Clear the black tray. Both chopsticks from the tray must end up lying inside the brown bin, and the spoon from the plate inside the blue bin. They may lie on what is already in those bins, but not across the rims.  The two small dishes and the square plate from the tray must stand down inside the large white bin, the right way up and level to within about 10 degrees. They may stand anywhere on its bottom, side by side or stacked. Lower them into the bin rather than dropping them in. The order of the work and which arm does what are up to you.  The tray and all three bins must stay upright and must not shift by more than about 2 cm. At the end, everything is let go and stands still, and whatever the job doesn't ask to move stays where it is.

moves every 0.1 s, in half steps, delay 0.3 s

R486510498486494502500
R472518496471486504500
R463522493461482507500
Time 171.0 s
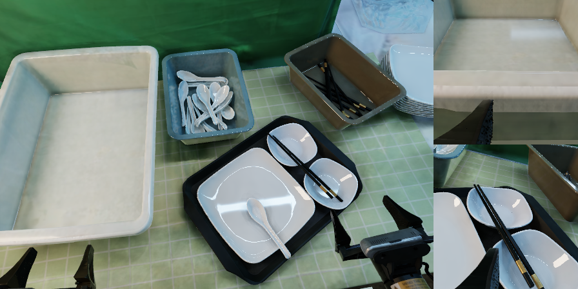C562 R566632283488530595596479518100 L422636266496528596600502503100

R457520492459480507500
R455520490457482504500
R453522490455482502500
R449522487456484498500
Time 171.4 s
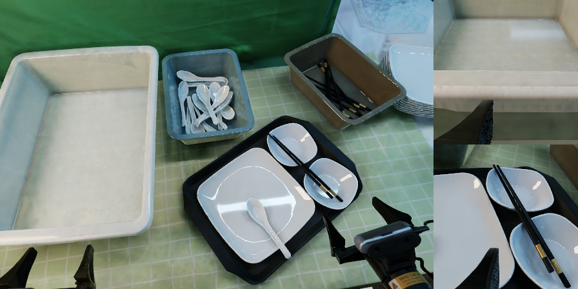C562 R562636282481544588595484528100 L422636266496528596600502503100

R444522485456484498500
R444524481458486495500
R459514487473494492500
R457514488475496489500
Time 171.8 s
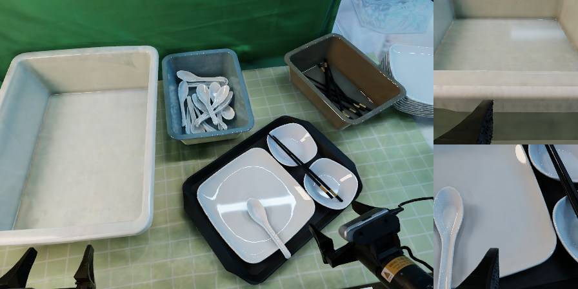C562 R554640280471565570590494542100 L422636266496528596600502503100

R453514488476496487500
R450514483478496487500
R456512484481496489500
R473506490489500494500
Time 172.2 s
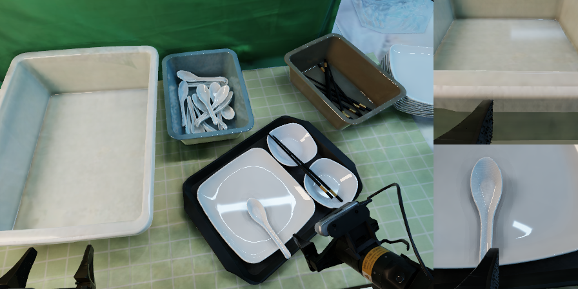C562 R546644276470579554587499549100 L422636266496528596600502503100

R479504493493498493500
R479504493493498493500
R477504493495500493500
R478502495497500496500
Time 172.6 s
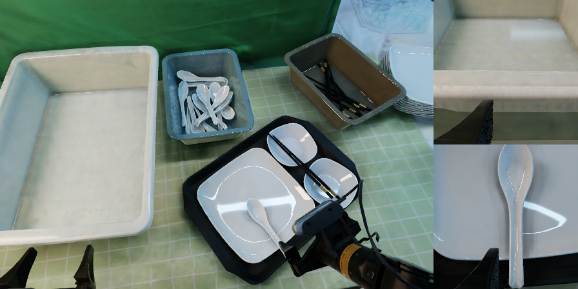C562 R539646274473585545586500551100 L422636266496528596600502503100

R482502496497500496500
R484502498
R484502498497498496500
R484500498
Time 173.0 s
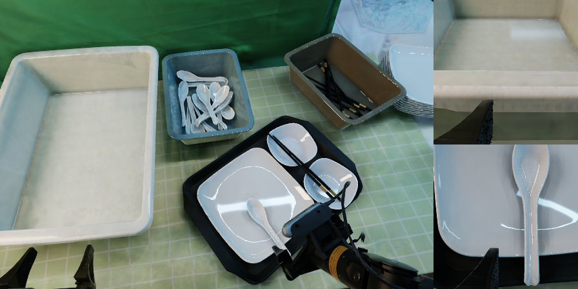C562 R536647272475588541586500552100 L422636266496528596600502503100

R488498500
R494498499
R498498502
R497496504
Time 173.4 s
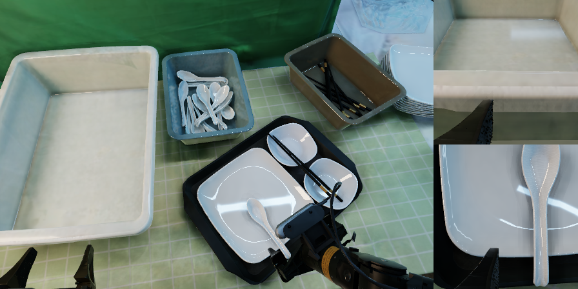C562 R534648271476589539585499553100 L422636266496528596600502503100

R497496504
R497496504
R497498504
hold
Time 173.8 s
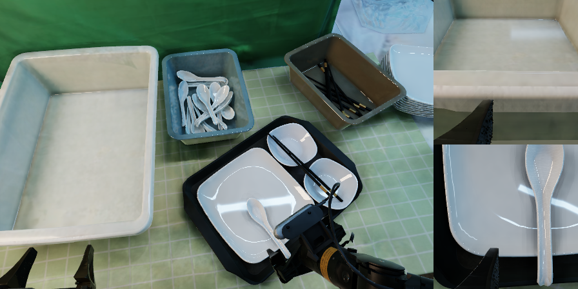C562 R533648271476589539585500552100 L422636266496528596600502503100

hold
hold
hold
hold
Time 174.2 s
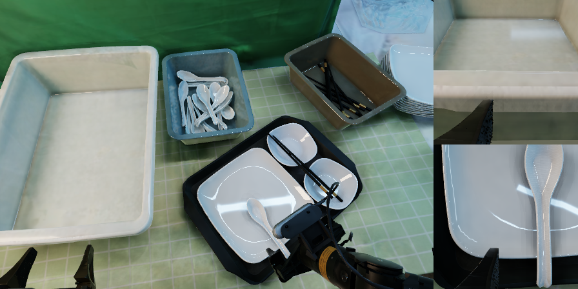C562 R533648271477589539585499552100 L422636266496528596600502503100

R491522507498500498470
R482544514498502500470
R473560521498502502460
R473568523498502502467
R479566521498502502477
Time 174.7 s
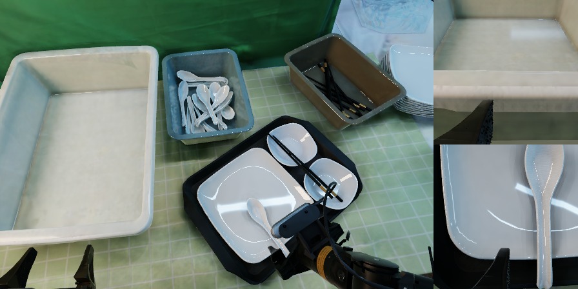C562 R532649272478589539585498553079 L422636266496528596600502503100

R484562518498502502491
R490548515
R494540511
R499526504
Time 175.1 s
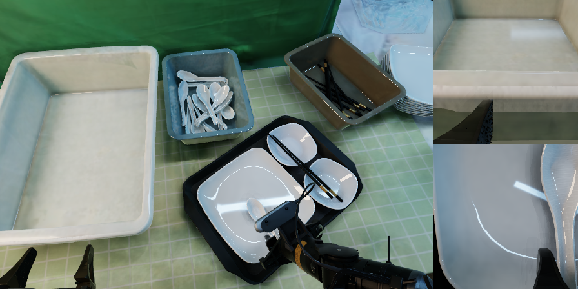C562 R528660275480590538586497552036 L422636266496528596600502503100

R504516499
R508510497
R511510495
R511510495
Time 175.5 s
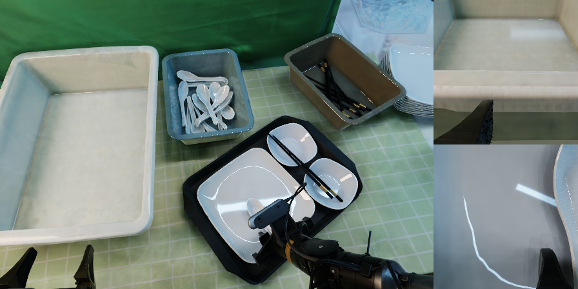C562 R525665278479590539586498552035 L422636266496528596600502503100

R511510495
R508506497498500500465
R504502499498500500465
R502500498500500500480
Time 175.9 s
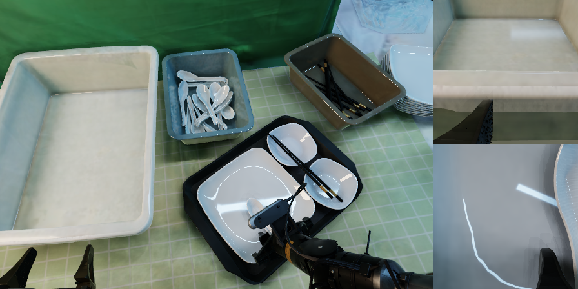C562 R526666278479590539586498552035 L422636266496528596600502503100

R500498498500500500486
R500498498500500502486
R500498498500500500486
R498484502
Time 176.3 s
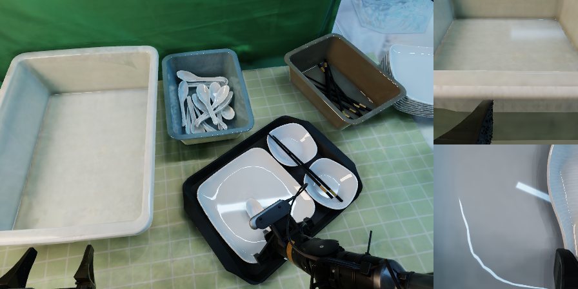C562 R526666278479590538585498552015 L422636266496528596600502503100

R497470504
R492452511
R489436519
R489422519
R488414515
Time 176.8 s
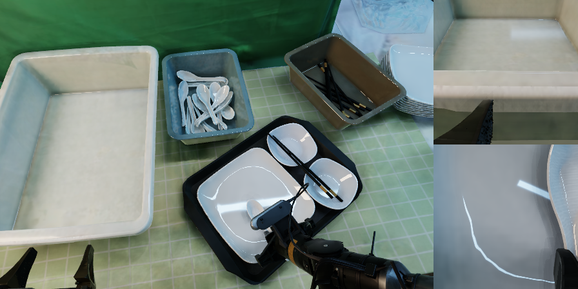C562 R527664277479590537585499552015 L422636266496528596600502503100

R492438511
R495464507
R495484505
R495486505
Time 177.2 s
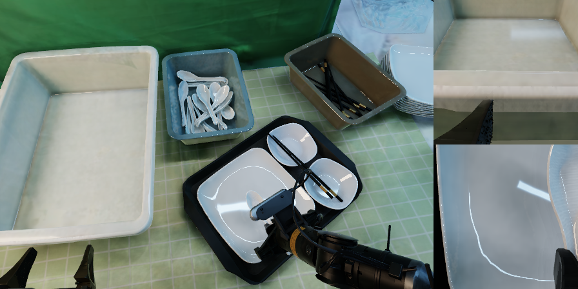C562 R525654279479590537586499552015 L422636266496528596600502503100

R493486507
R493486507
R493490505
R497494504
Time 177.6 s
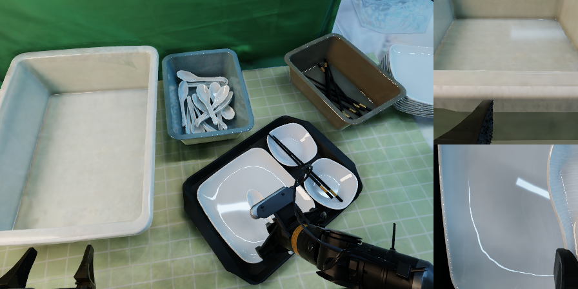C562 R526652279480591537586498552015 L422636266496528596600502503100

hold
hold
hold
hold
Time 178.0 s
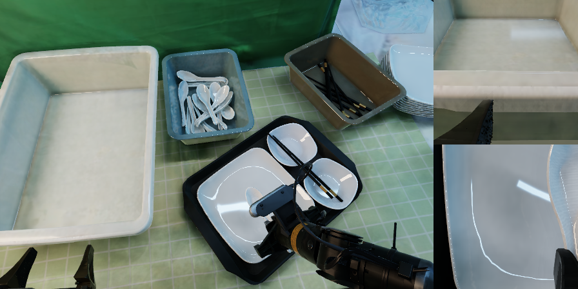C562 R525651280479590537586498552015 L422636266496528596600502503100

R489482523500506500490 L520472505497512504500
R480464548498512500490 L539444511497524508500
R471464565498514498490 L560440516494538511500
R473478569499514496490 L572452520494544513500
R475488569499514496490 L578470518494546513500
R475492569499514496490 L580476519496544514500
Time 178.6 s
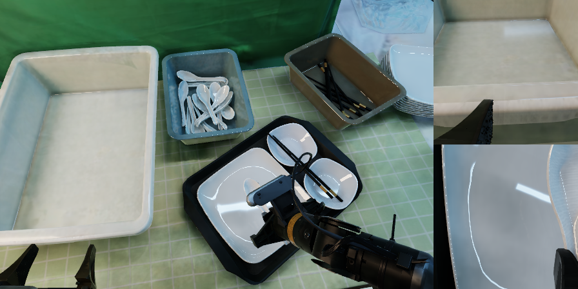C562 R523646285480590539588499548015 L426631267503530595600505495100

R473492571498512498490 L582476519500544514500
R473494571498510498490 L584476519500544514500
R473494571498510498490 L586478517502544514486
R473496571498510498490 L588480518504544515486
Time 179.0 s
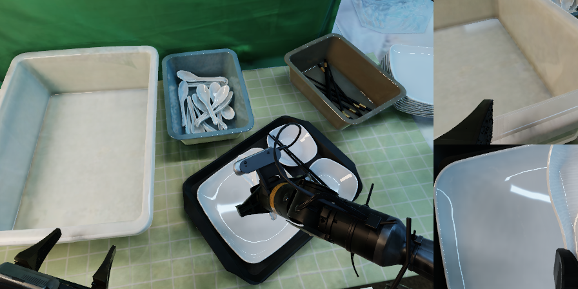C562 R518642297484590540592498540015 L438628269525537590594512469100

R473496571498510498490 L589484514506542517480
R473496571500510500490 L589486512506542517486
R472496573500510500490 L588490506506540515481
R474498573500510500490 L588494504506538515487
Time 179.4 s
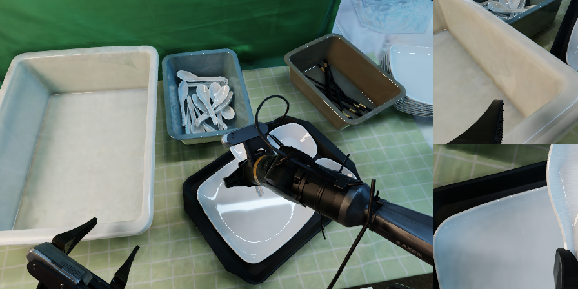C562 R512640310487590541594498534015 L452627271542542580582520446084

R474500573500510500490 L587502499506536517482
R474502573500510500490 L587506495506536517487
R474504573502508500490 L586512491506534517483
R474504573502508500490 L584518489508532519488
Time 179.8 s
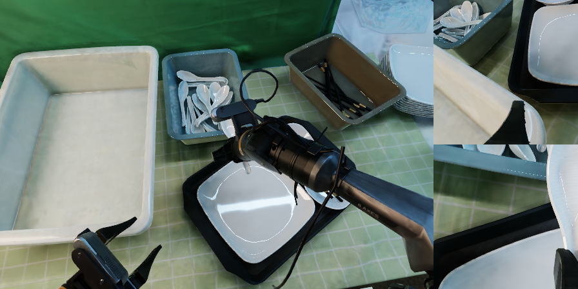C562 R508639322488590543596499529015 L466628271555547570565528430059

R474508575502508500490 L583522485508530519484
R474508575502508500490 L581524482510530519489
R474512575504508503490 L579526480510526519487
R476516574506508503490 L577528480510524519491
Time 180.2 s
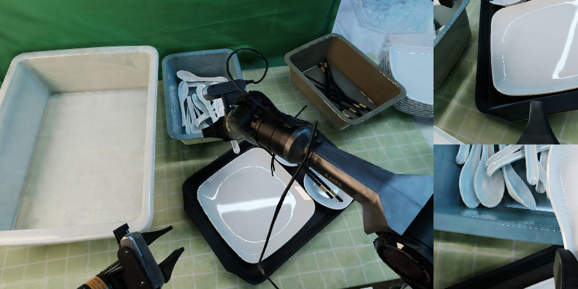C562 R503638335490589545597499524015 L478633269562553558546535418036

R474520573506508503490 L576528478514522520500
R474524573506508503490 L574528477514522520500
R475534569506508501490 L572530477516520520500
R477542566508508501490 L572532477516522520500
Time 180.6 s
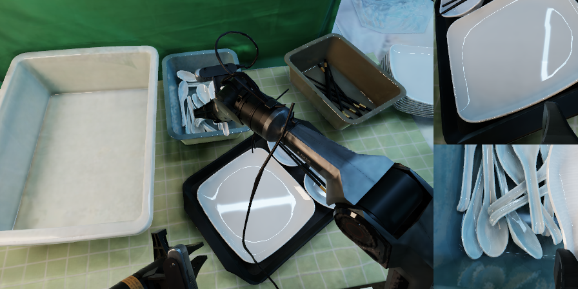C562 R498640348490587548598500519015 L491640264565560548525542413020

R479550552506506499490 L566530476516520520500
R483550540504504497490 L559526480514516516500
R484544532504502497490 L549520482512512514500
R491528521 L532510490509506507500
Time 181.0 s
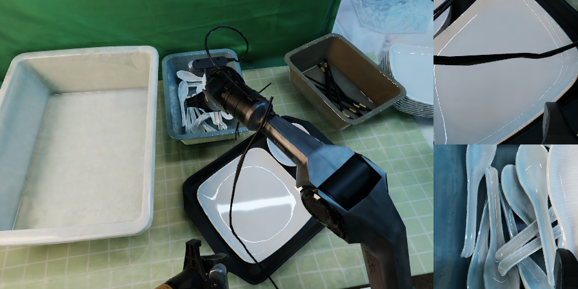C562 R493645359491586551599501516015 L502646260563564543507551414020

R494524511 L527508491507504505500
R493524507 L525508491505504505500
R493524509 L527508491507504505500
R491522509504500499490 L523506493505504505500
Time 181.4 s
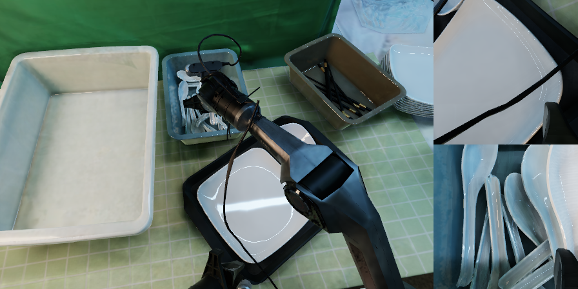C562 R491652363493585552599500514015 L509650257561567543496557418020

R491520507 L521506495506502503500
R489516507 L521506495506502503500
R487516506 L521504493506504503500
R487516504 L521502495
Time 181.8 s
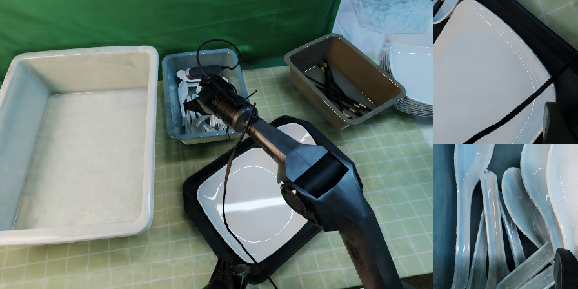C562 R492656364494586551599499513015 L512652255560568543491559420020

R487512504 L515500496
R488506502 L510498499
R488500502506498501522 L508498499
R488498502506498501522 L508498499
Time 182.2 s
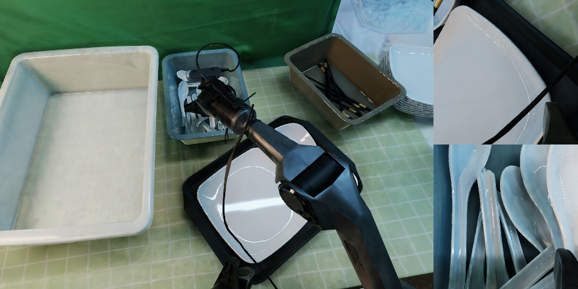C562 R491658364494586552599499513015 L514653254560568543488561421020

R488500500504498499516 L508496501
R490502499 L508496501
R492502499 L506496501
R494502499
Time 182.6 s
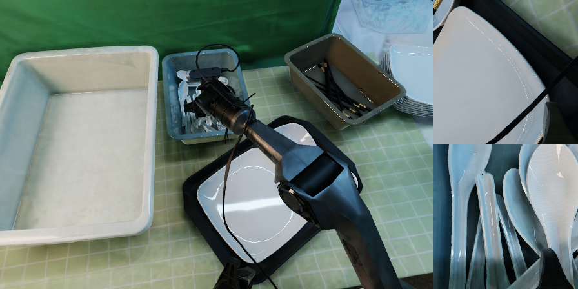C562 R491658365494585553599499513034 L514653254560568543487561422020

hold
hold
hold
hold
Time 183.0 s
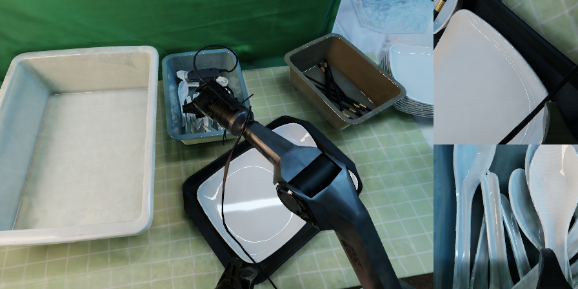C562 R490659365495584553599498513035 L515653254560567543488561422020

hold
hold
hold
hold
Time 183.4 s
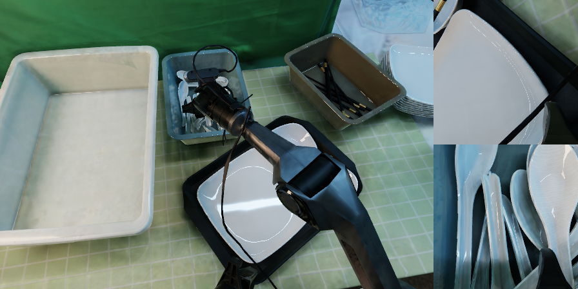C562 R490659365495584553599498513035 L515653254560567543488561422020

hold
R503484494 L506518515499498504500
R504466488 L512536528499496506500
R519446478496496499500 L515548540499496506500
R535430466490492497500 L514550546499496506500
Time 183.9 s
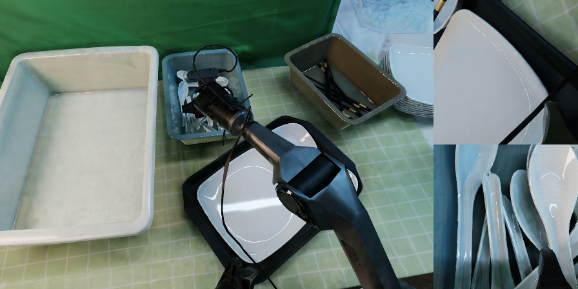C562 R490659365495584553599498513035 L515653254560567543488561421020

R530450470490492497500 L510530534
R547464468487488494500 L507526527
R563472466483484494500 L503526527
R554484471485488494500 L501520520
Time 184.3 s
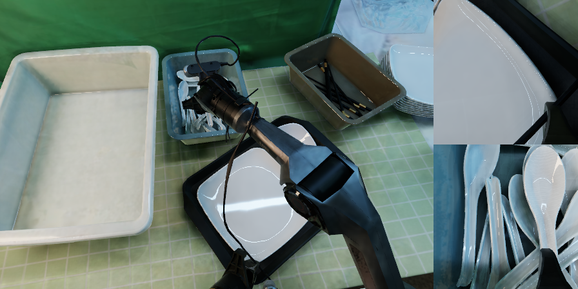C562 R491650362493584553599498516035 L517661259556570544488560421020

R558478469486486496500 L500518518
R563476462486482496500 L496522516
R574476455484476498500 L494520511
R577476454486476500500 L491520507
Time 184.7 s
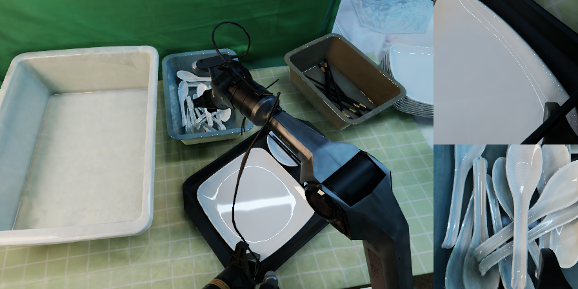C562 R498644358491588547597497524035 L519664263556570545488560421020

R579484454490476501500 L490518503
R577490454492478503500 L488520502497500506500
R575496453493478505500 L488520502497500506500
R575500453493480505500 L488520500497500506500
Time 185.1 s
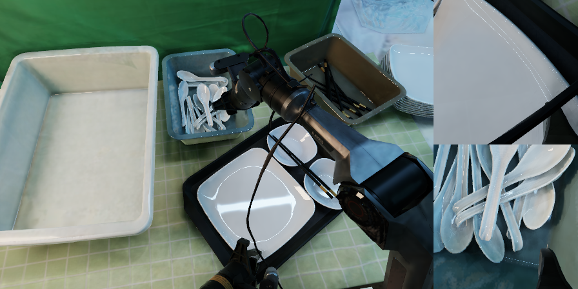C562 R509640352487591539593498536035 L520664264557568545489561422020

R573502451497480508500 L488518500497500506480
R571502449499482508500 L486518500497500506480
R569504449501482508500 L490510501497500504493
R567504448503484508500 L490510497497500506494
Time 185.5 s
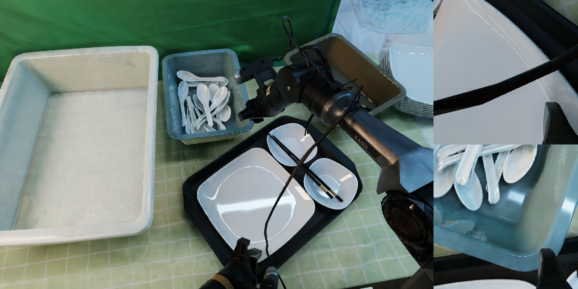C562 R522639344481592534588501547035 L520665264557568545489561422014

R568506446505486507500 L491510495497500506494
R566508446507486507500 L493510495
R564510444511488508500 L491492495510500501494
R562512444511490508500 L487476492522500499494
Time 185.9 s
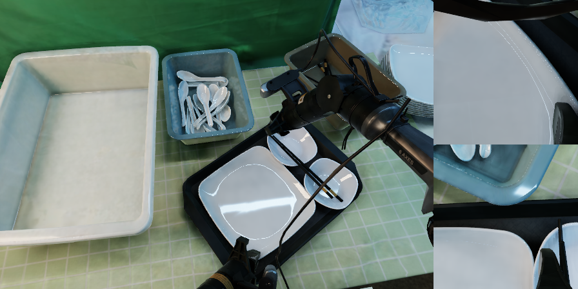C562 R534639336475591532583504556035 L519665265557568546489562422007

R539508461509494507500 L487480492520500499494
R535506464509496507500 L491472489522502499495
R535506464509498505500 L498464488523504497500
R537508463509498505500 L500460486523504497500
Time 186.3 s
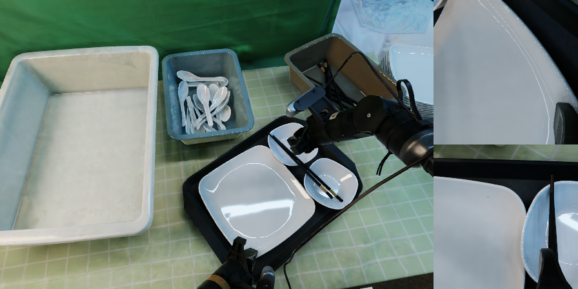C562 R544641327469589534578503562035 L517664266556566551490566426005

R523506475506500503500 L503462492519504494497
R512504485 L505454495515502494497
R503502492 L506448499513502492497
R503502494 L508442499513502492497
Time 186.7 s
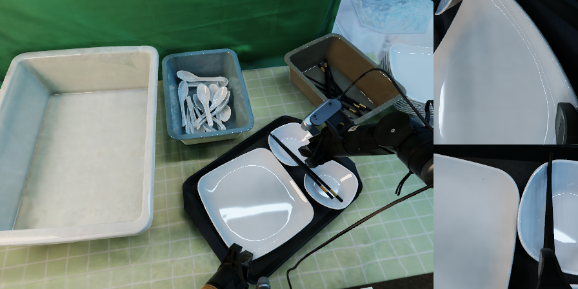C562 R550641321467587538577501564035 L515662265555562556488572431004

R503502494 L510442501513502490497
R503502494 L512440504513500490497
R501502496 L511440506514500488497
L513438506514500488497
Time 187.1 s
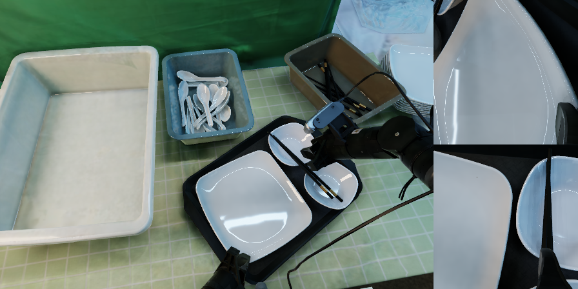C562 R551642321467586538576501564035 L513661263554562557487573433003

L513436508516500488497
L517438510516500488497
L519442513516500486497
L521442513516500486497
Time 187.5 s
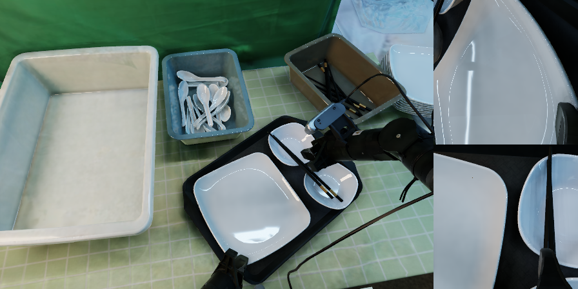C562 R551642320466586538577502564035 L512659262554563556486573433003

L521444513516500484497
L521444513516500484497
L521442513516500484497
L520448515516500486497
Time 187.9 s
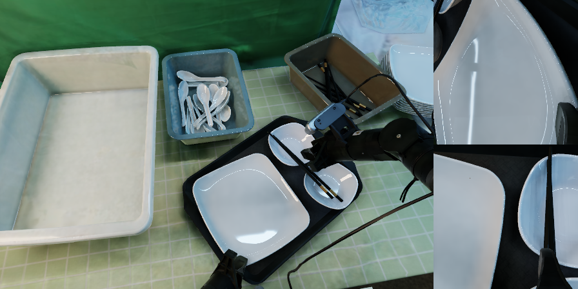C562 R551642320466586538577502563035 L511659262553563556485572433003

L516458514513500490497
L513470512509500493497
L507484507504500497497
L504494503
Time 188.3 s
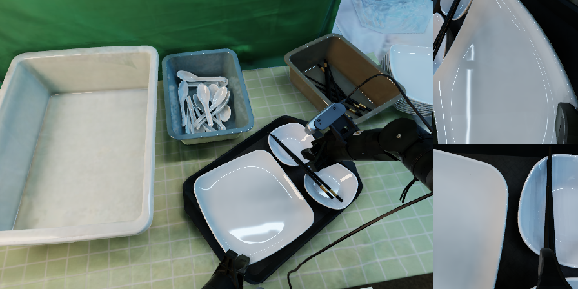C562 R551642320466586538577502563035 L512655262556559558488575435003

hold
hold
hold
L478484511507500505497
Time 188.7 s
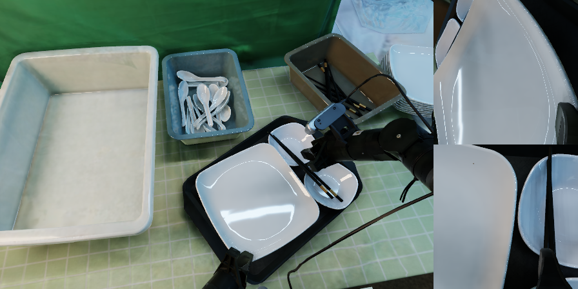C562 R551642320466586539577502563035 L514652263557556560490577437003

L456468525513498508497
L454470524511498508497
L441476533511494508497
L431480537511492509497
L428474545511490506497
L431466551510490499497
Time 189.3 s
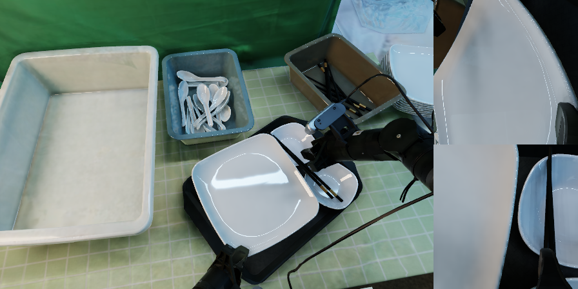C562 R551642320466586539577502563035 L510646266558552563488582443003

L444470545507490495497
L456464543501492490497
L464458544496492483497
L466452546495490479497
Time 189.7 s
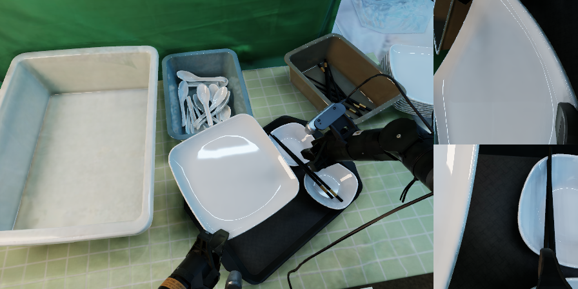C562 R551642320466586539577502563035 L500640274554547570490586449003

L475464537494492481497
R495516505 L475460539492490481498
R490532513 L470456544491488479498
R485544518 L463448550489486474497
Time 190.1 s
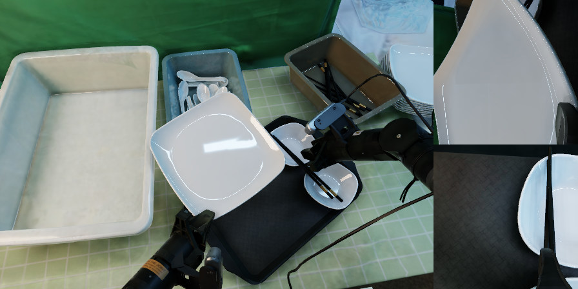C562 R551642320466586539577502563035 L493632282553542573501587450003

R486538512 L471460539491488479497
R480548516498500500500 L465466538488486480498
R475562523496502499500 L457468539486486482497
R472572527 L442470545484480482497
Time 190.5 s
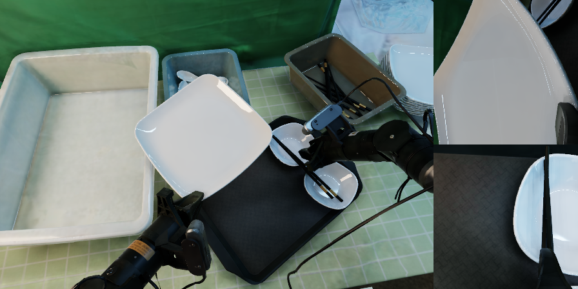C562 R550646322467586540578501563035 L488624289552538576515584448003

R472570527 L433472548483476480497
R477556521 L428480545484476484498
R480544517 L424488542484476486497
R487526510 L422496540485474490497
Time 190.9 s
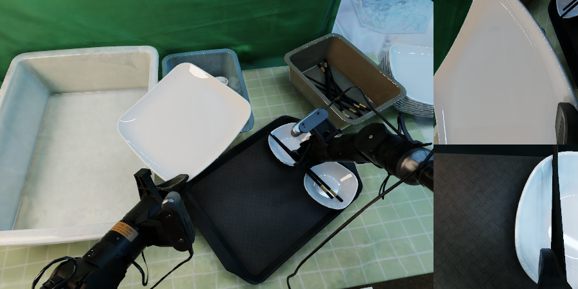C562 R547655326467586539579502561035 L481619296549538579528578445003

R489514507 L420502538487474492497
R492506503 L419508536489474494497
R492504503 L417512533488474496497
R492504503 L415520529488474496497
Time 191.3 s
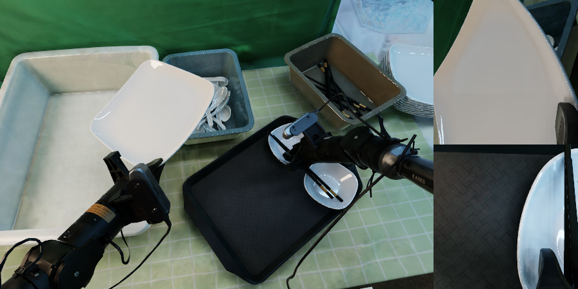C562 R545661328468586539579502561035 L468618303539542582541572444003

R492504501 L416526527486474498497
R494502503500498500465 L418536524484472496497
R496498503502500500465 L419544520482472496497
R497498504502500500480 L421548520482474496498
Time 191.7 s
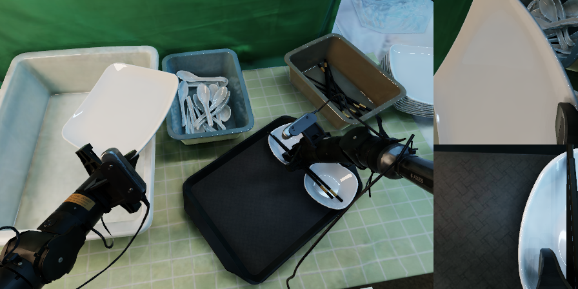C562 R545662328468586538579502561035 L454619308527545585550569447003

R500498502500500500495 L423554520482474498497
R500498502500500500495 L430562525482478498497
R500498500500500500495 L436566528482480498498
R503472494 L445568537486484498497
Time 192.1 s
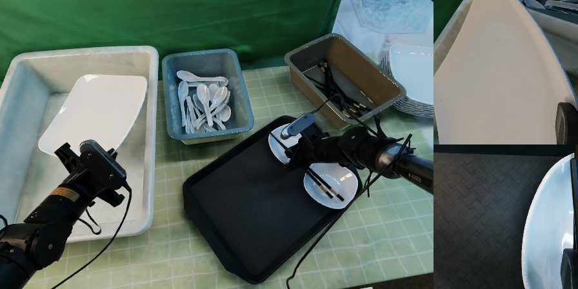C562 R544662328467586539579502562006 L441625312514551585558565451003

R505444491 L452564546490488499497
R508420489 L463558552494492499498
R508408483 L473554551496494499497
R512424483 L481542540
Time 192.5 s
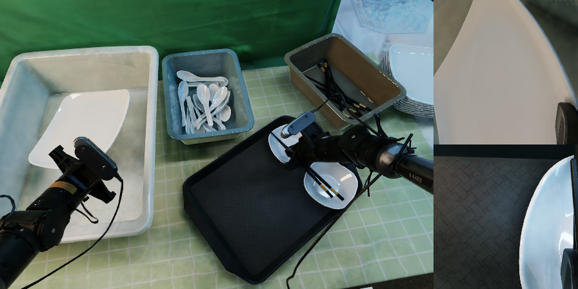C562 R544660329468586539579502561006 L432637316505560580563560451003

R512456487 L481548538498496500497
R511480493 L478558542496496501497
R508492497 L478566542
R508492499 L481564534496496501498
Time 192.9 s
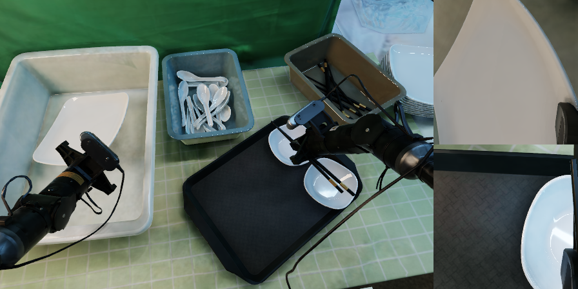C562 R545648327467586538578502562006 L428646323503563578563560450003

R508492499 L483560524496496499497
R508492499 L485550508492494497497
R506494499 L484552498491492495497
R504496501 L485556492487490494497
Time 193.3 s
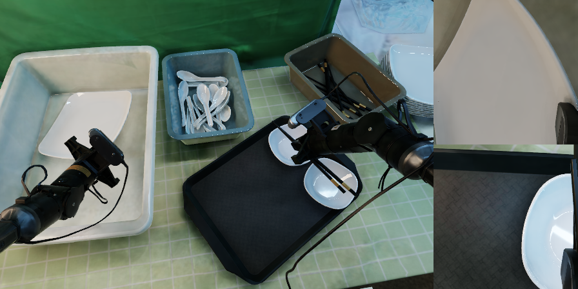C562 R545647326467586538578502563005 L427653330503561579559563449003

L485560490487490494497
L488560486485490494497
L486560484485488492497
L486562484485488492497
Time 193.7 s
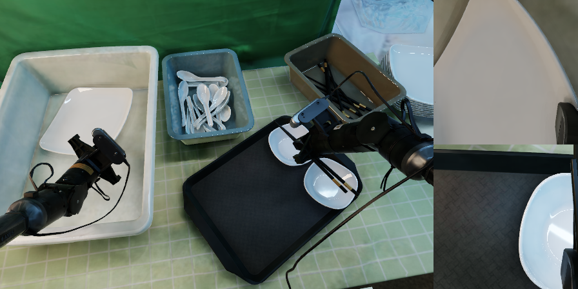C562 R546646326467586538578502562005 L426656333503559580557565450003

L484564484483488492497
L484564482483488492497
L484560480481486489497
L485554478481486489497
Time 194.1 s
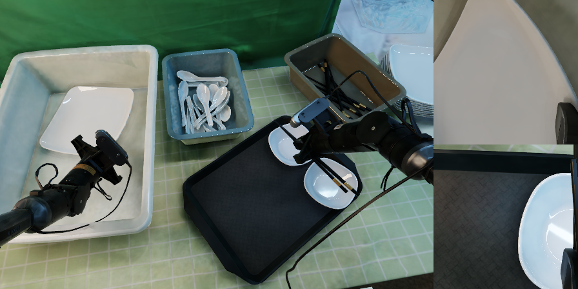C562 R546646326467586538578502562005 L426658334503559581556566450003

L483552476481486489517
L483550476481486489517
L483548478481486489512
L485542478483486490500
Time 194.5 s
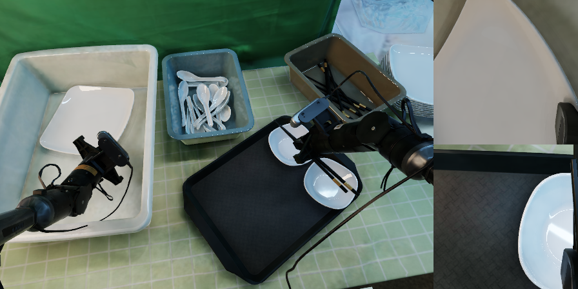C562 R546646326467586538578502562005 L426659335503558581555567450006

L485540478483486490500
L485540478483488492500
L486534480487490494500
L492524485490494497500
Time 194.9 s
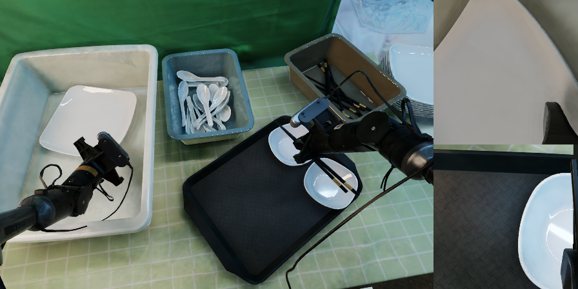C562 R546646326467586538578502562005 L426661334503560580557565449020

L498520488492496497500
L500516488494498499500
L501512492
L503506496
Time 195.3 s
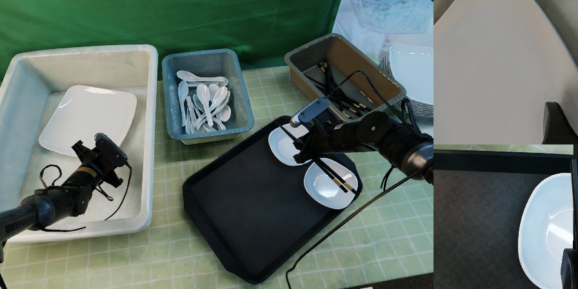C562 R546646326467586538578502562005 L424663333501562578561561450020

hold
hold
hold
R511508524503504492495 L507486495
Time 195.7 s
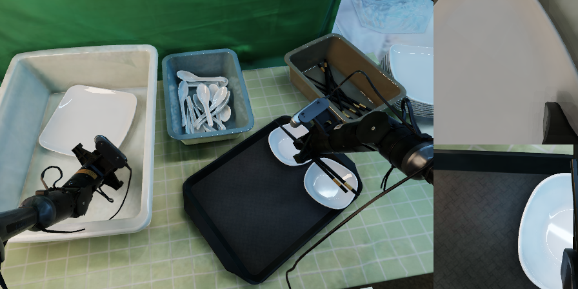C562 R546646326467586538578502562005 L424665332501564577562560449020

R522514545506508487495 L513474490
R529522568508512485495 L518452486
R530528577508514487495 L520434488
R525518574505514493495 L496424487496494497500
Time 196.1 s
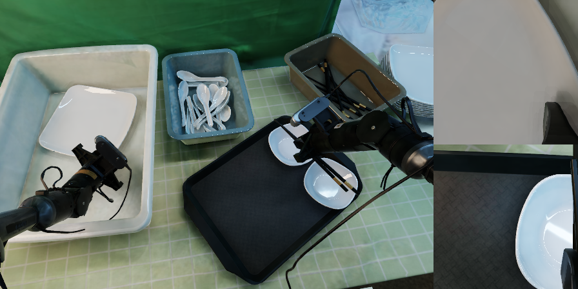C562 R547646328469587539579500561005 L424665331500565576562560449020

R523506568503514496495 L474424484489488494500
R523498557502514500495 L461428487487484494500
R523492551500514502495 L468420484487488490500
R522490547497512504495 L483414480486494486500
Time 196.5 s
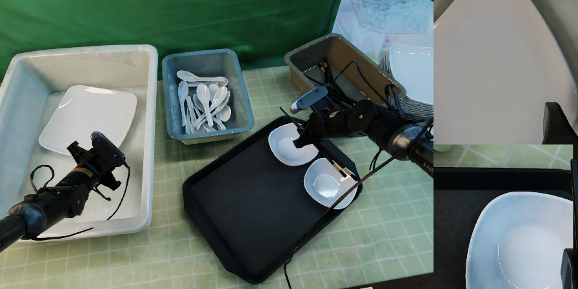C562 R551649340478587544583493556005 L425657328499567574563558448020

R520490545497512504495 L495414479488500486500
R521490543497512504495 L522418485491510491500
R523490541497512504495 L546424488495518495500
R525488542495510505495 L562428490496524501500
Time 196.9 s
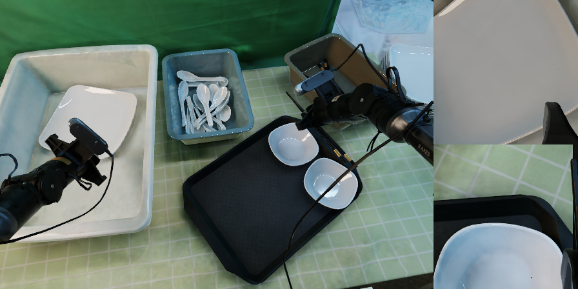C562 R555646349480586547587493549005 L420645325499574568569550447020

R530484550497512506495 L573436494499526508500
R533482559497514504495 L577442496501528510500
R534482567500516502495 L577448498502526512500
R535484569502516500495 L579450498504526515500
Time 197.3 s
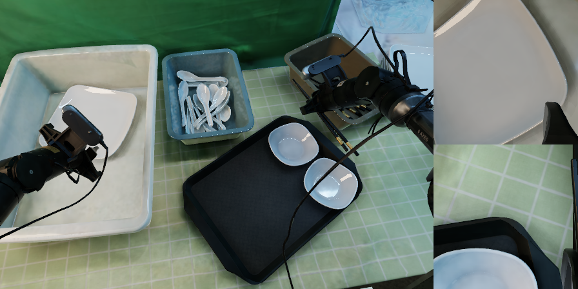C562 R559642357481586548590496543005 L427635323507577564566544439020

R535484569504514501495 L581454501506524515500
R535484569506514501495 L581458501506524515500
R533484571508514501495 L581464501506522513500
R533484571508516501495 L583470501507522511500
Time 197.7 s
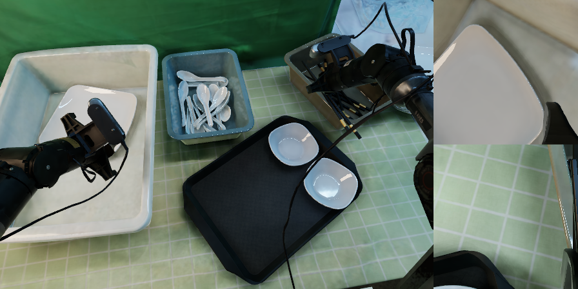C562 R564638369484584551593496536005 L440629322511578561552548429020

R535484573510516501495 L585482501505520511500
R537486571512518502495 L585490501503520510500
R545496569512520504495 L585496501503518510500
R552504567513522506495 L585498501503518510500
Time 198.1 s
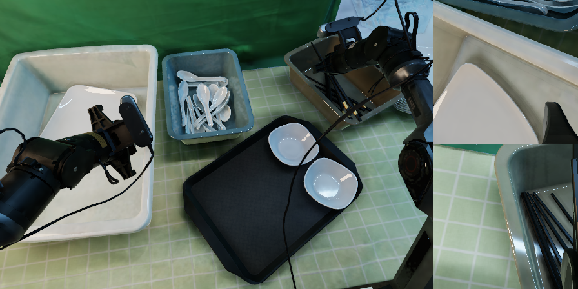C562 R570634381488581557596494528005 L453625321514578561539553424020

R557522558509524507495 L585502501503516510505
R560536548507524507495 L585506501503516510505
R556556538503522506495 L585510501503514508500
R548568531501520506495 L585512501503514508500
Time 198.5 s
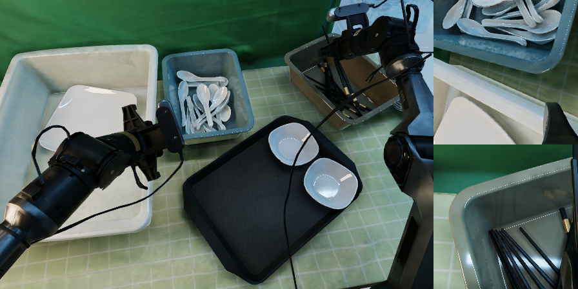C562 R577632393494577564599495516005 L467626321517579560527554421021

R537576523499516506495 L583514499503514508500
R526580518497514506495 L583514499505514511500
R517576512496510503495 L581514499507514511500
R511576508496508501495 L581516497507516511500
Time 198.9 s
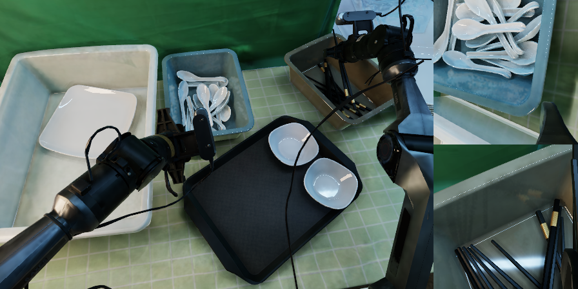C562 R586642398499577564600498504005 L481629320517580558517555418024

R507564505496506501495 L581516497507516511500
R505554505 L581518497509514511500
R502548502 L581518495509514509500
R502544500 L581518495509514509500
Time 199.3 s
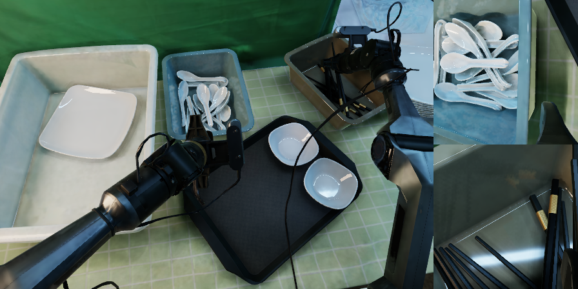C562 R588654399501579562600500498005 L494634319517580557506557418024

R500532500 L581518495511514508500
R500522502 L581518495511512508500
R500516502 L582520493511512508500
R500516500 L582520493511512508500
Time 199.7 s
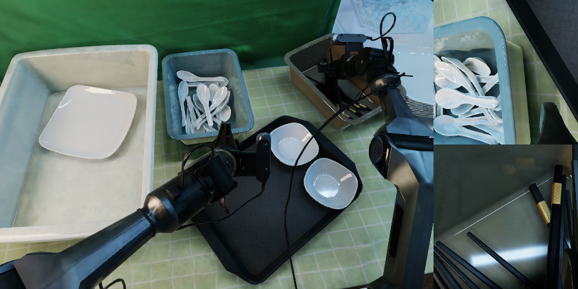C562 R589660399501579561600501497005 L507640318517580557496559419024

R498516500498500500525 L580520490513512506500
R498514500498500500525 L580518490513512506500
R498512500498500500517 L580518490514512504500
R498506500 L582518491516512504500
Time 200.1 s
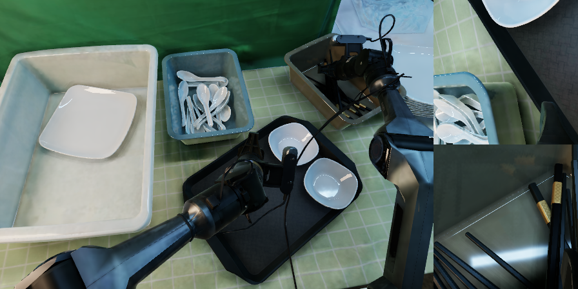C562 R589660399501579561600501497009 L519646316517579559487562422024

R499484496 L580520488516512504500
R500464488 L580520486516512504500
R499442474498500500500 L556508491512508502500
R501420462498502502500 L531494498508504499500
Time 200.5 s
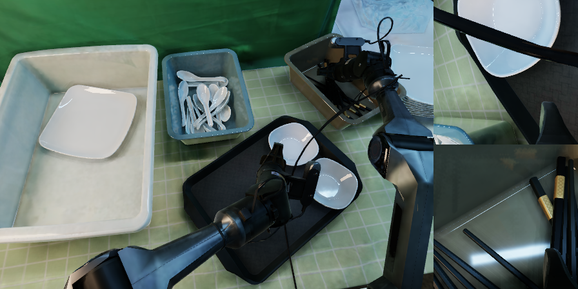C562 R589662399501580560600501497029 L532652314519576562479565427024

R502436466 L512484504506500497500
R506440456496502501500 L507480505506500497500
R507446444492504501500 L505480505
R509440435490504501500 L506482503
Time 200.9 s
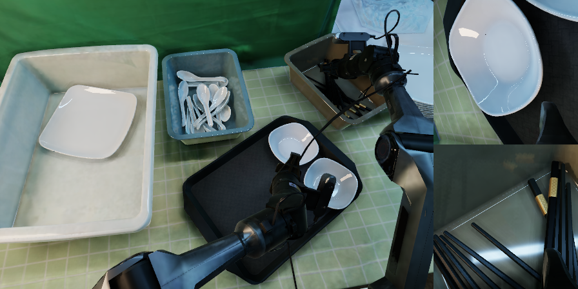C562 R588654396501580560600501497029 L540656312520574564474567431024

R507450450492504501500 L506484501
R507450446494504501500 L506486501
R506452436494504501500 L504488499
R506446426492504501500 L502492498
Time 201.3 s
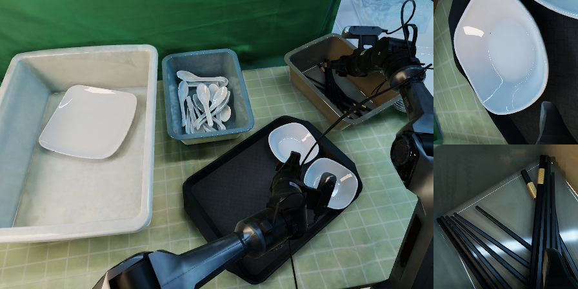C562 R589645388502581558600501495029 L540656313520573566474569432024

R506452442494504501500 L500494500
R506452442496504499506
R504452436496504499506
R504446426496504499500
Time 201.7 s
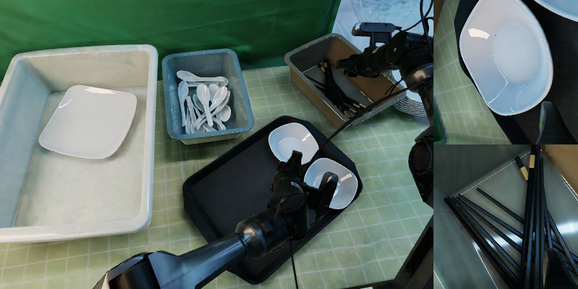C562 R590637379503583556600501493029 L540654313521572566475569433024

R504454442
R504454442498504500524
R504454436498504500524
R504448426498504500511
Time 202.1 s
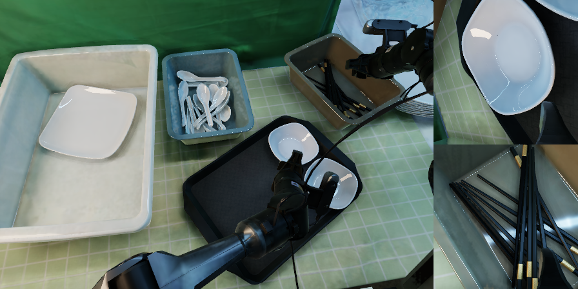C562 R590629370504583555600501492034 L540654313521572566475570433024

R504456442
R504456440500504500523
R503456434500506500523
R504454426500506500511
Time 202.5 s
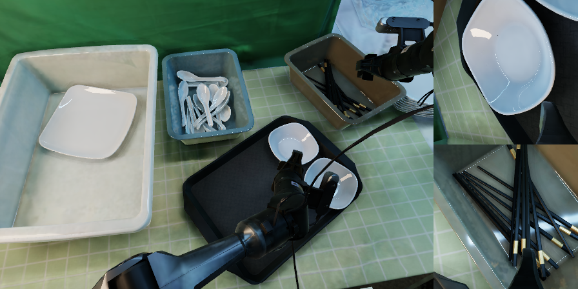C562 R590620361505583556600501490058 L540654313521572566475570433024

R504460440
R503466446500504500519
R502474452500504500519
R500476454500504500510
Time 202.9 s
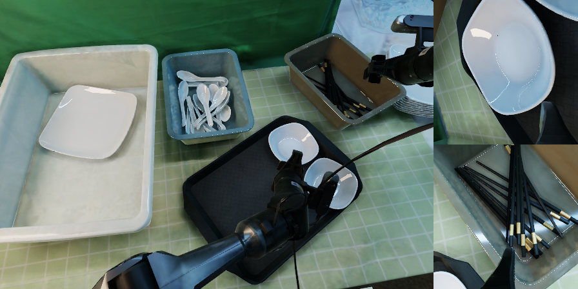C562 R591613352507582557599501488080 L540654313521572566475570433024

R501480460
R502484466
R502488470
R501490474498502500500
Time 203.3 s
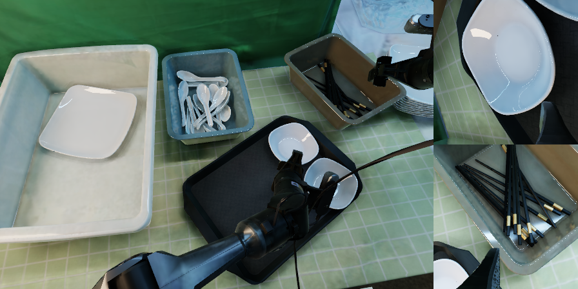C562 R591607345508580559599500486099 L540654313521572566475570433024

R501490476
R501490476
R501490476500502500500
R501494480
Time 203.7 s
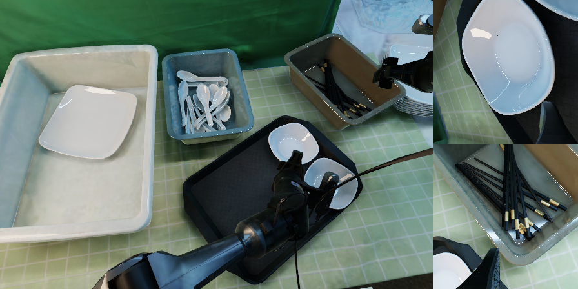C562 R591605342508580559599500486099 L540654313521572566475570433024

R500498486
R501500490
R503500492
R503498494
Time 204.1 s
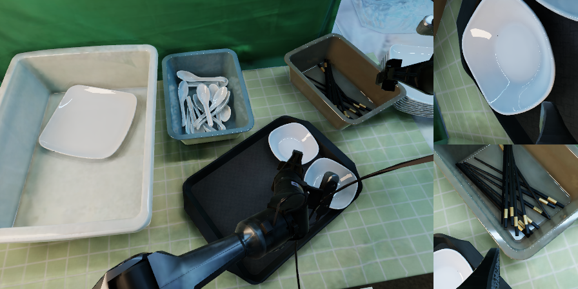C562 R591604340509580560599500485099 L540654313521572566475570433024

R503498494
R501498494
R501498494
R501500496
hold
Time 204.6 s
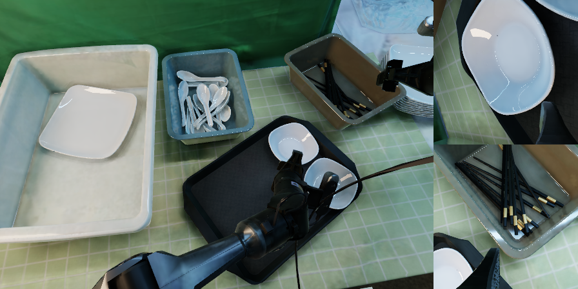C562 R591603339509580560599500485099 L540654313521572566475570433024

hold
hold
hold
L512522518
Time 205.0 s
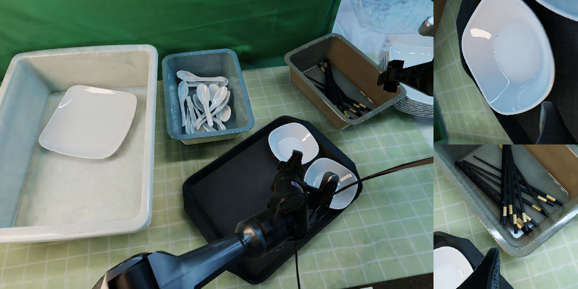C562 R591603339509580559599500485099 L540654313521572566475570433024

L521542537500504500500
L528554548
L525564552
L523552541
L520540529
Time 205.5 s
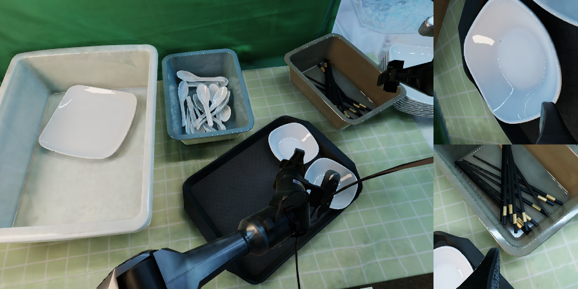C562 R591603339509580559599500485099 L542656316522571567474570434024

L514522514
L511512506
L508506501
L506506501
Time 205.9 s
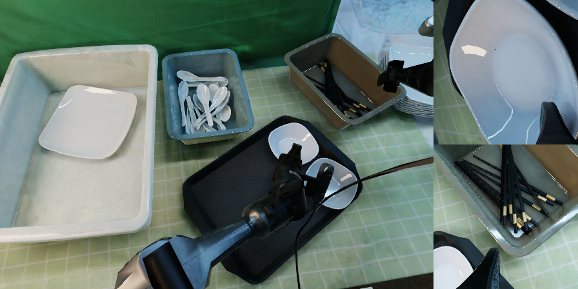C562 R591603339509580559599500485099 L544665323521572566473569433024

L506508501
L506508501
L504506501498502498476
L504504501500502498476
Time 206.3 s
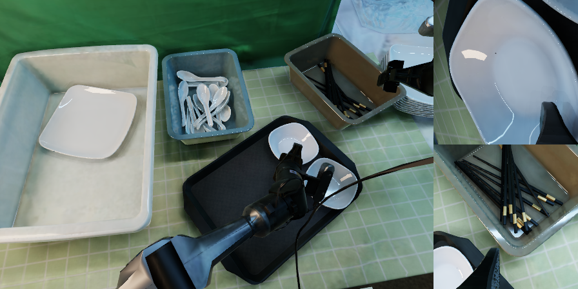C562 R591603339509580559599500485099 L545665324522572566473570433024

L504500501500502498489
L498506498
L501504496
hold
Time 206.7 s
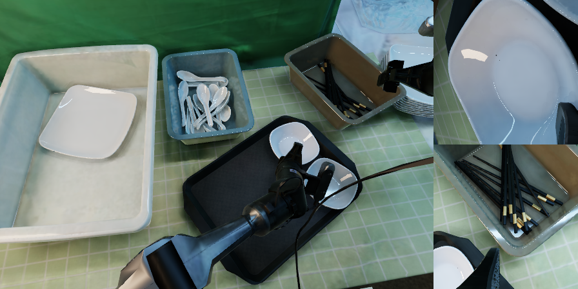C562 R591603339509580559599500485099 L546665324523571566474570434003

L497488496500500500498
L495472495502500498498
L492458497504500499498
L494442499506500497498
L494418501506500497498
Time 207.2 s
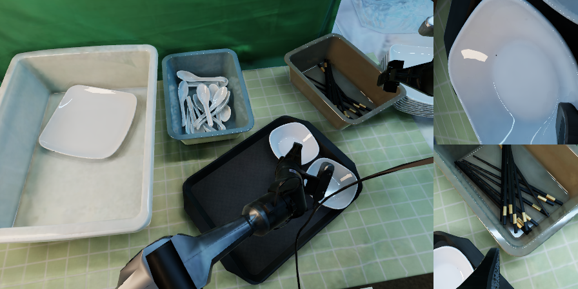C562 R591603339509580559599500485099 L545665324523572566473570433003

L492398501507500495498
L492418501506500497498
L496444501
L496472501
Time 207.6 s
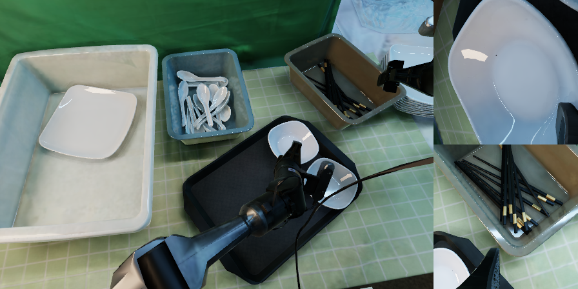C562 R591603339509580559599500485099 L544660323523571566473570434003

L496484501
L496484501
L496482501
L498482502
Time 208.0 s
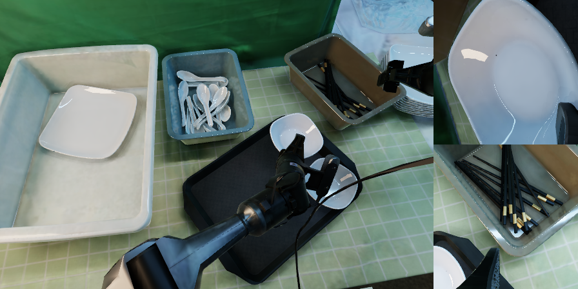C562 R591603339509580559599500485099 L544653323525570567474571435003

L500484502
L500488502
L502492500
L502494500
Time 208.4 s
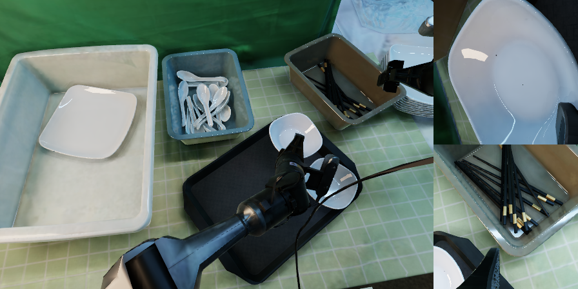C562 R591603339509580559599500485099 L543653323524570567474571435003

L502496500
hold
hold
hold
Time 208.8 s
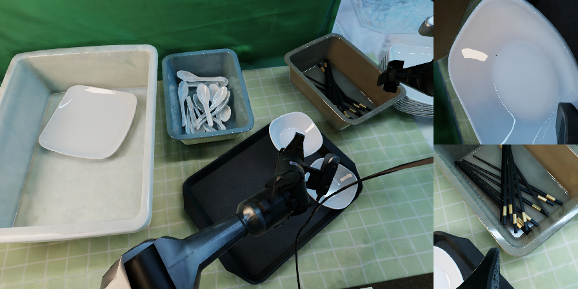C562 R591603339509580559599500485099 L543652323524570567474572435003

L472464510498496500498
L443430519496494499498
L420422526494490499498
L407434530492488497498
L408460528492488499498
L414478523490490501498
L418486522490490501498
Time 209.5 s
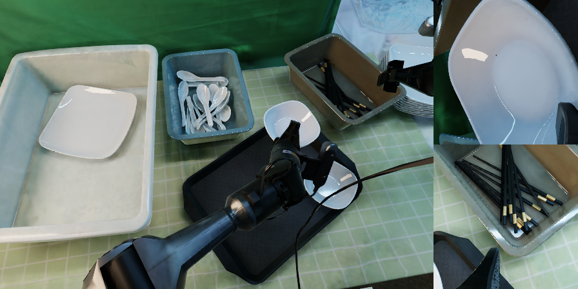C562 R591603339509580559599500485099 L536640326524569568477572435003

L419486520492492501498
L417488517492492501498
L417488517494492499498
L419488520494490499498
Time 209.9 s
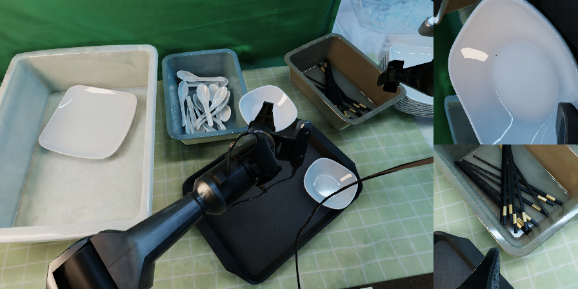C562 R591603339509580559599500485099 L522633330520571567481570431003

L419490520494490497498
L421490520496492497498
L419492520496492497498
L421492520499492496498
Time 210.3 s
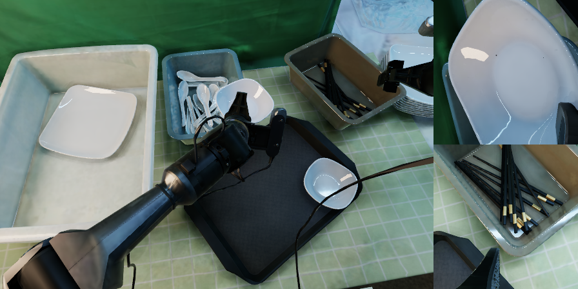C562 R591603339509580559599500485099 L509629333516573566484568429003

L421490518499492496498
L421492518499492496498
L421492518499492496498
L421492518501492494498
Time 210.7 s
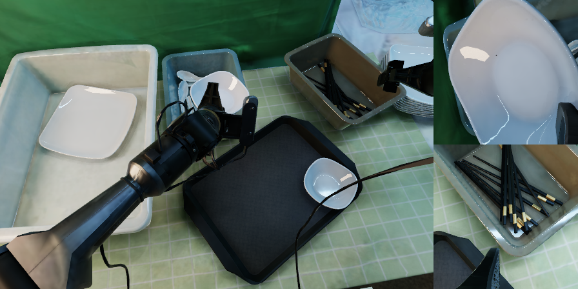C562 R591603339509580559599500485099 L495625336512574567488568427003

L421492516501492494498
L421492518503490494498
L421494518503490494498
L421496518503490494498
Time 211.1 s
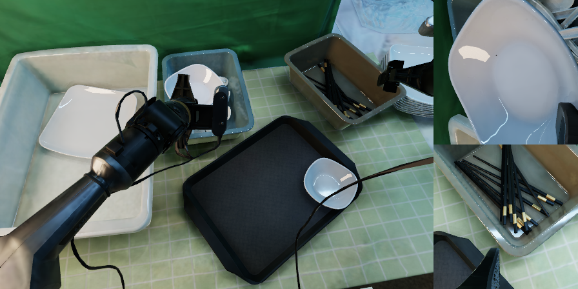C562 R591603339509580559599500485099 L481622339509574567493568427003

L419496516503490494498
L419500516503490494498
L419504518505490495498
L419510518504490497498
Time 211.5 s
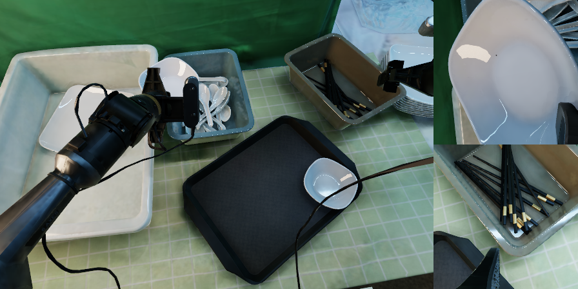C562 R591603339509580559599500485099 L467620341506572569498569428003

L419516518503490496498
L421524516502490498498
L421528516502490498498
L423534516500490498498
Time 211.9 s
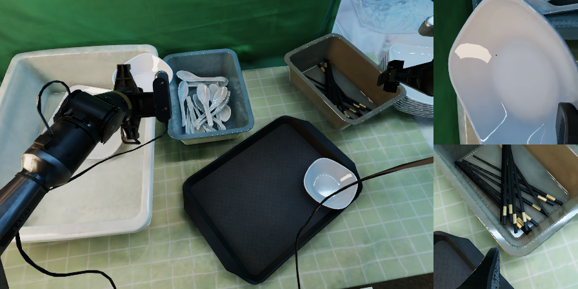C562 R591603339509580559599500485099 L453620344502571570503570429003

L425538516500492500498
L429546517498492500498
L431558517498492500498
L437572520496492499498
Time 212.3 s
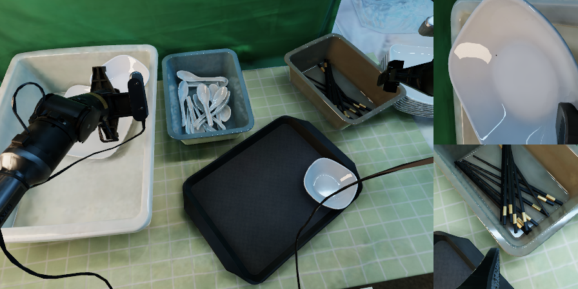C562 R591603339509580559599500485099 L440623346498571571506571430003

L441578520494492499498
L450584524494492497498
L458588525495492495498
L470592526497492494498
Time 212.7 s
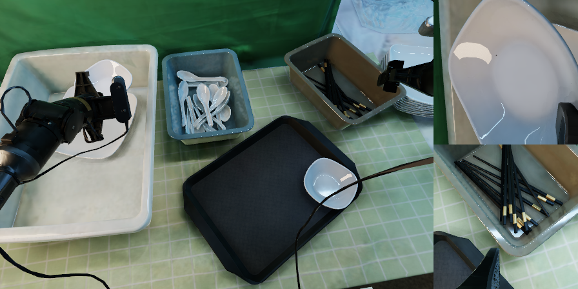C562 R591603339509580559599500485099 L429630348493571570508570429003

L478596527497492494498
L487592524497494494498
L489582519497496496498
L492570515497496496498
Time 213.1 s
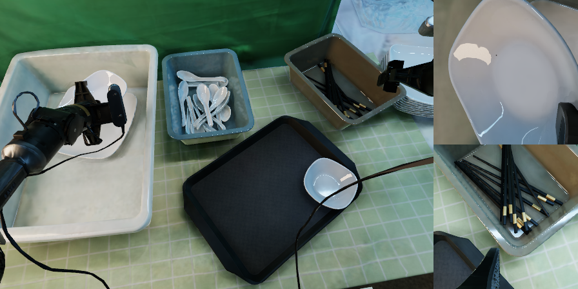C562 R591603339509580559599500485099 L423642352491573568511568428003

L492546511
L495540507
L495534507
L495534507
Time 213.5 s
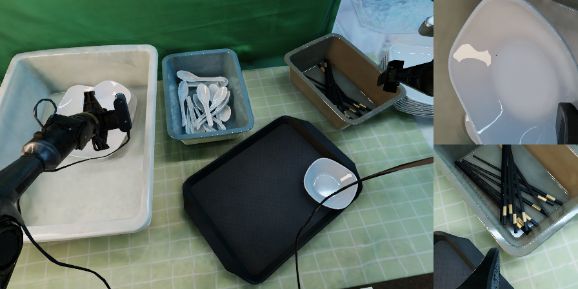C562 R591603339509580559599500485099 L422653354491575565513566426003

L496536503
L496538501
L496538499
L496538497
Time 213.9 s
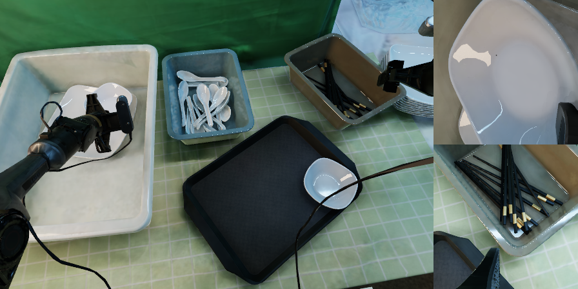C562 R591603339509580559599500485099 L422657355491575566513567427003

L496536497
L496530497
L496524497
L496520497499498496514
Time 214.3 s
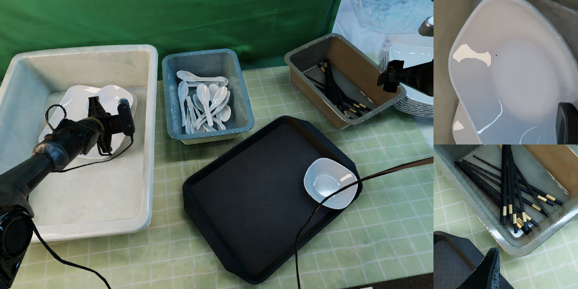C562 R591603339509580559599500485099 L421660355491574566513567427003

L497518496499498496513
L497518496499498496509
L497520496
L497518496
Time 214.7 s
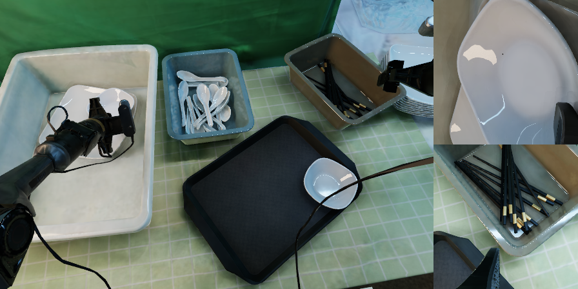C562 R591603339509580559599500485099 L421660356491574566513567427010

L497516496
L499510496
L498506498
hold
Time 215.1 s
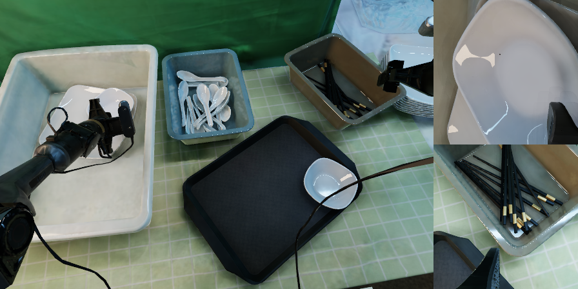C562 R591603339509580559599500485099 L421662355491574566514567427014

hold
hold
hold
hold
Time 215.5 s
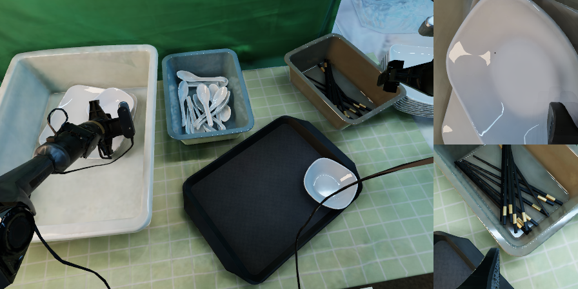C562 R591603339509580559599500485099 L421663355491575566515566427014

L503488490
L505476478
L506456471
L506436467
L505414458501506508500
L507398448500512514500
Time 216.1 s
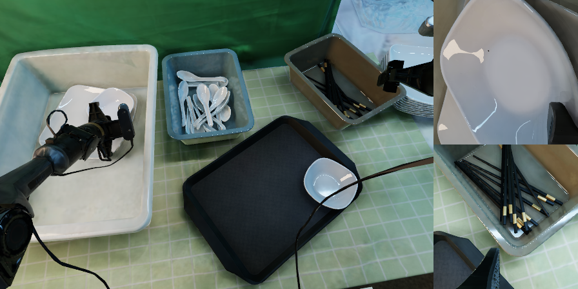C562 R591603339509580559599500485099 L421662353492575565515566426014

L522388438499520520500
L539384431497526522500
L563402436498528518500
L576422441496526514500
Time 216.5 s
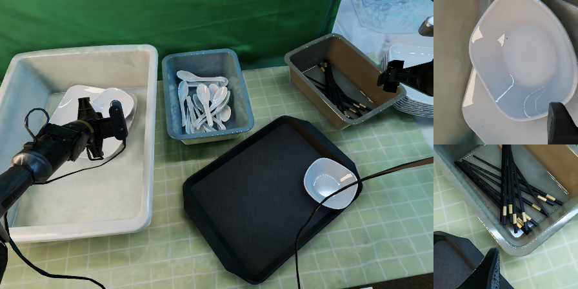C562 R591603339509580559599500485099 L421648347491574567510568427014

L581444452495522509500
L580458460495518505500
L579466464496516503500
L579464470498516502500
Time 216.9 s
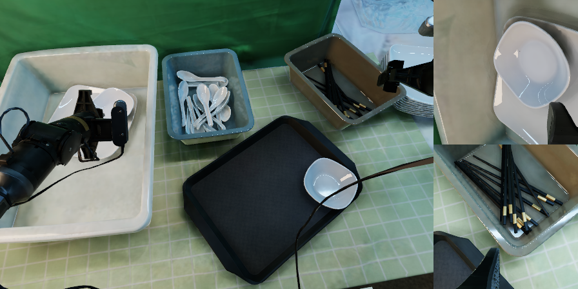C562 R591603339509580559599500485099 L430632338494573568493568427014

L581464470500514502505
L580464472500514500505
L580470472498512500500
L580474472498512500500
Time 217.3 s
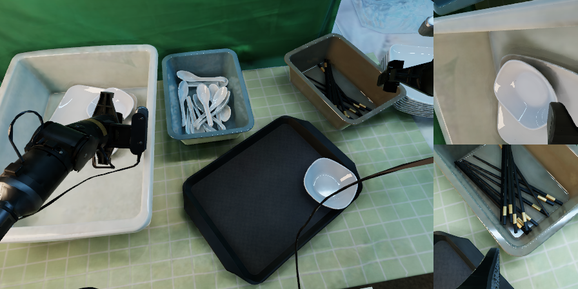C562 R591603339509580559599500485099 L444628332500575566484565426016

L581480470498512500500
L581484470498514500500
L581490470498514500500
L580494472496514501500
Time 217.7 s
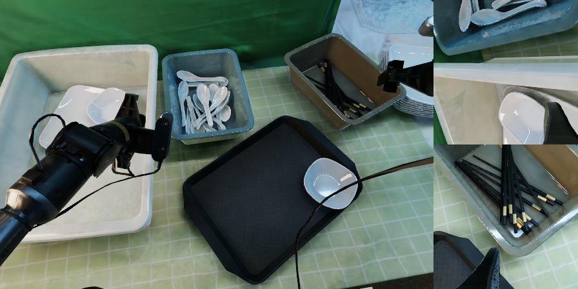C562 R591603339509580559599500485099 L457625328506576565479564426019

L580502472496512501500
L578510474494512501500
L578516474494512501500
L578516474496514501500
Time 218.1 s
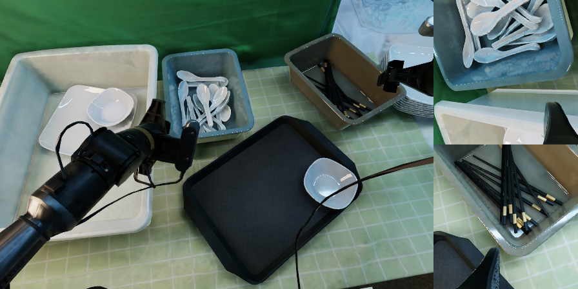C562 R591603339509580559599500485099 L471625323512577563473564427019

L578518472496514501505
L578518472496512501505
L578516472496512501500
L578518472496512501500
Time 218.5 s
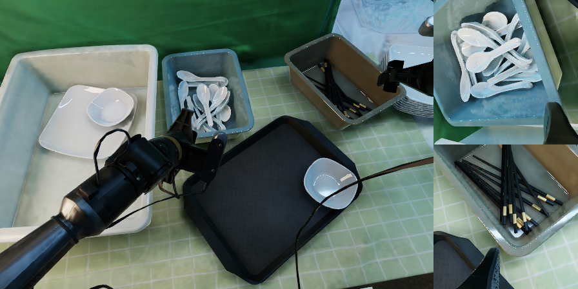C562 R591603339509580559599500485099 L484628319517579559468561428020

L578518472497512504500
L576520472498512502500
L577520470498510502500
L577520470498510502500
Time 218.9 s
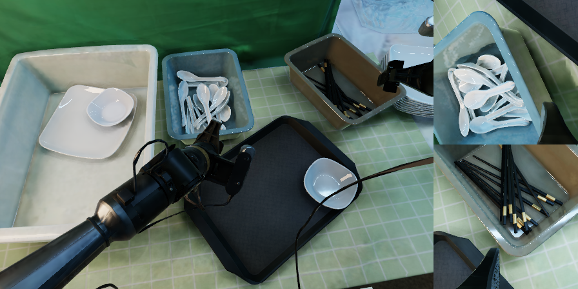C562 R591603339509580559599500485099 L497632315522580555462559429024

L577520470498510502500
L575520469498510502500
L575522469500510500500
L575520467500510500500
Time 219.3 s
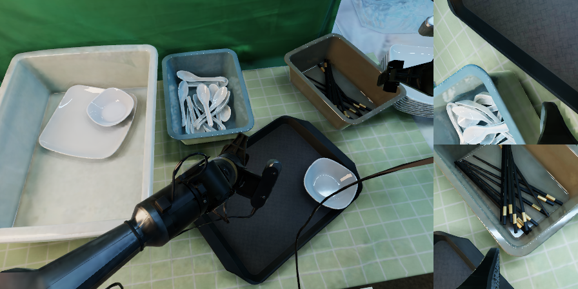C562 R591603339509580559599500485099 L510636310525582552457558430024

L577520468500510500500
L579520468500510498500
L577520468502510498500
L575520467502510498500
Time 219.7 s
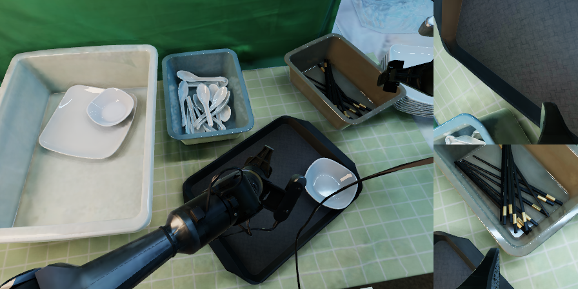C562 R591603339509580559599500485099 L522641305528582549453556432024

L577520468502512498500
L579520466503512496500
L573516467503510496500
L564514470503508496500
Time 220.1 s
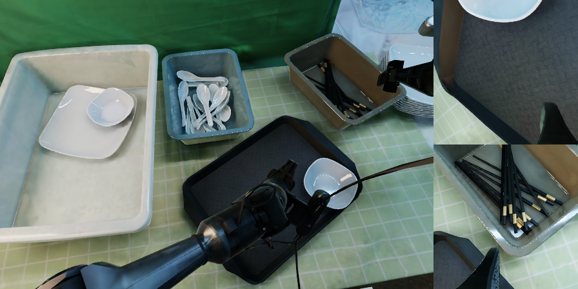C562 R591603339509580559599500485099 L534647300531583547450556434024

L556508475504508497500
L536500485504504497500
L532498488504504497500
L530496490505504495500
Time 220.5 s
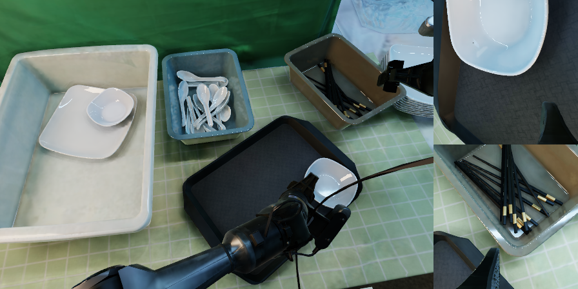C562 R591603339509580559599500485099 L544652295535583545447556437024

L532496488505504495500
L530496488503504496500
L528494488
L524494489
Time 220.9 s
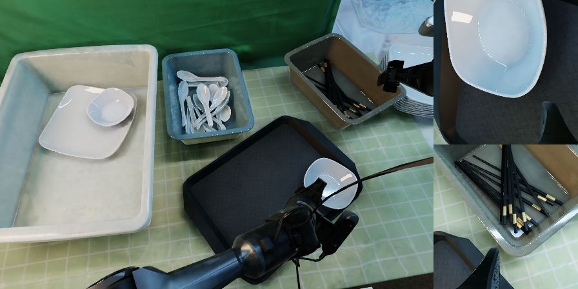C562 R591603339509580559599500485099 L548654293536582545446557438024

L522496489504504499500
L520498488
L515496490
L511492493
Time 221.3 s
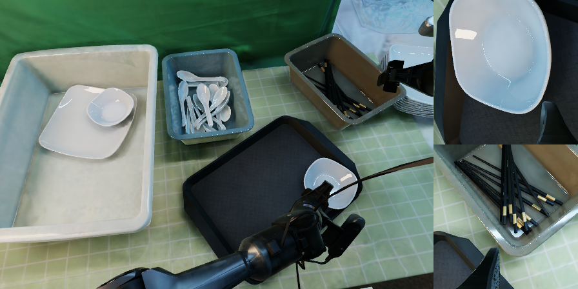C562 R591603339509580559599500485099 L552654292538581545446559440024

L509488495
L506488497
L506488497
L506488497
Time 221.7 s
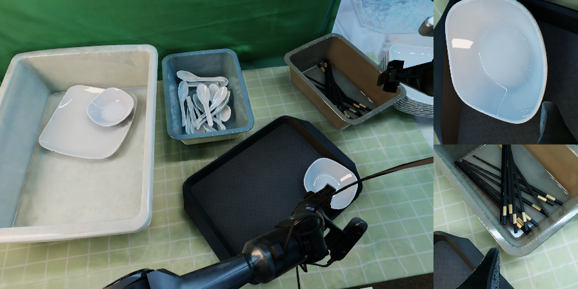C562 R591603339509580559599500485099 L553656291538581544445558440024

L506490497
L504492497
L500496498
hold
hold
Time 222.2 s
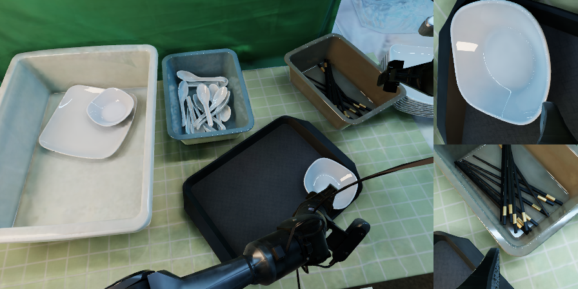C562 R591603339509580559599500485099 L554654290539580545446560441024

hold
L511516509500494500500
L524532517500490500500
L533548523500488500500
L533558525498488500500
L527554522498492502500
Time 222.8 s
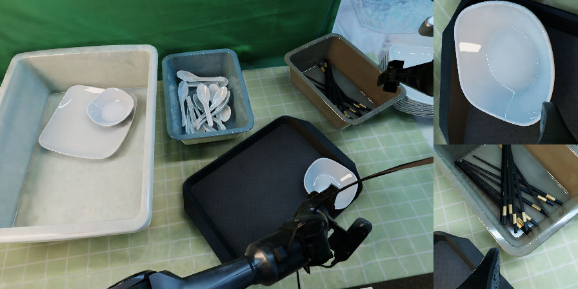C562 R591603339509580559599500485099 L555655291539580546447560440024

L521546521
L514534518
L510528517
L502518514
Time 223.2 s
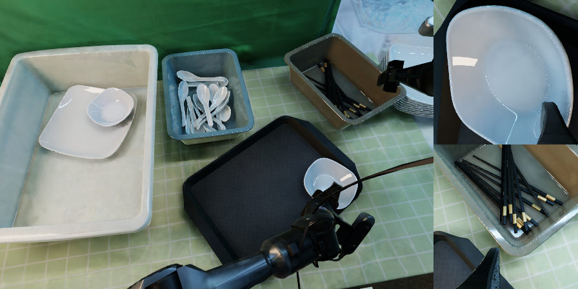C562 R591603339509580559599500485099 L561663295536580548450560437024

L498512512
L497508508
L497508508
L497508506
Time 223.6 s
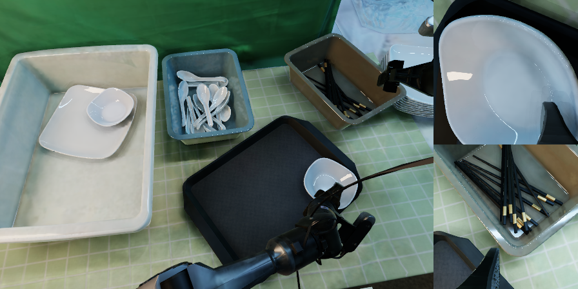C562 R591603339509580559599500485099 L563666296536580549450560438024

L495510505
L495508505500498500476
L497504504500500500476
L500502502500500500490
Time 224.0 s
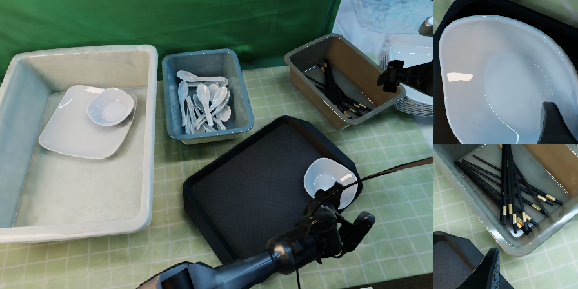C562 R591603339509580559599500485099 L563667297536580548450560438024

L497512496
L499512494
L499510496
L497494494500500500498
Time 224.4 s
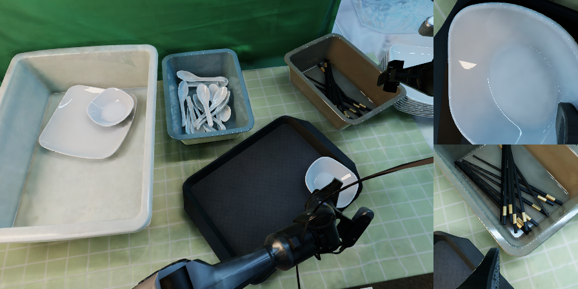C562 R591603339509580559599500485099 L563665298537579549451561438003

L495480491
L493464489502500498498
L494448487
L494424487504500497498
L498402488505500493498
L503410492507500491498
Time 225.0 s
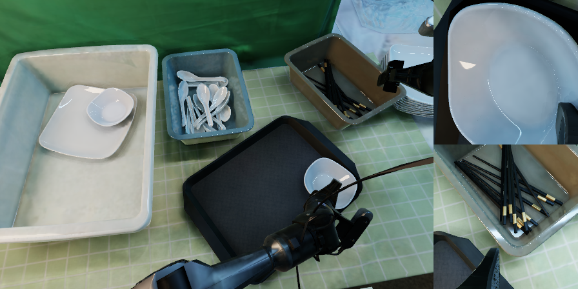C562 R591603339509580559599500485099 L561665297535580549450560437003

L508428497505502491498
L510450497505502493498
L510462499505502493498
L510462501505500491498
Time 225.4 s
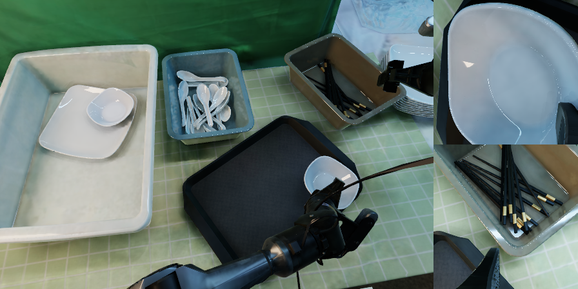C562 R591603339509580559599500485099 L560658296534580549450560437003

L512460502503500490498
L512464500503500490498
L510472501503502492498
L508482501
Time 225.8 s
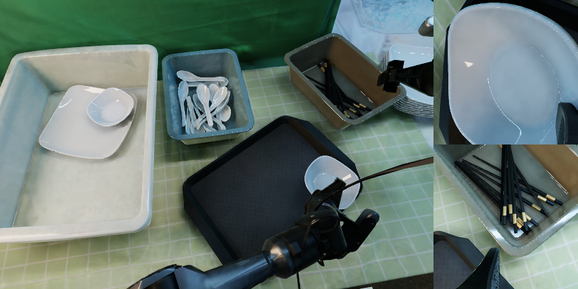C562 R591603339509580559599500485099 L559657295534580549450560438003

L506490503
hold
hold
hold
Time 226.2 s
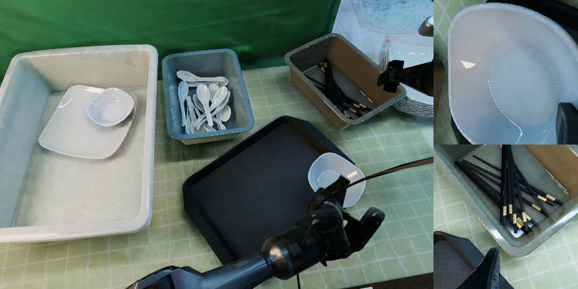C562 R591603339509580559599500485099 L561653295537578550452562438003

hold
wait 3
L474482513498492502498
L448460525496484501498
L427454535496476501498
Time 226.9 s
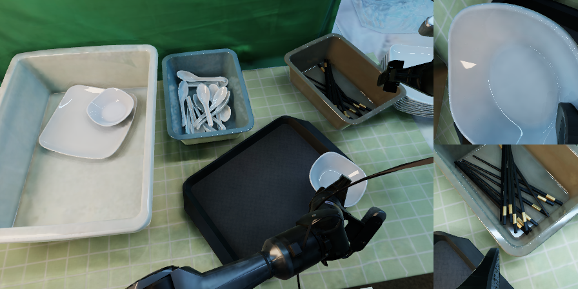C562 R591603339509580559599500485099 L561653295537578550452563439003

L412460541494472501498
L408474540494472503498
L406482538495474505498
L406484536497474506498
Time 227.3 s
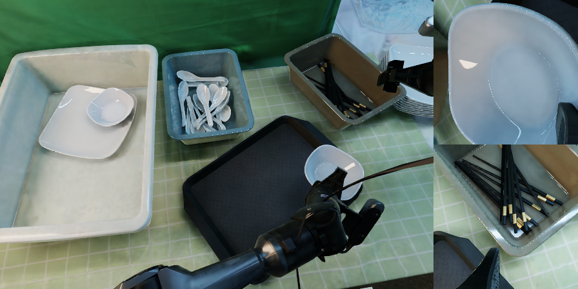C562 R591603339509580559599500485099 L556646298536578552456563436003

L406482536497474504498
L405482534497476504498
L405482534499476504498
L405482532499476504498
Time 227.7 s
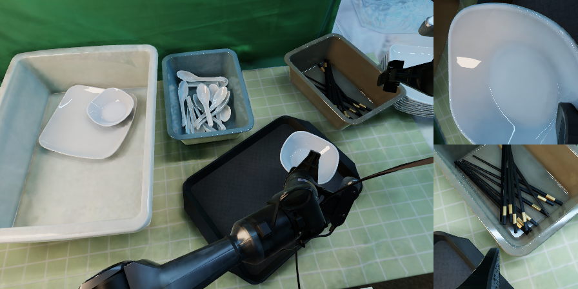C562 R591603339509580559599500485099 L542641304529579554466562429003

L405482532499476504498
L405484532499478504498
L403484530501478504498
L404486528501478504498
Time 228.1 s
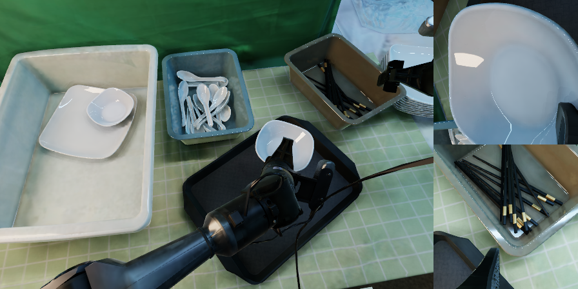C562 R591603339509580559599500485099 L529636309523579557474561425003

L404486528502478502498
L406486528502478502498
L406488526502478502498
L408488526502478502498
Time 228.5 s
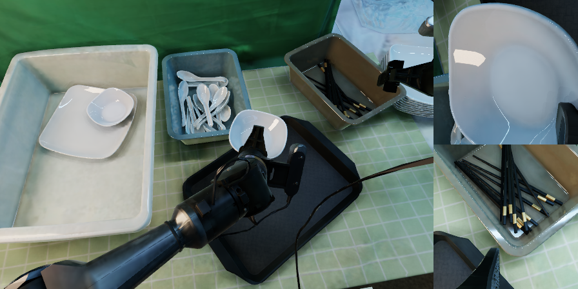C562 R591603339509580559599500485099 L515632313517578560482562423003

L406488524502478500498
L406488524504478501498
L406490522504478501498
L406490522504478501498
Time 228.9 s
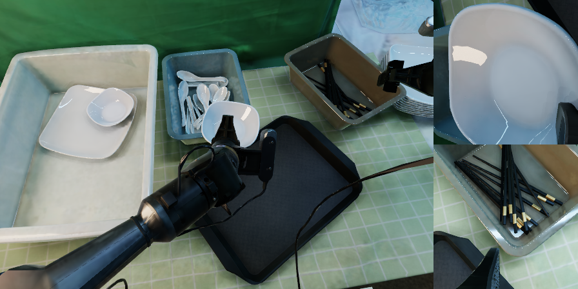C562 R591603339509580559599500485099 L501628317510578562491563423003

L406492522504478501498
L406492522504478501498
L406494522504478501498
L404496522504478501498
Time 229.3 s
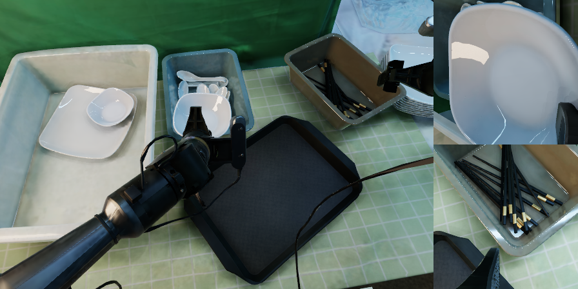C562 R591603339509580559599500485099 L487625321504576564501564424003

L405496520504478501498
L405500520504478501498
L405502518504478501498
L405508518504478501498
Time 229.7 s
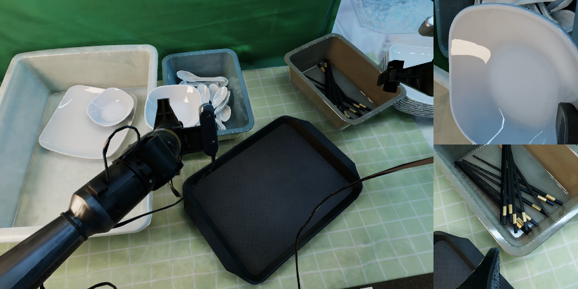C562 R591603339509580559599500485099 L473623325497575566511566426003

L405512516502478500498
L407518514502478500498
L407522514502478500498
L408528512502478502498
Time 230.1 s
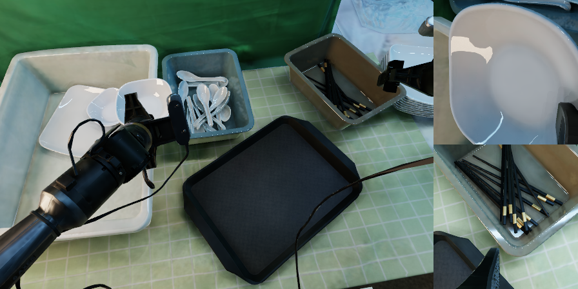C562 R591603339509580559599500485099 L458623328490573568520568429003

L408532512500478502498
L412536513500480502498
L414540513498480502498
L416548513496482501498
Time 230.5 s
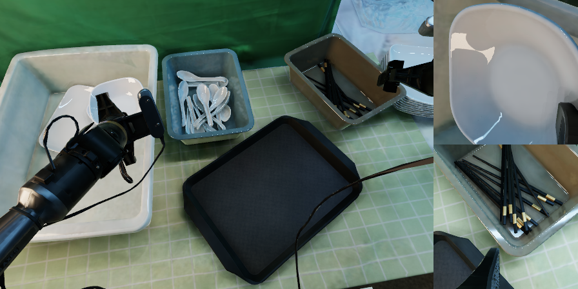C562 R591603339509580559599500485099 L444625331483572567529569433003

L416556511496482503498
L418562511494482503498
L418564513494484503498
L422566514494484503498
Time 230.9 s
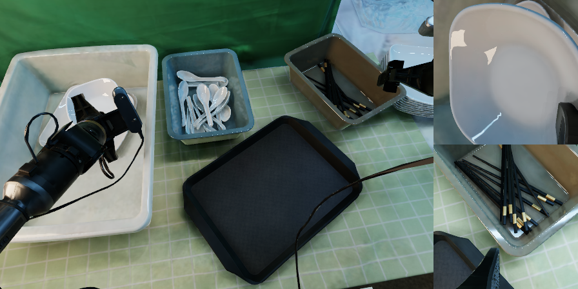C562 R591603339509580559599500485099 L430629333476571566536569438003

L422566512494486503498
L424570510494486503498
L426570510492486503498
L427574506492486501498
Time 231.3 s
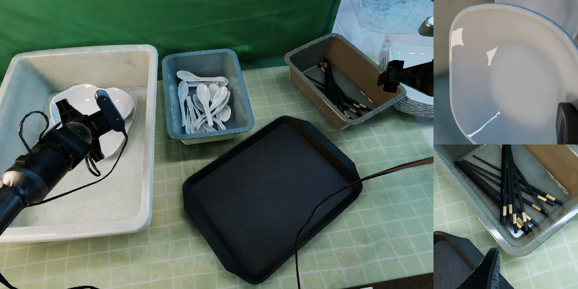C562 R591603339509580559599500485099 L418637336470572562541569440003

L429576507492488501498
L437570506494490501498
L447562503494492501498
L455554502496492501498
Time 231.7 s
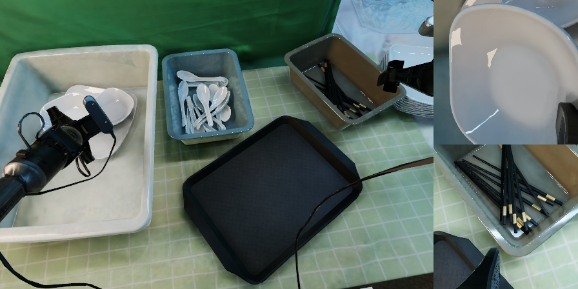C562 R591603339509580559599500485099 L407647338465574558545567441003

L470538500496494501498
L478534499
L484532498
L486534498
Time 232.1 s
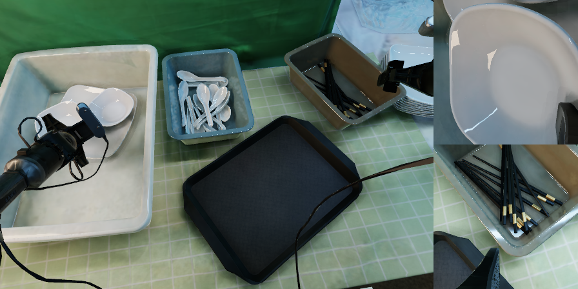C562 R591603339509580559599500485099 L399656339463575555547566442003

L487534494
L487534492
L487534490494496501498
L485536488494496501498
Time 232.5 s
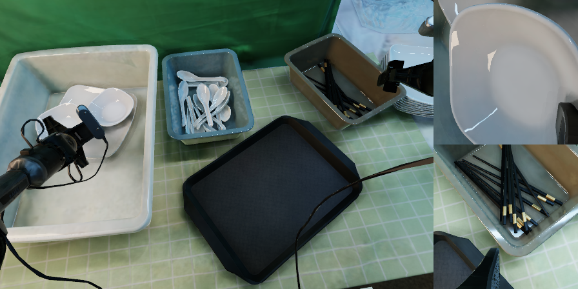C562 R591603339509580559599500485099 L398659340463574556547567442003

L485536488494496501498
L487528488496496501498
L490522487494496501498
L492520487494498501514
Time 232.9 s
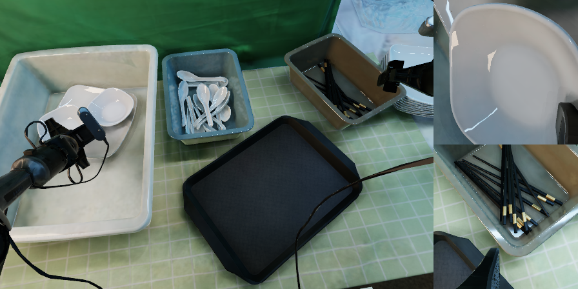C562 R591603339509580559599500485099 L397661341463574556547567443003

L492518487494498501513
L492518487494496501509
L490518487494496501500
L492516487496496501500
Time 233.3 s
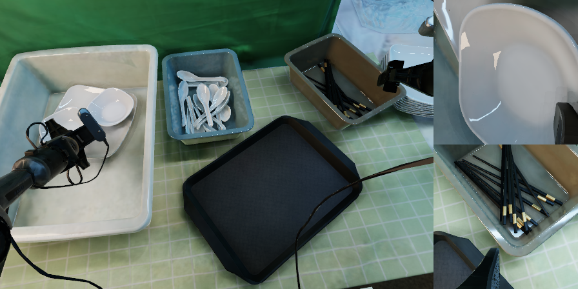C562 R591603339509580559599500485099 L397662341463574556547567442010

L493514489
L497512492
L497506496
hold
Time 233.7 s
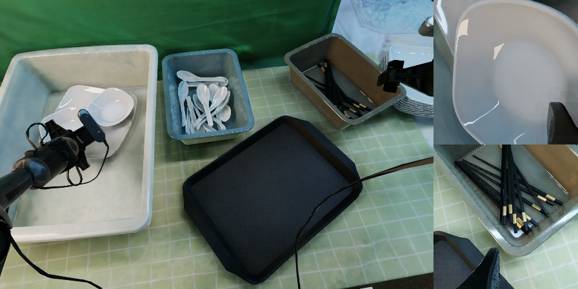C562 R591603339509580559599500485099 L396663340463575555548566442015

hold
hold
hold
hold
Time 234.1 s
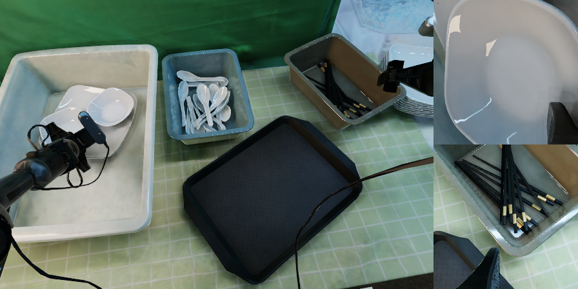C562 R591603339509580559599500485099 L396664340462575554548566442015

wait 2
L507488493
L512476485
L519456478
L525438477
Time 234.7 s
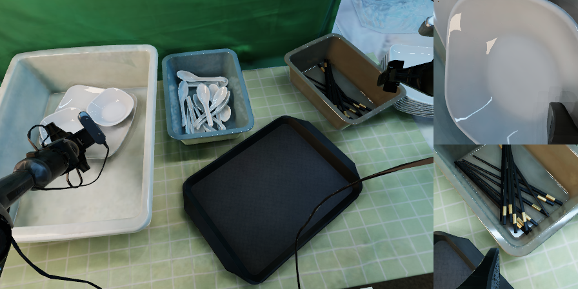C562 R591603339509580559599500485099 L396665339462575554548566442015

L527412481504502501518
L524392485508500503518
L520372486510500503540
L518360488512500504540
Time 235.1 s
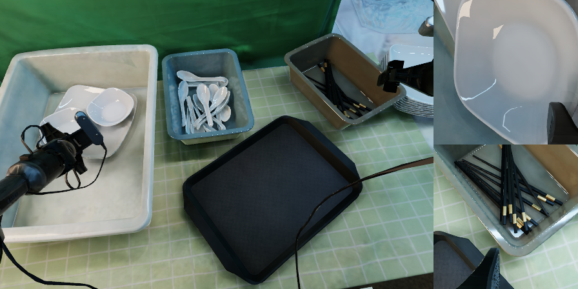C562 R591603339509580559599500485099 L397658336460575553548566442019

L515398496510502501540
L514442500506502501535
L514478504504502501521
L513488506504502499508
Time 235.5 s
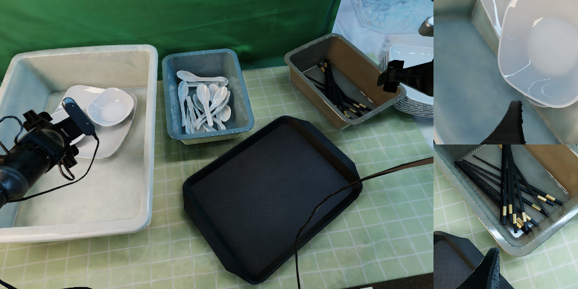C562 R591603339509580559599500485099 L398640333458572555547570445071

L511486508
L511486508
L509488507
L507488507
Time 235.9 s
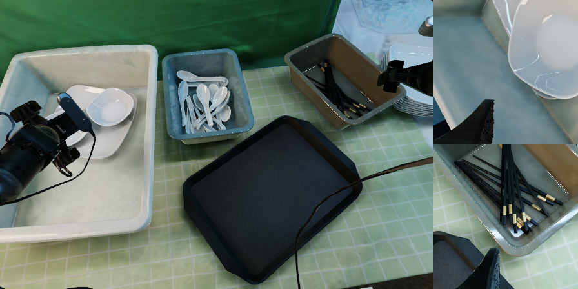C562 R591603339509580559599500485099 L398637332457571555547570446099

L505492505
L504496503
hold
hold
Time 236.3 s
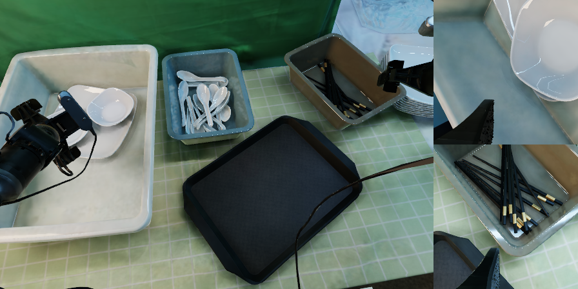C562 R591603339509580559599500485099 L399635333457571556547571447099

hold
hold
hold
hold
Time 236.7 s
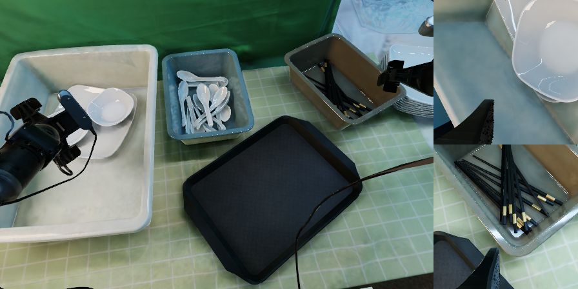C562 R591603339509580559599500485099 L399635333457571557546571447099

hold
hold
hold
hold
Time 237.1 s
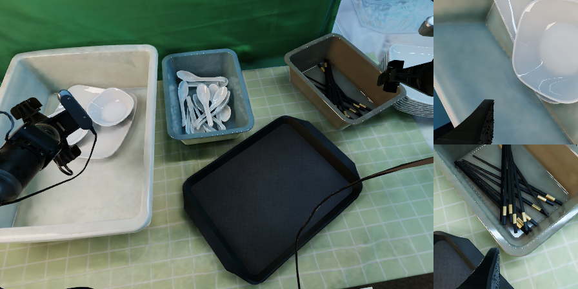C562 R591603339509580559599500485099 L400635333458570557546571447099

hold
hold
hold
hold
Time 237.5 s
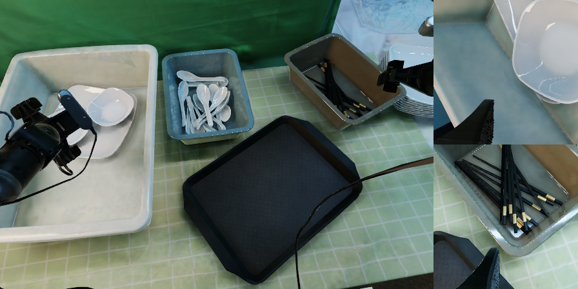C562 R591603339509580559599500485099 L400635333458570557546571447099

done
